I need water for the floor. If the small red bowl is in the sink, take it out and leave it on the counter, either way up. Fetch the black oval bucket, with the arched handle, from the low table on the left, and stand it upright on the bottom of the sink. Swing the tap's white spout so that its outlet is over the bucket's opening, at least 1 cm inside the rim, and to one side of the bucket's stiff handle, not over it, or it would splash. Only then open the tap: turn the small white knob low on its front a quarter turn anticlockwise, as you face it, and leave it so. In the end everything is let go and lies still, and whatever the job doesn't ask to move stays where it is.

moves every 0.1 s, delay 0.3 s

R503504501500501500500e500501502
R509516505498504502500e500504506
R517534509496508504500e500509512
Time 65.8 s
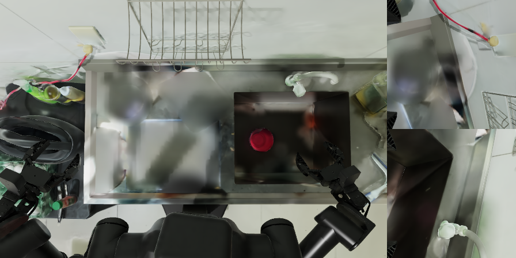C588 R607730241470557576593499537106e575709129 L390697243533558575592500460105e395698134

R521553513494511505500e500513518
R521570515491513506500e500515523
R516584515488513506500e500517528
R508594512485512505500e500517532
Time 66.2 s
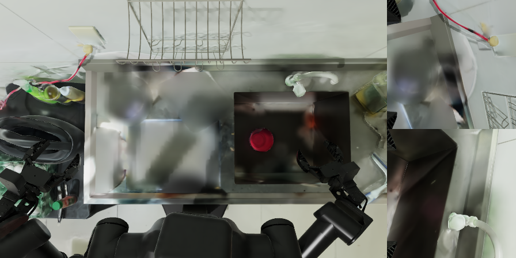C588 R614742244476560576596504527106e575712133 L390697243533558575592500460105e395698134

R499601508483510504500e499516534
R490602503481507502500e499515536
R484598497479505499500e499513536
R481589493479502497500e499511535
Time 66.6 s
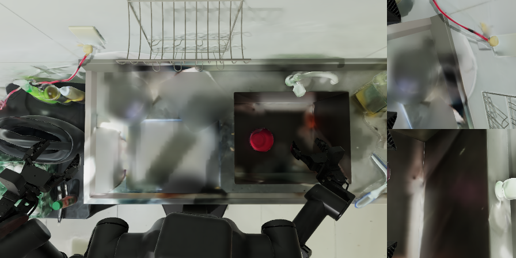C588 R620785248487576563599512505106e575718146 L390697243533558575592500460105e395698134

R481576489480499495500e499509533
R485561487482498494500e499506529
R488546487485497494500e499504524
R493532490489497495500e499503518
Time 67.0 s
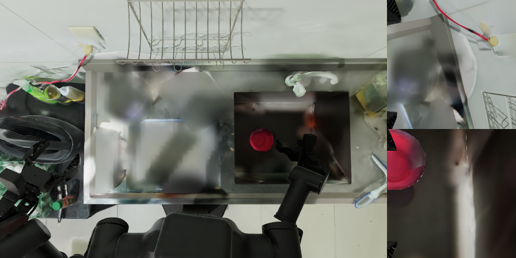C588 R615816244494591542600507499106e574722157 L390697243533558575592500460105e395698134

R496518494494497497500e499502511
R499507498498499498500e500501505
hold
hold
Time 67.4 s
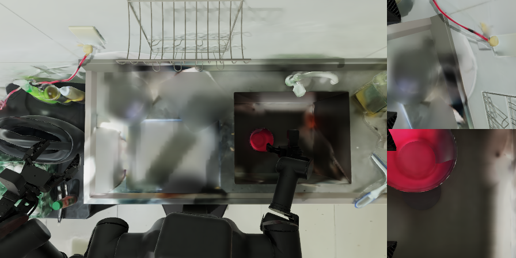C588 R612830239499596527600500502106e574724164 L390697243533558575592500460105e395698134

hold
hold
R499504502e502500504
R496513508500499501500e504500513
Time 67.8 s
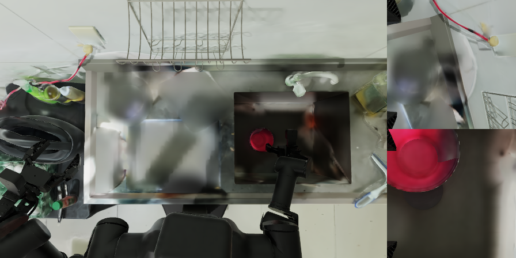C588 R612831239500596526600499502106e574724167 L390697243533558575592500460105e395698134

R495523514e506500524
R495526516e506499529
R496523514e506498527
R498514509499500499500e504498520
R501505505e502499509
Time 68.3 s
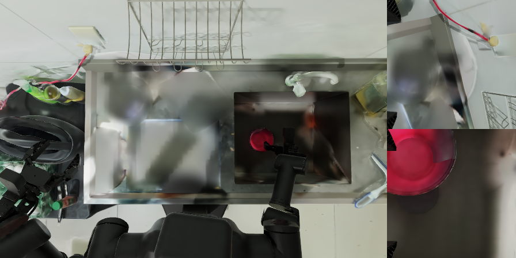C588 R610838243499596527600500503106e575724171 L390697243533558575592500460105e395698134

R500501503
hold
hold
hold
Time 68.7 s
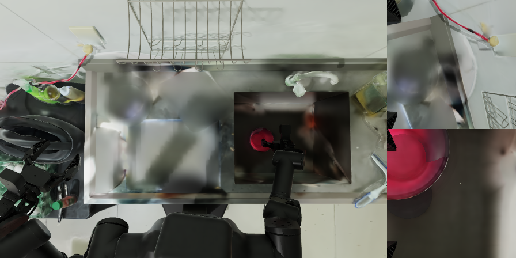C588 R610842245500597526600500503106e576723177 L390697243533558575592500460105e395698134

R501500501501500500460
R501500500501500500460
R501500499500501500460
R501500498499501500460
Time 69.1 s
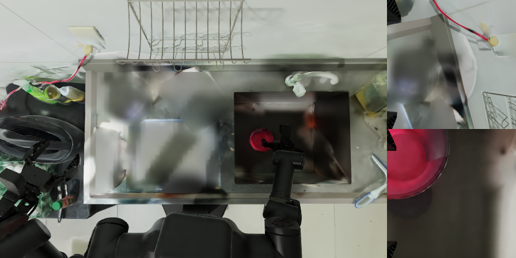C588 R609842246500596526600500503102e576723177 L390697243533558575592500460105e395698134

R500500500500500500460
R500499502501500500460
R500500500500500500460
R500500499500500500466
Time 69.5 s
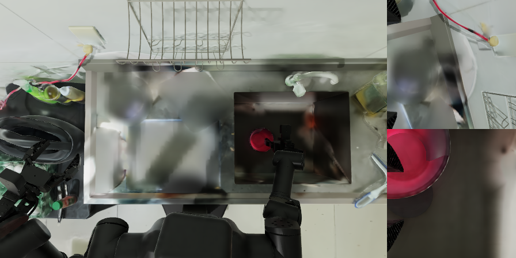C588 R610842245500597526600499503048e576723177 L390697243533558575592500460105e395698134

R499500499500500500478
R500500499500500500492
R500501499499500500492
R500501499499500500492
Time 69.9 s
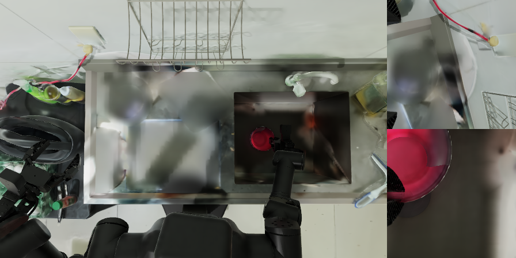C588 R610842246500596527600499503008e576723177 L390697243533558575592500460105e395698134

hold
hold
hold
hold
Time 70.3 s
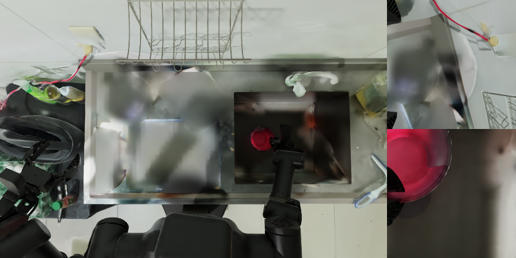C588 R610842246500596526600500502008e576723177 L390697243533558575592500460105e395698134

R498498503501500501492e500500500
R491489513502498503492e498501500
R483475528504496506492e496501501
R476459544507495508493e493502503
R474445553509495509500e492502504
R473432556511495511500e491502505
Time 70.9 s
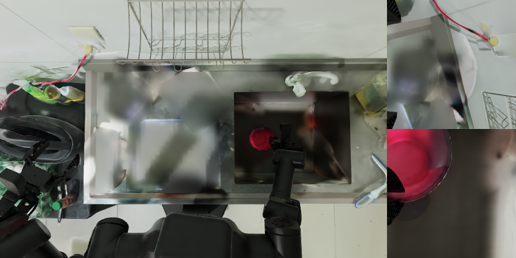C588 R606838249495596527600504506005e575723177 L390697243533558575592500460105e395698134

R473421554512496511500e490502505
R475413549513497511500e490502505
R475408542514498511497e489502505
R478407533514499510497e490502505
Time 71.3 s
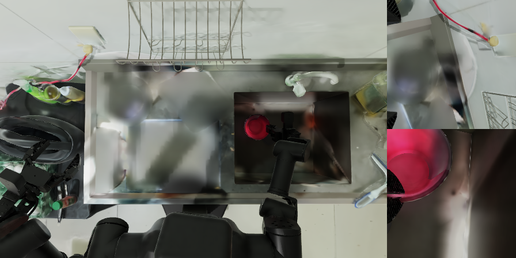C588 R595814267478591536597518514003e572724179 L390697243533558575592500460105e395698134

R479409525514499510497e490502505
R483416519514500509497e491501505
R486429512512501507497e493501504
R490445507510500505497e495501503
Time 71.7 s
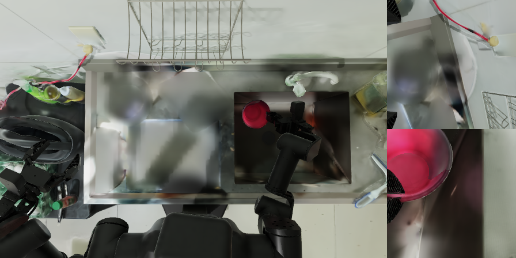C588 R584779279463579549593530521003e568725180 L390697243533558575592500460105e395698134

R494465505507500503497e497500502
R498484503503500502497e499500502
R499493501
R501496502
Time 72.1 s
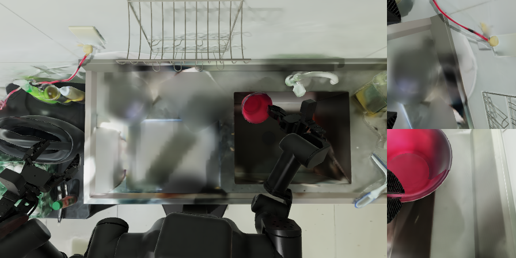C588 R580758282458569559591534525003e566725181 L390697243533558575592500460105e395698134

R501497502
R501496502
R501496501
R501497501
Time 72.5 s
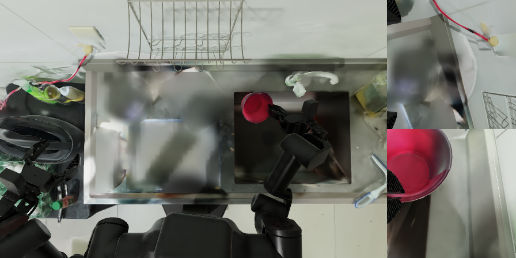C588 R579757282457569559590535525003e566725181 L390697243533558575592500460105e395698134

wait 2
R496498503e499500501
R487495510501496499497e501499507
R473491519502491499497e503497514
R460488526502487498497e506495521
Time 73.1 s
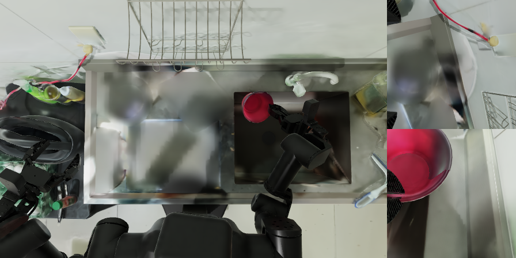C588 R579756283457568559590535525003e566725183 L390697243533558575592500460105e395698134

R450485530502484497497e508493527
R443483531501481495497e509490532
R441485528501479493497e510487536
R441487523500479491497e510485536
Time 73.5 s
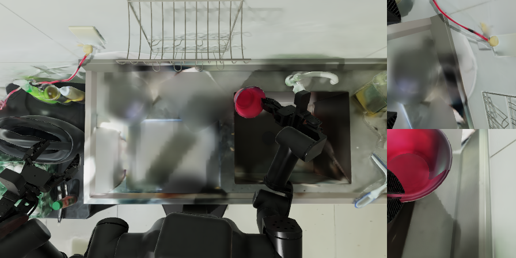C588 R565751292450568553586532540003e568723190 L390697243533558575592500460105e395698134

R446493516499479489497e511482535
R453497511499479486497e511480535
R465504506498481484497e512479532
R476509502497484483497e512477530
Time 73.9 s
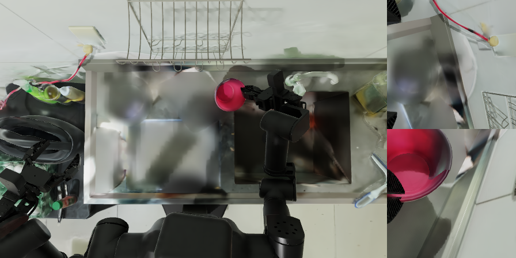C588 R542746301444574538574523564003e572717203 L390697243533558575592500460105e395698134

R489513500497487482497e512477527
R499514499497488482497e511478524
R508515499497491483497e510479521
R514514499497493484497e509481517
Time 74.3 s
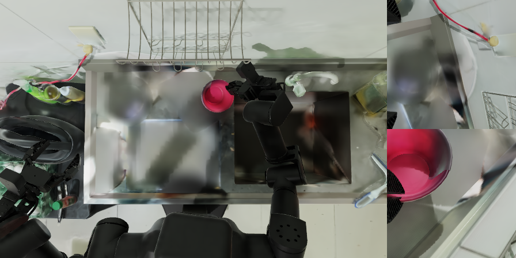C588 R532749302455587523561511579003e577709215 L390697243533558575592500460105e395698134

R517512500497495486497e507484513
R518513498497498489497e506489508
R514511497498499492496e504494504
R508509498499500496495e502498501
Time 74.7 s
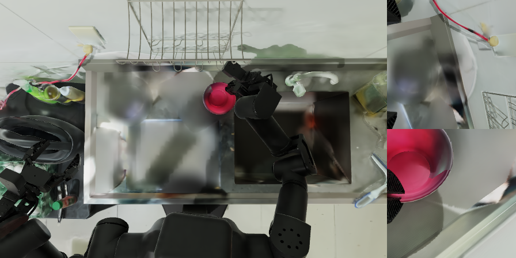C588 R535753302472595516553502585005e580702222 L390697243533558575592500460105e395698134

R504507498
R504506498
R503506497
R503506497
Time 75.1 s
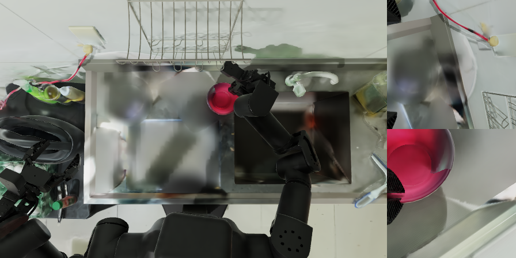C588 R538754302477596514552500585006e581699223 L390697243533558575592500460105e395698134

R503506498
R502505498
R502505498
R502505498
R502505498
R502505498
R502505498
R502505498
R502505498
R502505498
R502505498
R502506498
R502508498
R502507497499500499540
R501506497499500499540
R499502498500500500540
R499500500500500500540
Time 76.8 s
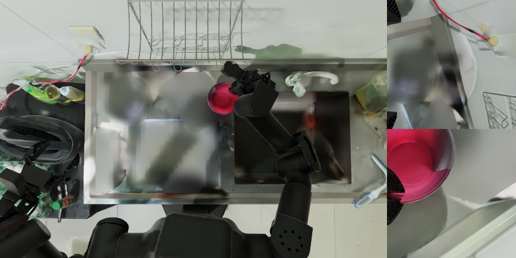C588 R539756302478596514552500585012e581700223 L390697243533558575592500460105e395698134

R499500500500500500540
R500500501500500500540
R499499500500500500538
R499499500500500500525
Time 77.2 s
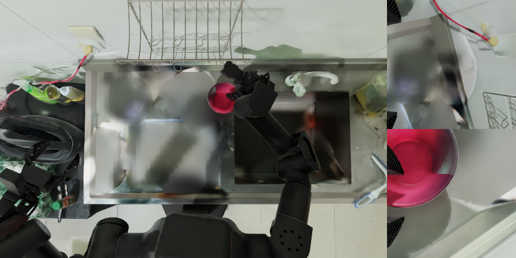C588 R539757301478597514552500585067e581700223 L390697243533558575592500460105e395698134

R499499500500500500514
R499500500500500500505
hold
hold
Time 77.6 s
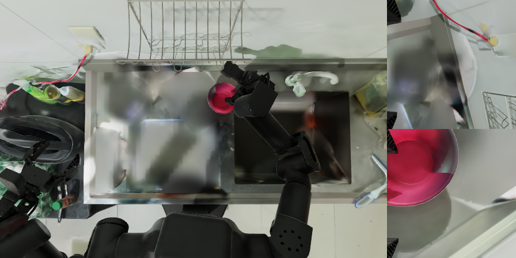C588 R539756301478597514552500585105e581700223 L390697243533558575592500460105e395698134

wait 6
R500494502501498501500e503498500
R499479505503494503500e512491502
R499458508505488505500e523480504
R500437509508483505500e532470505
R499423502509478506500e538462503
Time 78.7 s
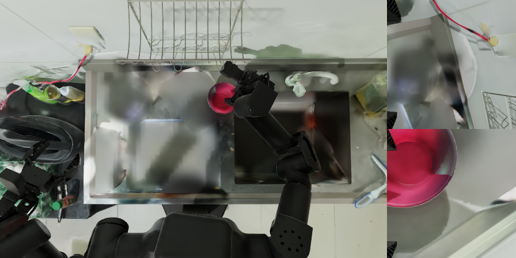C588 R537754301475596513549501587106e584697223 L390697243533558575592500460105e395698134

R498415490510474505500e542456498
R499413478511472504500e543452492
R498416465511472503500e541452486
R500426455509473501500e537454481
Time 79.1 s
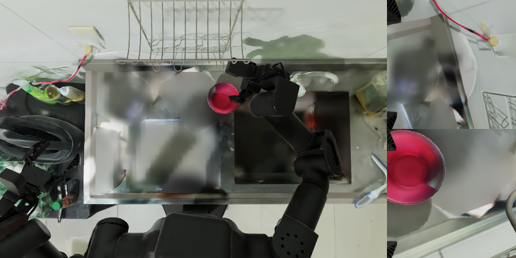C588 R535726300462592513520495598106e597684223 L390697243533558575592500460105e395698134

R500438450507475500500e531459479
R502452452506480499500e525467478
R502468460505485499500e518476481
R502481475503491499500e511485487
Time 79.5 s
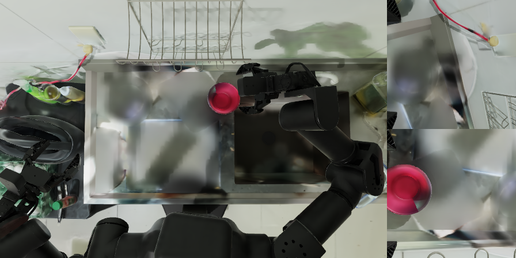C588 R534696282455589506482484597106e611668218 L390697243533558575592500460105e395698134

R502492490501497499500e504493495
R501498497
hold
hold
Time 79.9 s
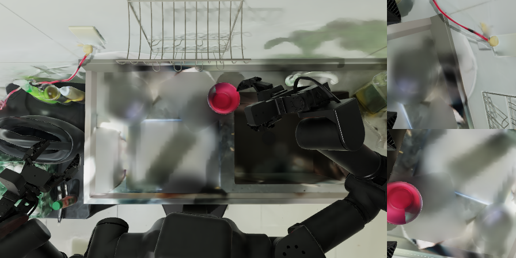C588 R534687272455589504468480593106e617660212 L390697243533558575592500460105e395698134

hold
L496500500500500501500e499499499
L486501501500498504500e497495497
L472502502500497509500e495488493
L458503503499496514500e492482490
L447503502498495518500e489476489
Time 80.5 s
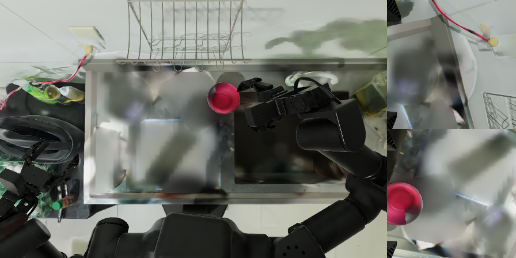C588 R534688271455589504468480593106e617660212 L388697244531558575592502461105e394696133

L439503501497495522500e487471488
L434502500496497525500e486467489
L432501500494500528500e485463491
L433500500492502530500e484460494
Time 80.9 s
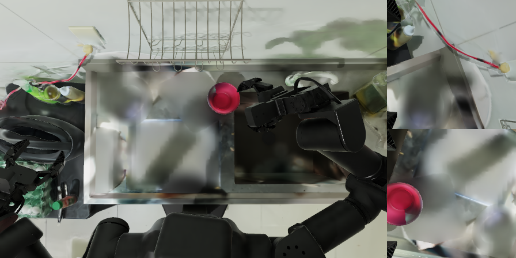C588 R534688271455589503468480593106e617660212 L367697245510565576591526466105e391688130

L437500500490505531500e484458497
L444502501489508531500e485458500
L452506502487512530500e486459503
L461512503484515529500e486460508
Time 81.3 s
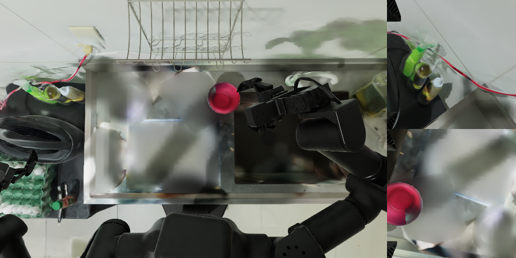C588 R534688271455589503468480593106e617660212 L340696246482569570571558460105e385673127

L468517502483517527500e486463511
L477524501481519523500e487466514
L482529497480519519500e488470516
L488532495481519516500e490475516
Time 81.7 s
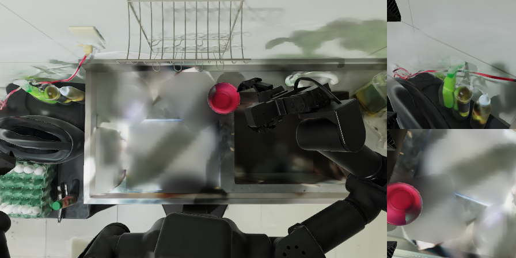C588 R534688271455589503468480593106e617660212 L323699248466571562531571436105e379658129

L491533490482517513500e492479515
L494532488483515510500e493483514
L496528488486512507500e494487513
L497521490490509504500e496491510
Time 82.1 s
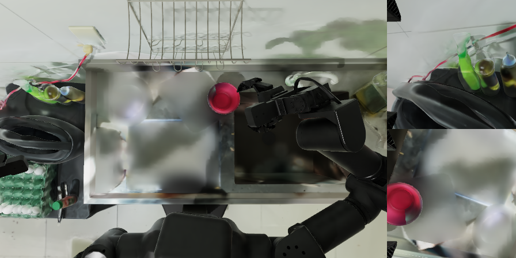C588 R534688271455589503468480593106e617660212 L318711246463577552495554416105e375648135

L498513493494505502500e498495506
L498505497497502501500e499498503
hold
hold
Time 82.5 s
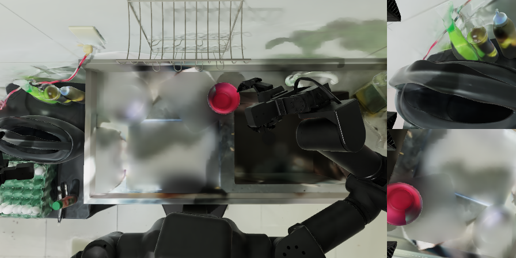C588 R534688271455589503468480593106e617660212 L317719242464582545480540411105e373644139

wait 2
L497514507e495502509
L490544520501500499500e486509530
L486569526e481515547
L488562517498500500500e486513541
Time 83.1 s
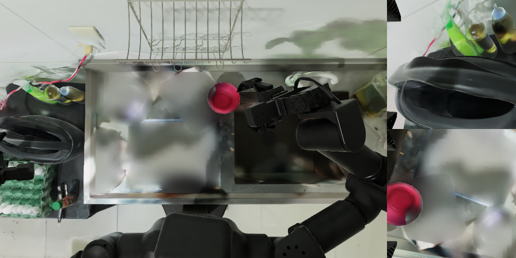C588 R534688271455589503468480593106e617660212 L316724245464582545479540411105e371645145

L493531504497499501500e494507520
L496507499
L498500499
hold
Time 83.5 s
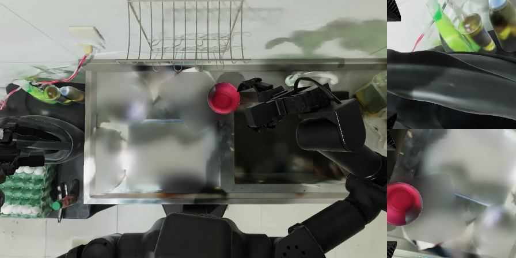C588 R534688271455589503468480593106e617660212 L313742251464582544479539410105e367648154

hold
L499500500500500500460
L500500500500500500460
L500500500500500500460
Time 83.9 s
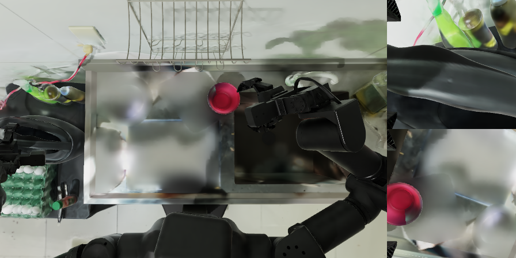C588 R534688271455589503468480593106e617660212 L312742251464582544479539410105e367648155

L501500500500501500460
L501500500500500500460
L501500500500500500460
L500500500500500500460
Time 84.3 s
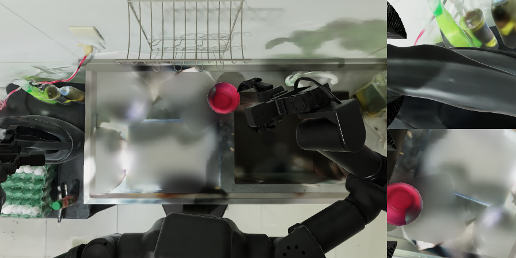C588 R534688271455589503468480593106e617660212 L312742251464582544479539410061e367648155

L500501498500500500460
L500501498500500500460
L499501499500500500460
L500501499
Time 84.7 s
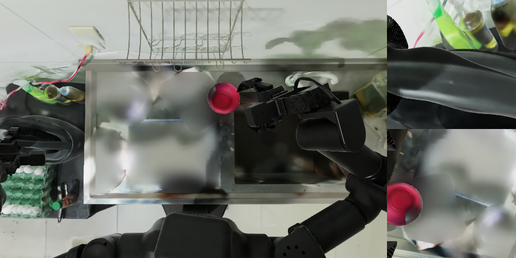C588 R534688271455589503468480593106e617660212 L312741251464582544479539410045e367648155

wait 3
L499495500500499500490e500499498
L499480502501496501490e502497494
L499458505502492502490e504494487
L499433511506490503460e506492481
L500413511509488504460e509491476
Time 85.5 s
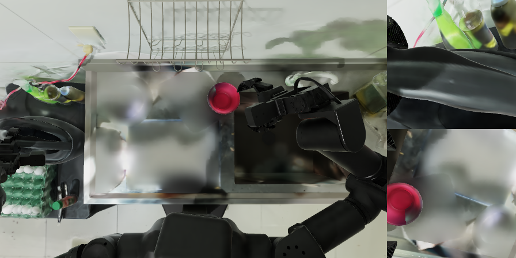C588 R534688271455589503468480593106e617660212 L313739249462583540483537409044e368647152

L506405503508487504460e511491473
L513406492507487503490e513491472
L519410485506487503490e514492472
L522418480505489503490e514494474
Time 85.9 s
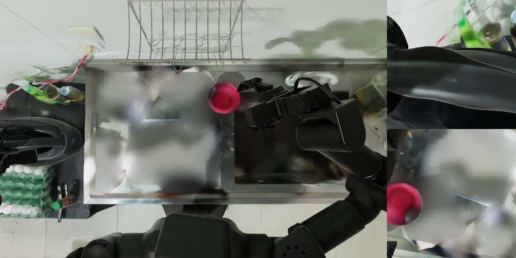C588 R534688271455589503468480593106e617660212 L314715247454581536497539408044e371644145

L523432478504491503490e513496477
L519447482504493502490e511497482
L512465490504496502490e507499489
L504479499504499503490e503500495
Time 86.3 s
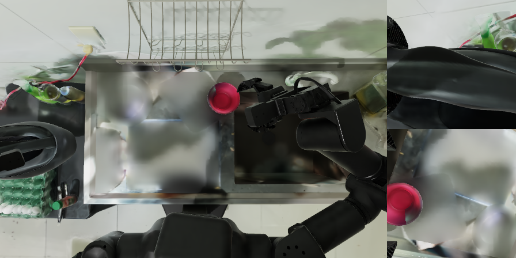C588 R534688271455589503468480593106e617660212 L323688237448580528513541410044e375642136

L499487503503500503490
L497488504503500502490
L496489504503500502490
L496489504503500502490
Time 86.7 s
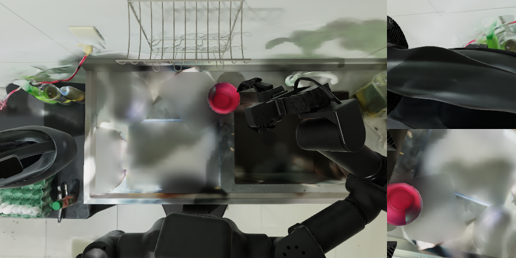C588 R534688271455589503468480593106e617660212 L327682233447580527516541410044e378641132

L497489504502500502490
L497491503
L499496501
hold
hold
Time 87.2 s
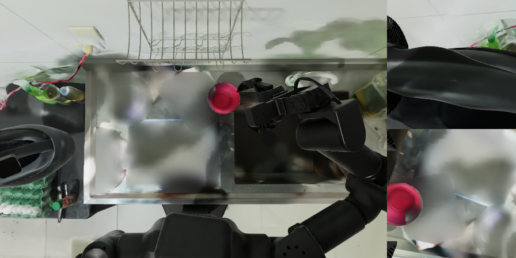C588 R534688271455589503468480593106e617660212 L326679234445579529516543411044e378641132

hold
L505499505500503500490e499501501
L522498517500509498490e496504505
L545495532500518495490e492508511
L567491542499527493490e489510517
L581483542499533494490e487511521
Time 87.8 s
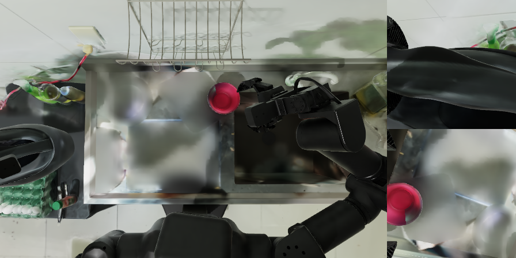C588 R534688271455589503468480593106e617660212 L329679236447579531512543411044e377642133

L590475537500537497490e486511524
L593469527501539500490e487510526
L589466516501539502490e488508527
L579466505502536504490e490506526
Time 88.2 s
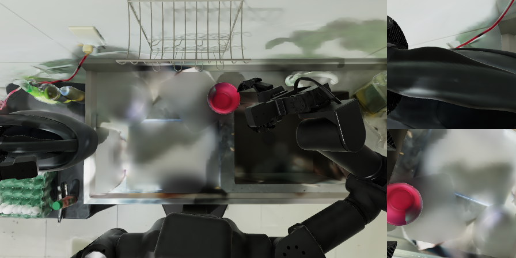C588 R534688271455589503468480593106e617660212 L360673253472583548475542413044e372646140

L565470497504531505490e492505522
L548477493504524505490e495503516
L529486494502515504490e497501511
L512494498500506502490e498499506
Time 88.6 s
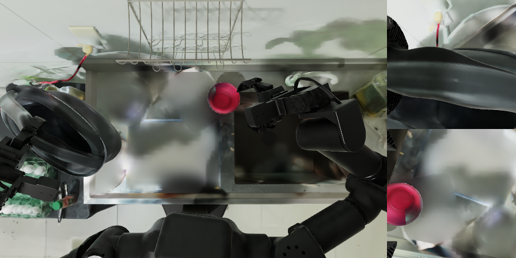C588 R534688271455589503468480593106e617660212 L393661256495581558433541438044e369648149

L504499499
L502501499
hold
hold
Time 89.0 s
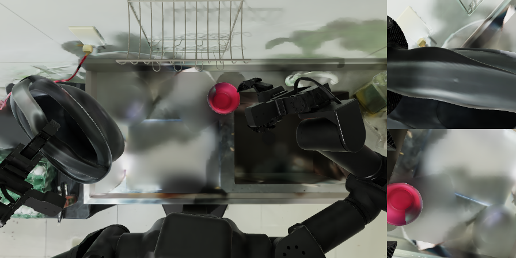C588 R534688271455589503468480593106e617660212 L400657255500580560424539448044e367649153

hold
hold
hold
hold
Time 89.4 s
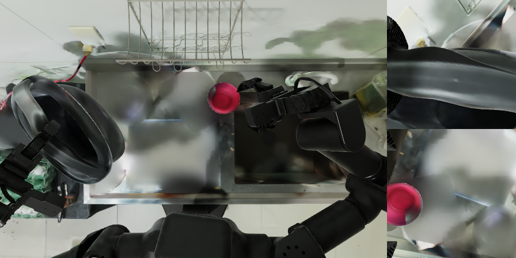C588 R534688271455589503468480593106e617660212 L400657255500580560424539448044e367649153

hold
L506503503500502499490e499501503
L521511511500506499490e497502513
L544521519499512498490e494504527
L566531521498518498490e493504540
L583537518498522498490e494502548
L591541509498524500490e498499552
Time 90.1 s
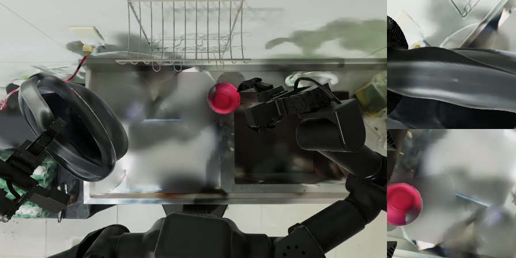C588 R534688271455589503468480593106e617660212 L408661259506580559421540453044e366649160

L594542497498526501490e501495554
L589542485498526502490e505492552
L577539476498524502490e508489546
L561535472498520502490e509489538
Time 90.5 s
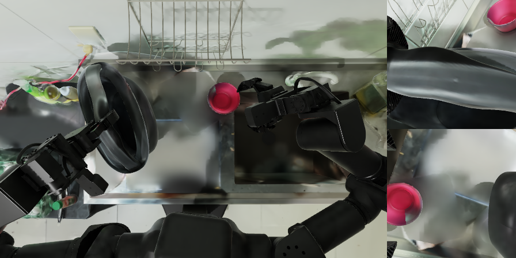C588 R534688271455589503468480593106e617660212 L443677264525582552411540480044e365649178

L543527474498515502490e509489529
L524517483499509502490e506492518
L509507493500504501490e503496508
L502501500
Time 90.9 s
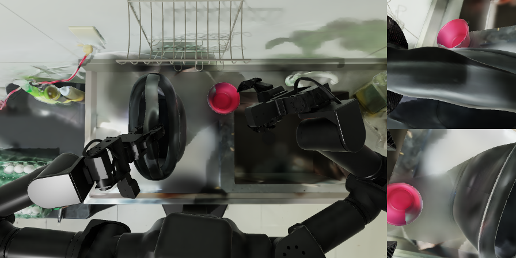C588 R534688271455589503468480593106e617660212 L469690255537583541408538506044e368645194

hold
hold
hold
L500501500
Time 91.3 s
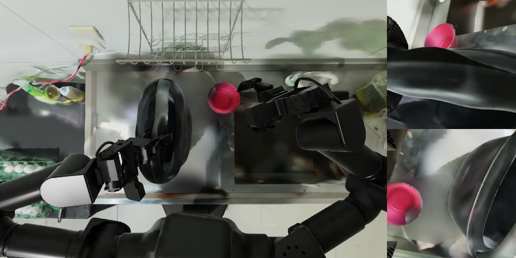C588 R534688271455589503468480593106e617660212 L472692253537584539408537509044e369644197

L500502500
L500503499
L500503499
L500504499
L500503499
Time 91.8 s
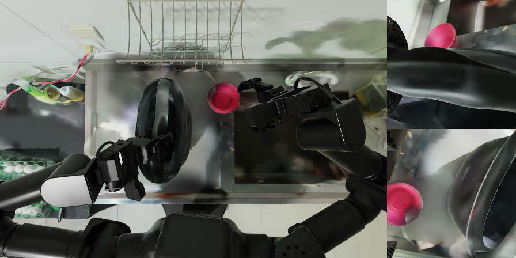C588 R534688271455589503468480593106e617660212 L472693253538584540408537509044e369644197

L500503498499500500540
L500502498499500500540
L500502498499500500538
L500503497498500501521
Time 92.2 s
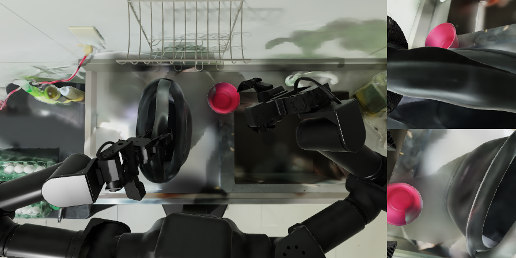C588 R534688271455589503468480593106e617660212 L472693253538583540408537509055e369644197

L500504497498500501507
L499503498
L499502499
hold
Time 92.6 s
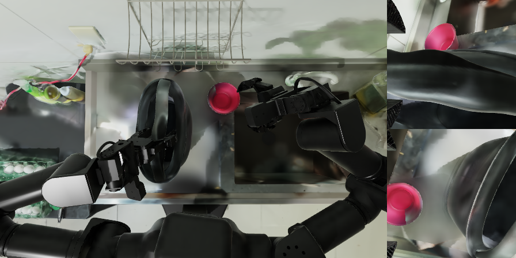C588 R534688271455589503468480593106e617660212 L472693253538584540408537509084e369644197

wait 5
L497495503501497499500e499501496
L488480512503490497500e496503488
L474461522505480494500e493506477
L460447525505472492500e491507468
L447441520505468491500e492507461
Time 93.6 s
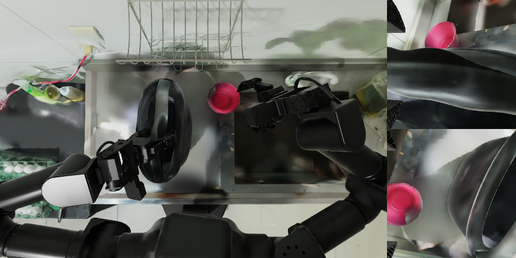C588 R534688271455589503468480593106e617660212 L470691255536583542408538503084e368645194

L438441510505466490500e493508457
L437447498504467491500e496507455
L443459489502471492500e498504459
L455472485500478494500e500502466
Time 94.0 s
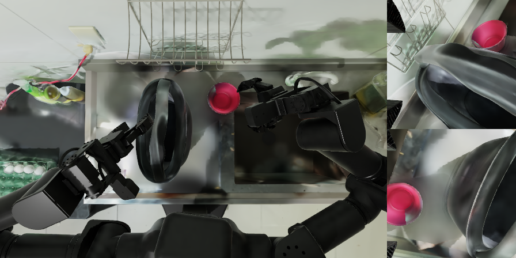C588 R534688271455589503468480593106e617660212 L449670262523578559420549466084e365647181

L473483488500486496500e501502479
L490492495501494498500e501501491
L498498499
hold
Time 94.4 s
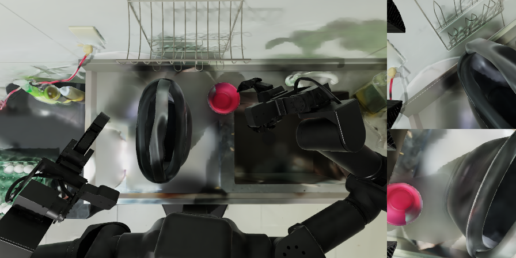C588 R534688271455589503468480593106e617660212 L430657257509576564440556443084e365649169

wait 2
R494498501501497501500e498500504
R477494503503491502500e491499514
R455488504505482503500e480495529
R436483502507474503500e470489540
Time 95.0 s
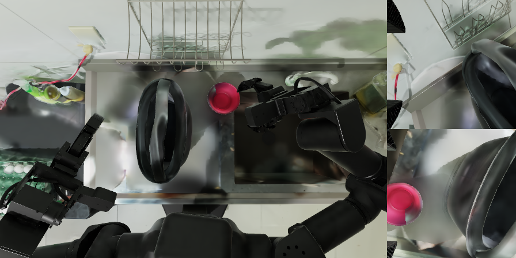C588 R534687271455589503467480592106e615659215 L430657257509576565441556442084e365649167

R424479498509469503500e460481546
R418478491510466501500e452472546
R420480484511465498500e446463542
R427485479511467496500e444457534
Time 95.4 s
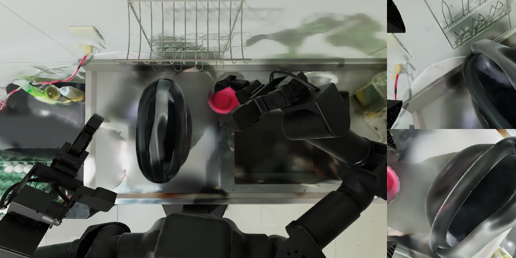C588 R511681271451587496440470574106e605655226 L430657257509575565441557442084e365649167

R439491477511470494500e446456524
R453497479510475493500e451460516
R467500484508482493500e461468508
R481501492505490495500e475480504
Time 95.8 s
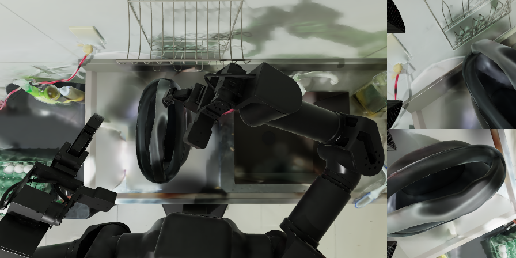C588 R481675263459590487412465533106e586642239 L430657257509575565441557442084e365649167

R492500498502496498500e489491501
hold
hold
hold
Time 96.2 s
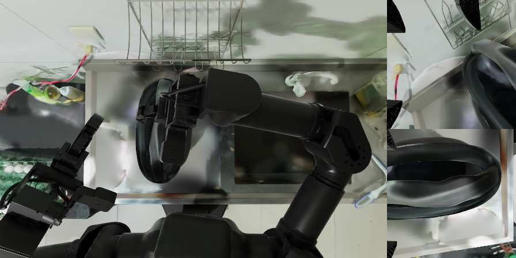C588 R472675258467594488406469514106e574632243 L430657257509575565441557442084e365649167

hold
R493523496499501500500e498509503
R482562489500503500500e494524507
R481575482e493530508
R492545483e495519505
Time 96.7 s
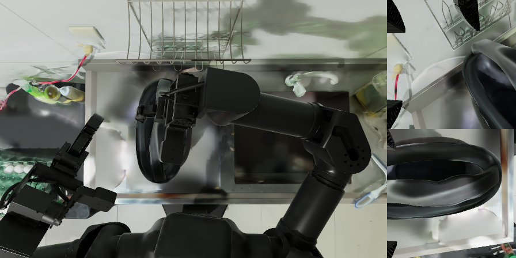C588 R471677259466593488407468515106e573634243 L430657257509575565441557442084e365649167

R499512494
hold
hold
hold
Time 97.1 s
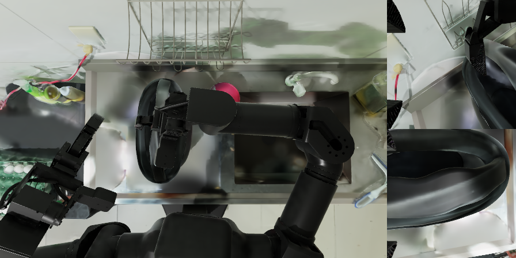C588 R466696254467594488406469516106e572640245 L430657257509575565441557442084e365649167

R500500500500500500460
R500500500500500500460
R500500500500500500460
R500500500500500500460
R500500500500500500460
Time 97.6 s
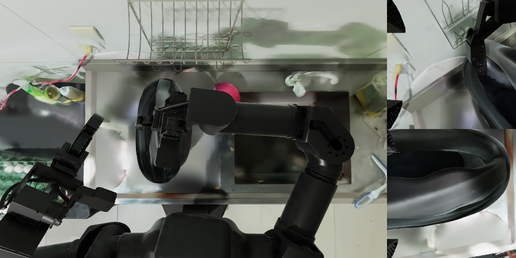C588 R466696254467594488406469516087e572640245 L430657257509575565441557442084e365649167

R500500500500500500460
R500500500500500500460
R500500500500500500460
R500500500500500500460
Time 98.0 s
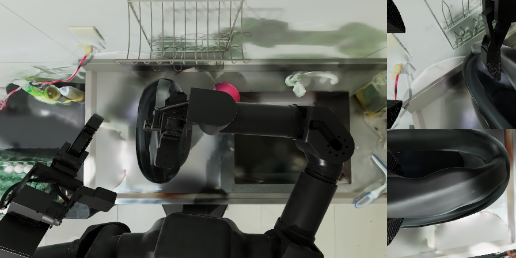C588 R466696254467594488406469516043e572640245 L430657257509575565441557442084e365649167

R500500500500500500460
hold
hold
hold
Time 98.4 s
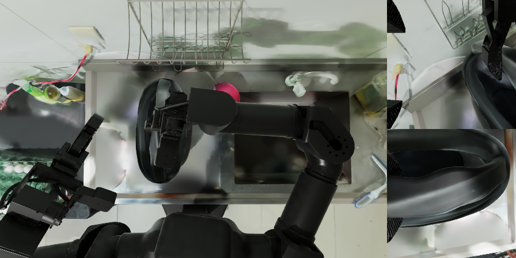C588 R466696254467594488406469516043e573640245 L430657257509575565441557442084e365649167

hold
R503496500499501501490e504500499
R510487502499503502490e513500496
R521473505499507504490e526500492
R531458507499510506490e538499486
R541446507499512508490e547499479
R552443504500513508490e553500472
R561444500502515507490e557500464
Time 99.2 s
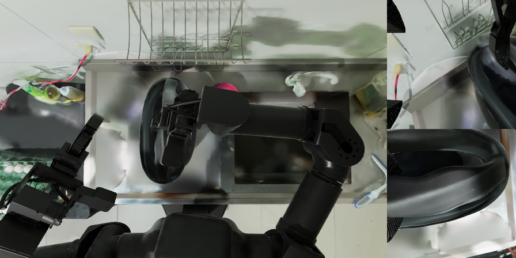C588 R475688255463592489409467526042e582641241 L430657257509575565441557442084e365649167

R567447494503516505490e556500456
R570454487504516504490e554500449
R569462481505516502490e549501444
R566471477506517499490e541501442
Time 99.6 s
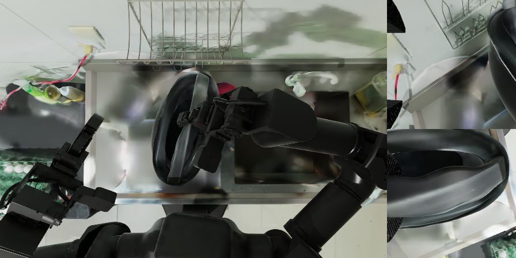C588 R500669255456590496419462544042e603641228 L430657257509575565441557442084e365649167

R559480474505517498490e533501443
R550487474505515497490e526500446
R540492478504513496490e518500454
R529495484503510497490e511499465
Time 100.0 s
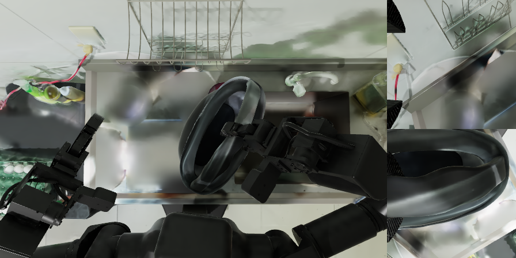C588 R527658245458590510430461560042e619642207 L430657257509575565441557442084e365649167

R516495491503506499490e506500478
R506495498503503500490e502500491
R501496501
R500496502
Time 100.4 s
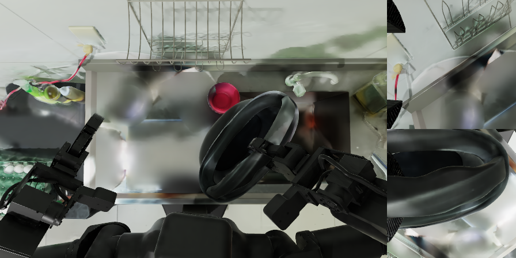C588 R539658237465592518437463568042e626642192 L430657257509575565441557442084e365649167

R499496502
R499496502
R499496502
R499496502
R499497502
R500498502
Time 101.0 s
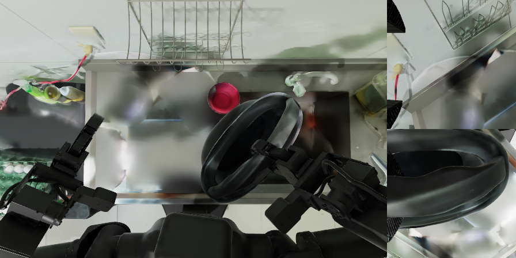C588 R540657237465592519438462568042e626642191 L430657257509575565441557442084e365649167

hold
hold
hold
hold
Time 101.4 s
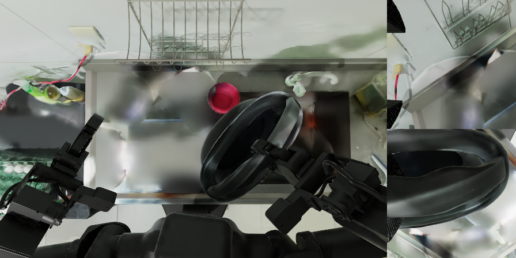C588 R540657238464591520438461568042e626642190 L430657257509575565441557442084e365649167

R503502503499501500490e501501497
R513508512498505501490e503503487
R528519522496511503490e506506472
R544531528494517503490e507507457
R560544526492520503490e504505447
R574554518492522502490e500501438
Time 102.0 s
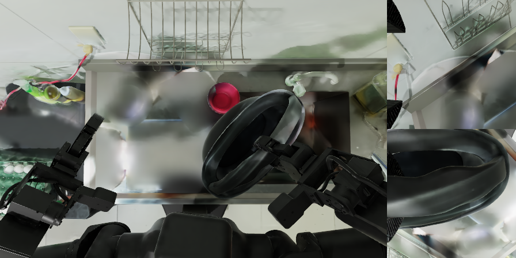C588 R545659243464591521444460572042e627643184 L430657257509575565441557442084e365649167

R587563506491524500490e494494434
R592568487489524499490e488489435
R589566469488523498490e482484439
R581559456489521497490e478481447
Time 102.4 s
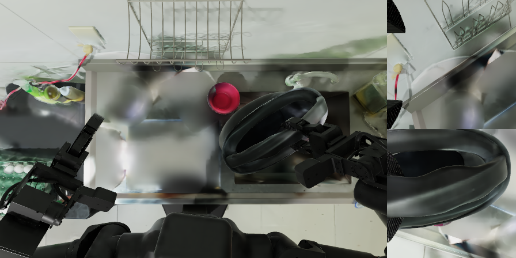C588 R574678253469592525469465588042e627643162 L430657257509575565441557442084e365649167

R567548450490517497490e478481456
R548535454492513498490e481484468
R527522468494508500490e487489481
R507510485497503501490e495495493
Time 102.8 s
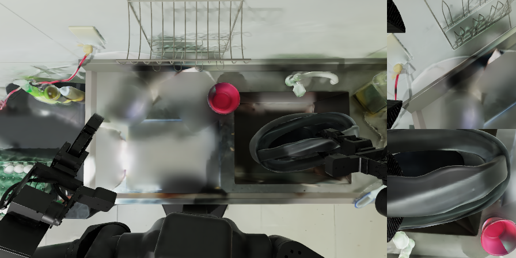C588 R608700239481596522495477597042e621638141 L430657257509575565441557442084e365649167

R498504495
R496501498
R496501497
R496501497
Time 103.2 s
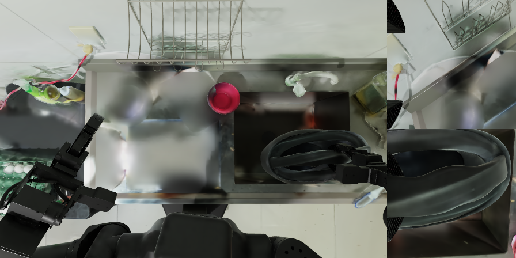C588 R615705232484597519502481598042e617634135 L430657257509575565441557442084e365649167

R496502497
R497501498
R499501498
hold
hold
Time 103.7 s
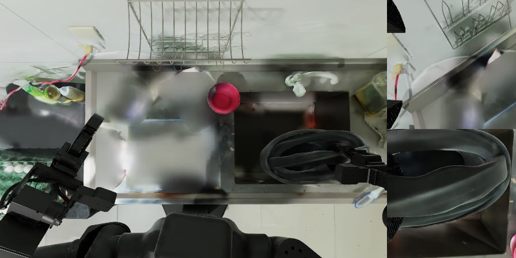C588 R614706232483597519502481598042e617634135 L430657257509575565441557442084e365649167

hold
R500504504e502501503
R501513516501500501490e508503513
R502528532503500501490e516507527
R502543543504500502490e521511540
R499559548503500502490e522517550
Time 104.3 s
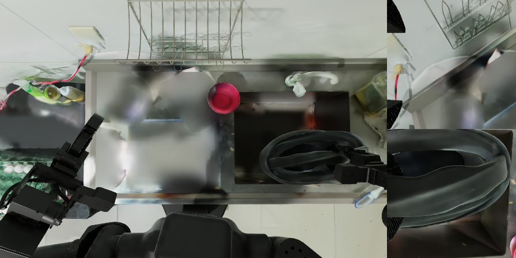C588 R614708234482597519502481598042e619635139 L430657257509575565441557442084e365649167

R494572549502500501490e521523558
R488581546502499500490e516529561
R481586540502498500490e510534560
R476587531501497499490e504537557
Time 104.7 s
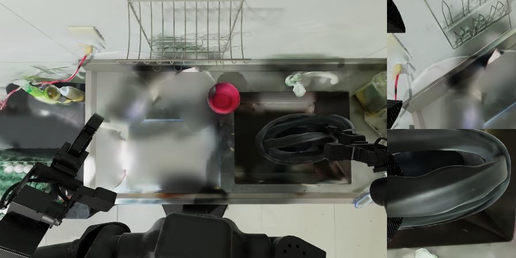C588 R615729254481595525503475597042e626642156 L430657257509575565441557442084e365649167

R473581522501496498490e499536550
R473569514502495498490e495532540
R477552509502495499490e494526529
R486532504501497499490e495517517
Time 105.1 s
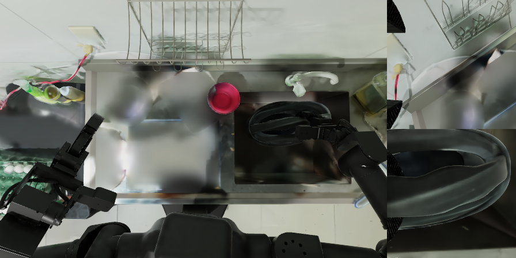C588 R606763268482594528499472596042e628654177 L430657257509575565441557442084e365649167

R494513502e498507507
R499500505
R500497506
R499497505
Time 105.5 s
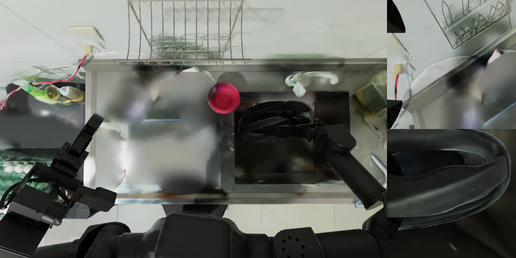C588 R600778268482594527495471596042e627662186 L430657257509575565441557442084e365649167

R499497505
R499497505
R499498504
R499499502
hold
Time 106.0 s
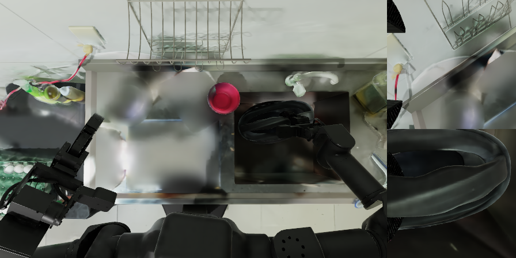C588 R600777269482594528495470595042e627662186 L430657257509575565441557442084e365649167

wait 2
R499501502
R499502502
R500503502499501500490
R501504501
R501504501
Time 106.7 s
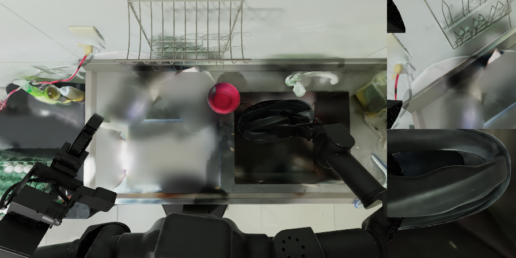C588 R599778270482594529494470595042e627663187 L430657257509575565441557442084e365649167

R501504501
R501505500
R500506499
R500506498
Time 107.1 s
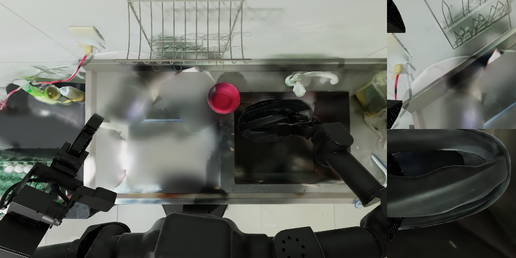C588 R600779272482594528495470595042e626664188 L430657257509575565441557442084e365649167

R500505497
R501504497499501500533
R501503497499501500533
R500503496499501500531
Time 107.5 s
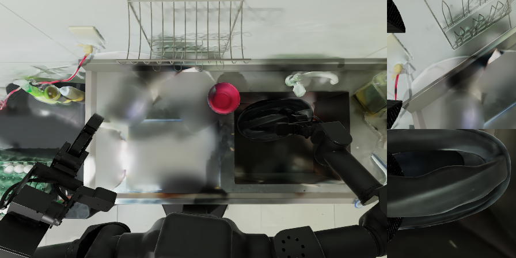C588 R599780272482594529495470595042e626664189 L430657257509575565441557442084e365649167

R500504494498500500514
R501505493
R502504494
R500503496
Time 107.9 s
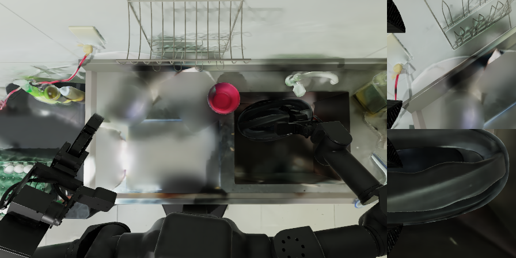C588 R599779273482594529496469595074e626664189 L430657257509575565441557442084e365649167

R500503497
R500502498
hold
hold
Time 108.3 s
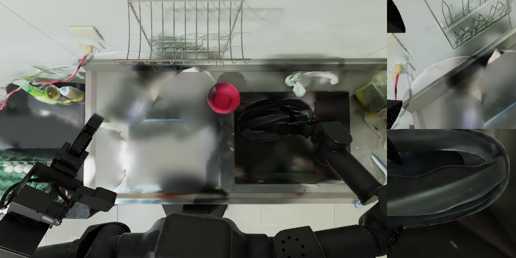C588 R599780272482594528495471595074e626664189 L430657257509575565441557442084e365649167

hold
R501495499e501498497
R504483496499500501500e504492489
R509465493499500502500e506483480
R513449491499499502500e507474474
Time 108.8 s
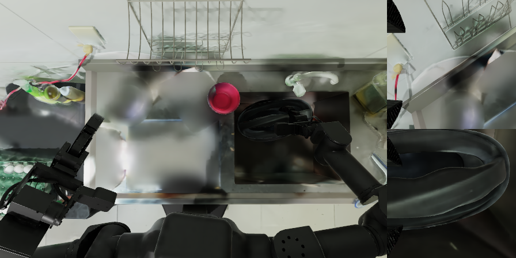C588 R600780271482595527495472596074e626663187 L430657257509575565441557442084e365649167

R515439489498497501500e506469471
R514433490499495499500e504466473
R512436491500494497500e501464477
R509450489499494496500e499469484
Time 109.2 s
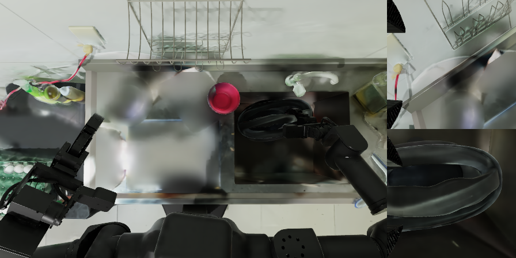C588 R604763265479595522494476597074e628655180 L430657257509575565441557442084e365649167

R504470492499496496500e499480491
R501487497e499492497
R499496500
hold
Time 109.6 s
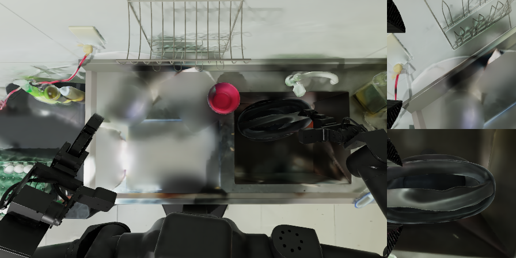C588 R608743261482596520487478597074e629645172 L430657257509575565441557442084e365649167

hold
hold
hold
hold
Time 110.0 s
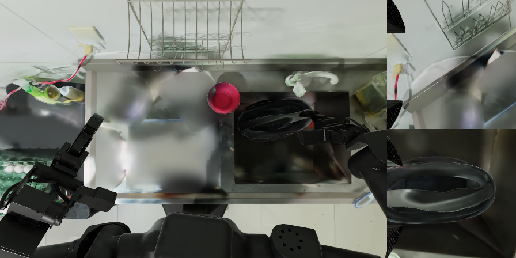C588 R608742261483597520486478597074e629644172 L430657257509575565441557442084e365649167

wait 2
R500500504e500502503
R500500515502499498500e501507508
R499501530505498495500e501515516
R495500545508498494500e500522522
R493497556510500494500e499529526
R493493562512504495500e496535526
R494487565515507496500e494540524
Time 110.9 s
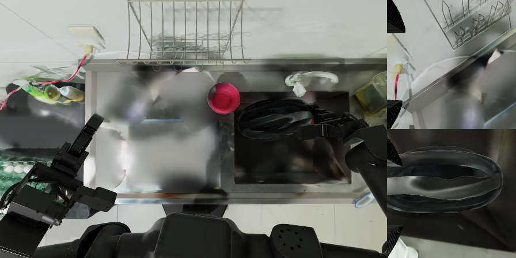C588 R608742272489596526482473595074e628649177 L430657257509575565441557442084e365649167

R500485561515511498500e491546519
R509489551514516501500e488549514
R518490540514519503500e486547508
R527493527512520504500e485544502
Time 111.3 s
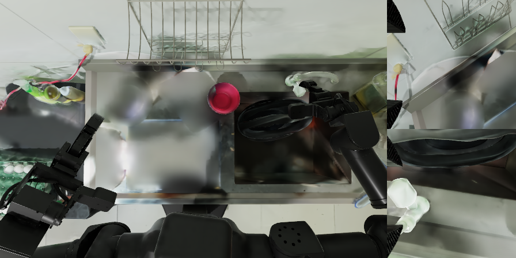C588 R607737298499589545488456589074e626664186 L430657257509575565441557442084e365649167

R533499513509520505500e485539498
R534503503506519505500e486532496
R529506497504516504500e489524495
R518505497502510503500e493515496
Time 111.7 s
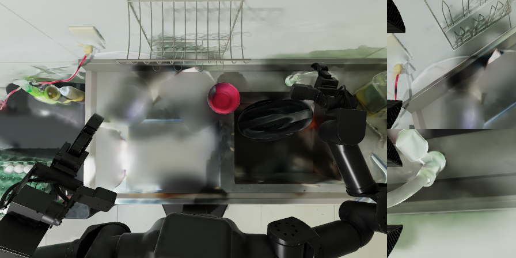C588 R618732311511580559513440579074e621680189 L430657257509575565441557442084e365649167

R507504498501504502500e497506498
R502502499
R500503499
hold
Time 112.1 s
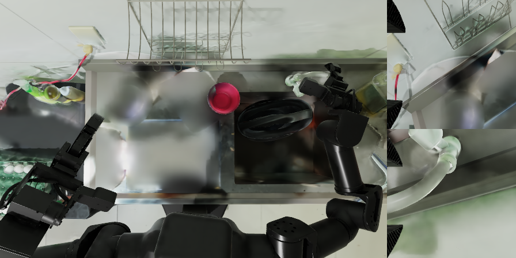C588 R626733310516578560527438574074e618688188 L430657257509575565441557442084e365649167

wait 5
R498502495500501501500
R495504489500503502500
R493505487500503503500
R493505487501503503500
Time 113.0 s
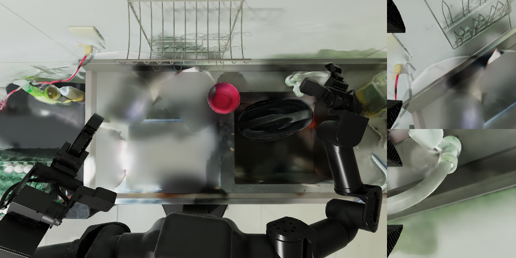C588 R626734310516578560529438573074e618688186 L430657257509575565441557442084e365649167

R493506486501503503500
R493507489500503502500
R491507489499504503500
R489505488500504505500
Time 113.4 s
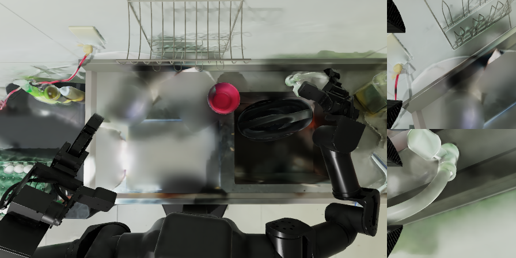C588 R624735305517578561534438570075e618690183 L430657257509575565441557442084e365649167

R487505486500505505500
R491505490500503503500
R490504492500503504500
R488502491500505505500
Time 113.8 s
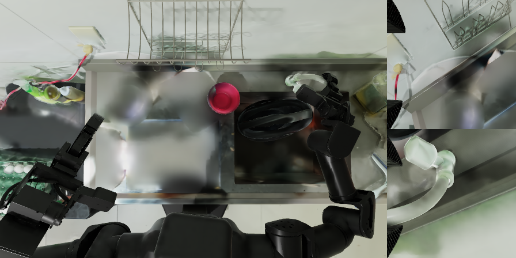C588 R621736301517578560542439567075e616692180 L430657257509575565441557442084e365649167

R486502491500506505500
R485502493500505505500
R484502494501505506500
R484502494501505505500
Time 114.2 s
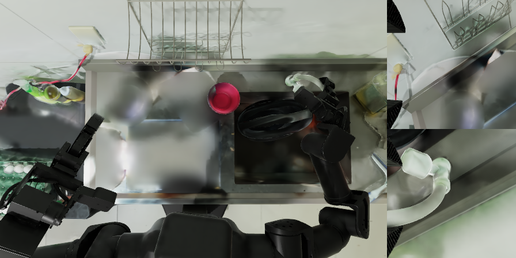C588 R618736298518578560550440563075e615695179 L430657257509575565441557442084e365649167

R483502495501505505500
R482502496500506506500
R483502497500505505500
R482502498501504505500
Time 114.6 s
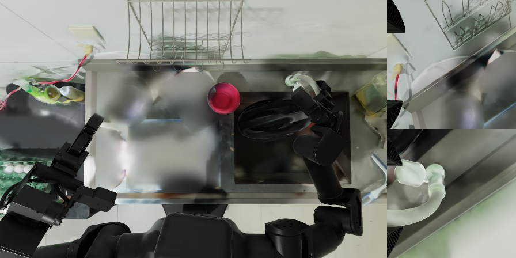C588 R613736296518578560559443557075e612698180 L430657257509575565441557442084e365649167

R481503498501505506500
R483503499501505505500
R488502500500502503500
R493502500
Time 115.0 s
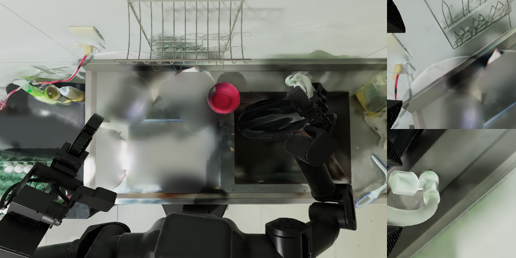C588 R607736294518578560569447549075e609701183 L430657257509575565441557442084e365649167

R497496497500499501505e498503498
R498492493500499500505
R499493495
R500492494500500500496
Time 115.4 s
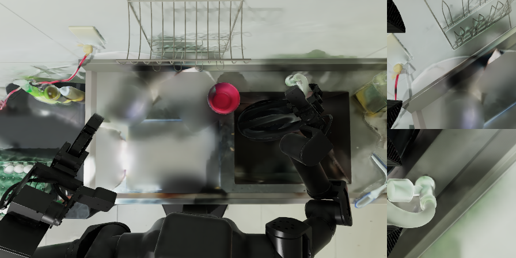C588 R605736294517578560570448549076e608702184 L430657257509575565441557442084e365649167

R499489492
R499486492e501499498
R498486492e500501498
R497489492
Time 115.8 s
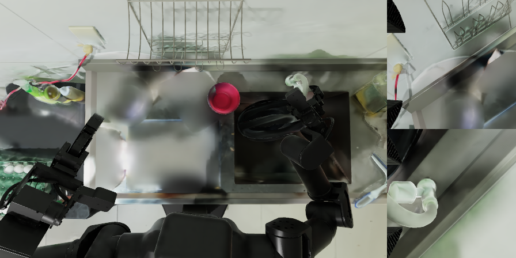C588 R604733291516579560570448549076e608702182 L430657257509575565441557442084e365649167

R498491493
R499490493500500499487
R498488492500500500487
R497487492500499500490e499501499
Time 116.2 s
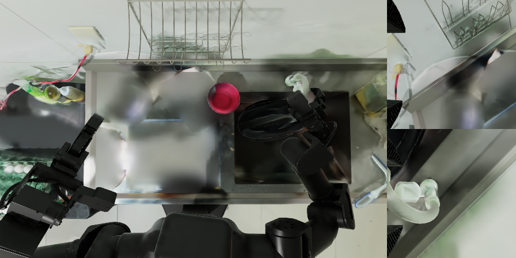C588 R604728288516578560570448549075e609701182 L430657257509575565441557442084e365649167

R498487492e497503499
R497494494
R499497498
hold
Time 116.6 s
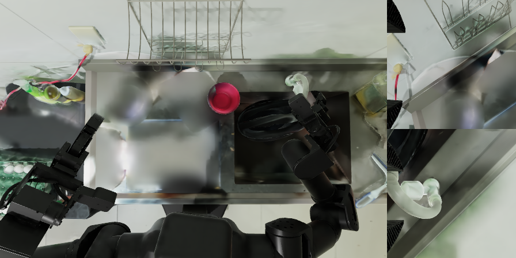C588 R603724284516579560570448549063e611700181 L430657257509575565441557442084e365649167

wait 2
R501504498498499501500e500501498
R505517494495497504500e495507489
R512531487492496508500e490514477
R519539478491497510500e486517468
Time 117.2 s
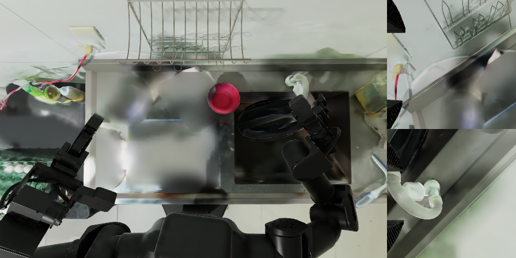C588 R602723284516579559570449550063e610701179 L430657257509575565441557442084e365649167

R524539472492498511500e485515464
R523533471495499511500e486511465
R519520478498501507500e491506475
R511507489e496502489
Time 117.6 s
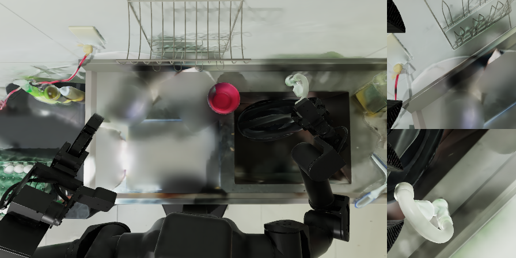C588 R606737277500587550571465561063e606705171 L430657257509575565441557442084e365649167

R504501497
hold
hold
hold
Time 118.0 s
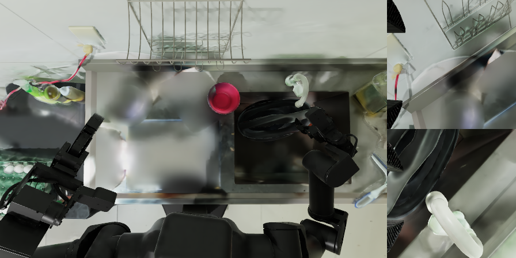C588 R611742272495587549574470561063e603708164 L430657257509575565441557442084e365649167

R502502503500500501500e498502502
R506508512503502505500e491508505
R510514524508504511500e481516508
R511519533513506516500e472522512
R508520540517508520500e465525517
R503519543520510522500e462524521
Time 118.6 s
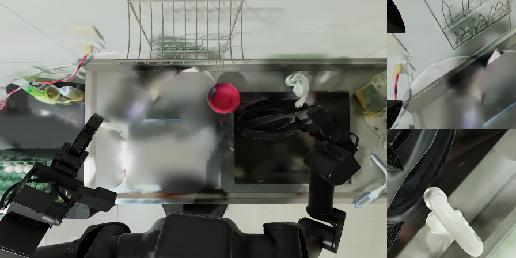C588 R613746278487582555578474557063e597712166 L430657257509575565441557442084e365649167

R500514543522512523500e461521523
R498510538521512523500e464516523
R498506530516511519500e471511520
R500503519510508512500e482506513
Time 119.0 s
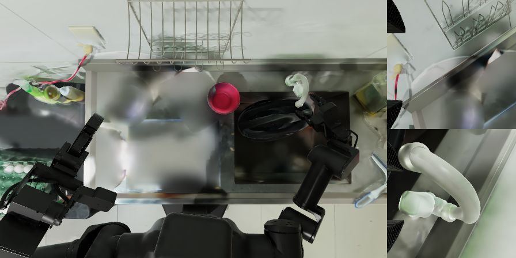C588 R613753293475561575589484542063e586719172 L430657257509575565441557442084e365649167

R500499509505504504500e492502506
R502498502
R501498501
hold
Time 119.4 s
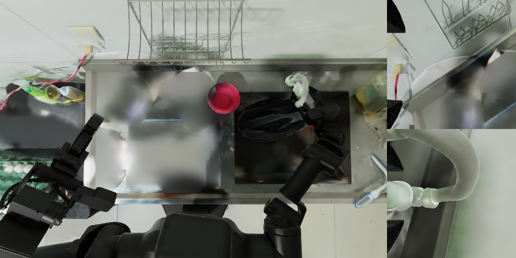C588 R612755301474543586595495531063e577723177 L430657257509575565441557442084e365649167

hold
hold
R501499501500500500460
R501499500500500500460
R500499500500500500460
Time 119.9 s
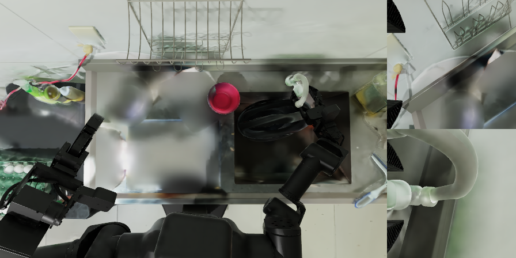C588 R613754301475543587595495530063e577723177 L430657257509575565441557442084e365649167

R502500501500500500461
R502499501500500500461
R502499501500500500461
R502499501
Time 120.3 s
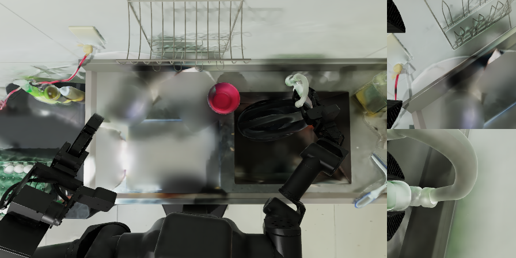C588 R612754301474543586595495531040e577723177 L430657257509575565441557442084e365649167

R502499501
R502499501
R502499501
R502499501
R502499500
R502499501
R502499501
R502499501
R502499501
R502499501
R502499501
R502499501
R502499501505493484490
R502499501510485468490
R502500500511481461490
R503500501511481461490e534485488
R503499501512482461490e536482493
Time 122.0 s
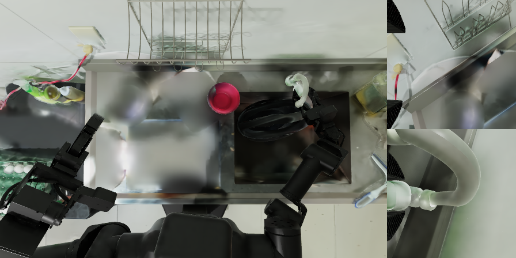C588 R612755301473543586583466543040e582721174 L430657257509575565441557442084e365649167

R504499501512482462490
R504498501512482463490
R505498502511482462490
R505497502511482462490
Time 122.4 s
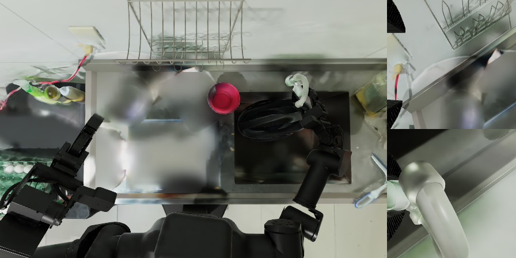C588 R611755301473543586544426551040e593715171 L430657257509575565441557442084e365649167

R505496503511482462490
R505496503507490478490
R505495503502498494490
R503495503
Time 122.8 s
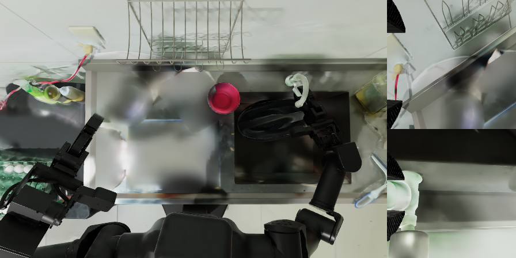C588 R611756300473544586483410540040e602709171 L430657257509575565441557442084e365649167

R503495503
R503495503
R503495503
R503495503
R503495502
R503496502
R503496502
R503496502
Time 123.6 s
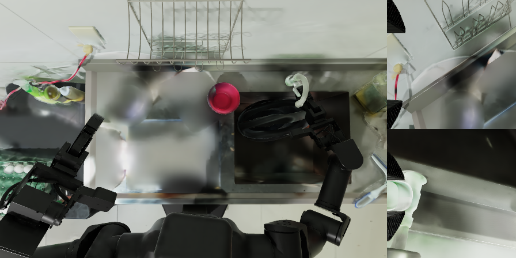C588 R611756300473544586477411539040e605707171 L430657257509575565441557442084e365649167

R503496502
R503496502
R503496502501501500526
R503496502501501500526
R502496502501500500524
R496503498500499501510
R496507497
R496507496
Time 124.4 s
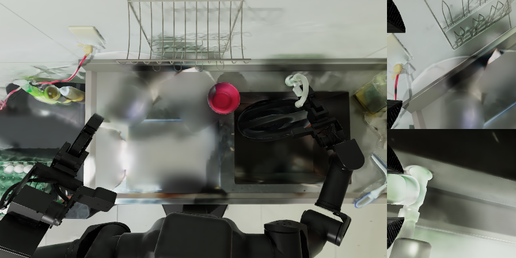C588 R613752302475542587477410537063e605706172 L430657257509575565441557442084e365649167

R497506497
R498504498
R499502499
hold
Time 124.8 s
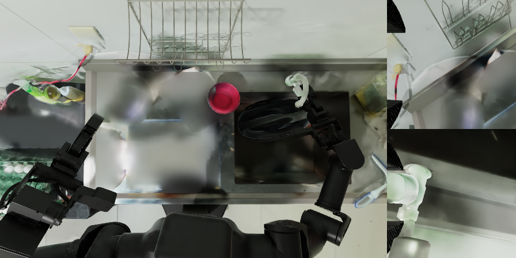C588 R613753301474542587478410537065e605706172 L430657257509575565441557442084e365649167

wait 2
R504499492500500502500e502498495
R515494472501501506500e504495482
R529483450503502510500e507489467
R538472438504503512500e509484460
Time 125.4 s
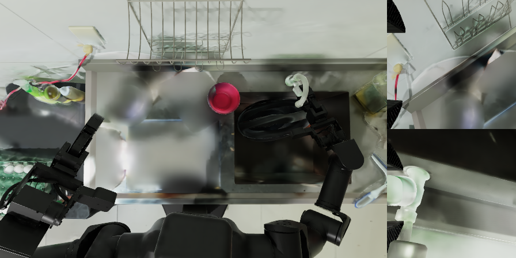C588 R612754300473542586479410538065e605706169 L430657257509575565441557442084e365649167

R537467442505503510500e508483463
R527474461504502505500e506487475
R514488482e503493489
R505495496
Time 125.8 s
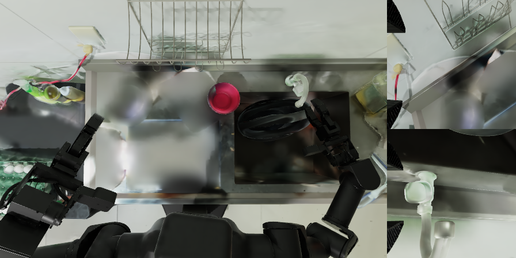C588 R624743278469532590495405532065e608702158 L430657257509575565441557442084e365649167

R501497500
R501497501
R501497501
R501498501
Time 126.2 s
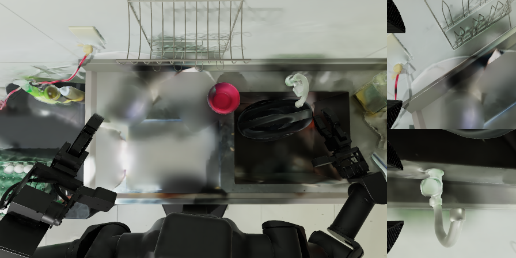C588 R626741275469531590496405531065e608700155 L430657257509575565441557442084e365649167

hold
hold
hold
hold
hold
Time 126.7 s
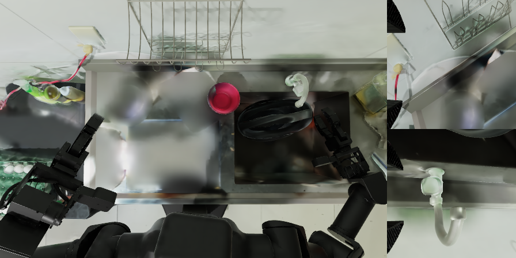C588 R626741275469531590496405531065e608700155 L430657257509575565441557442084e365649167

hold
hold
hold
hold
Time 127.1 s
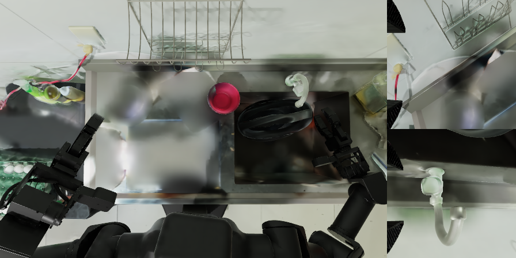C588 R626741275469531590496405531065e608700155 L430657257509575565441557442084e365649167

hold
hold
hold
hold
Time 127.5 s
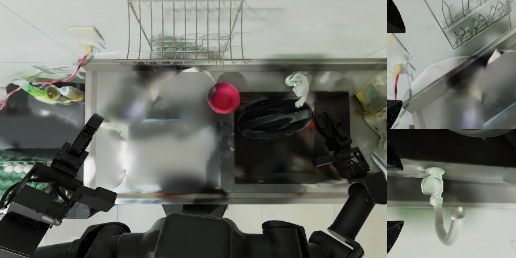C588 R626741275469531590496405531065e608700155 L430657257509575565441557442084e365649167

done
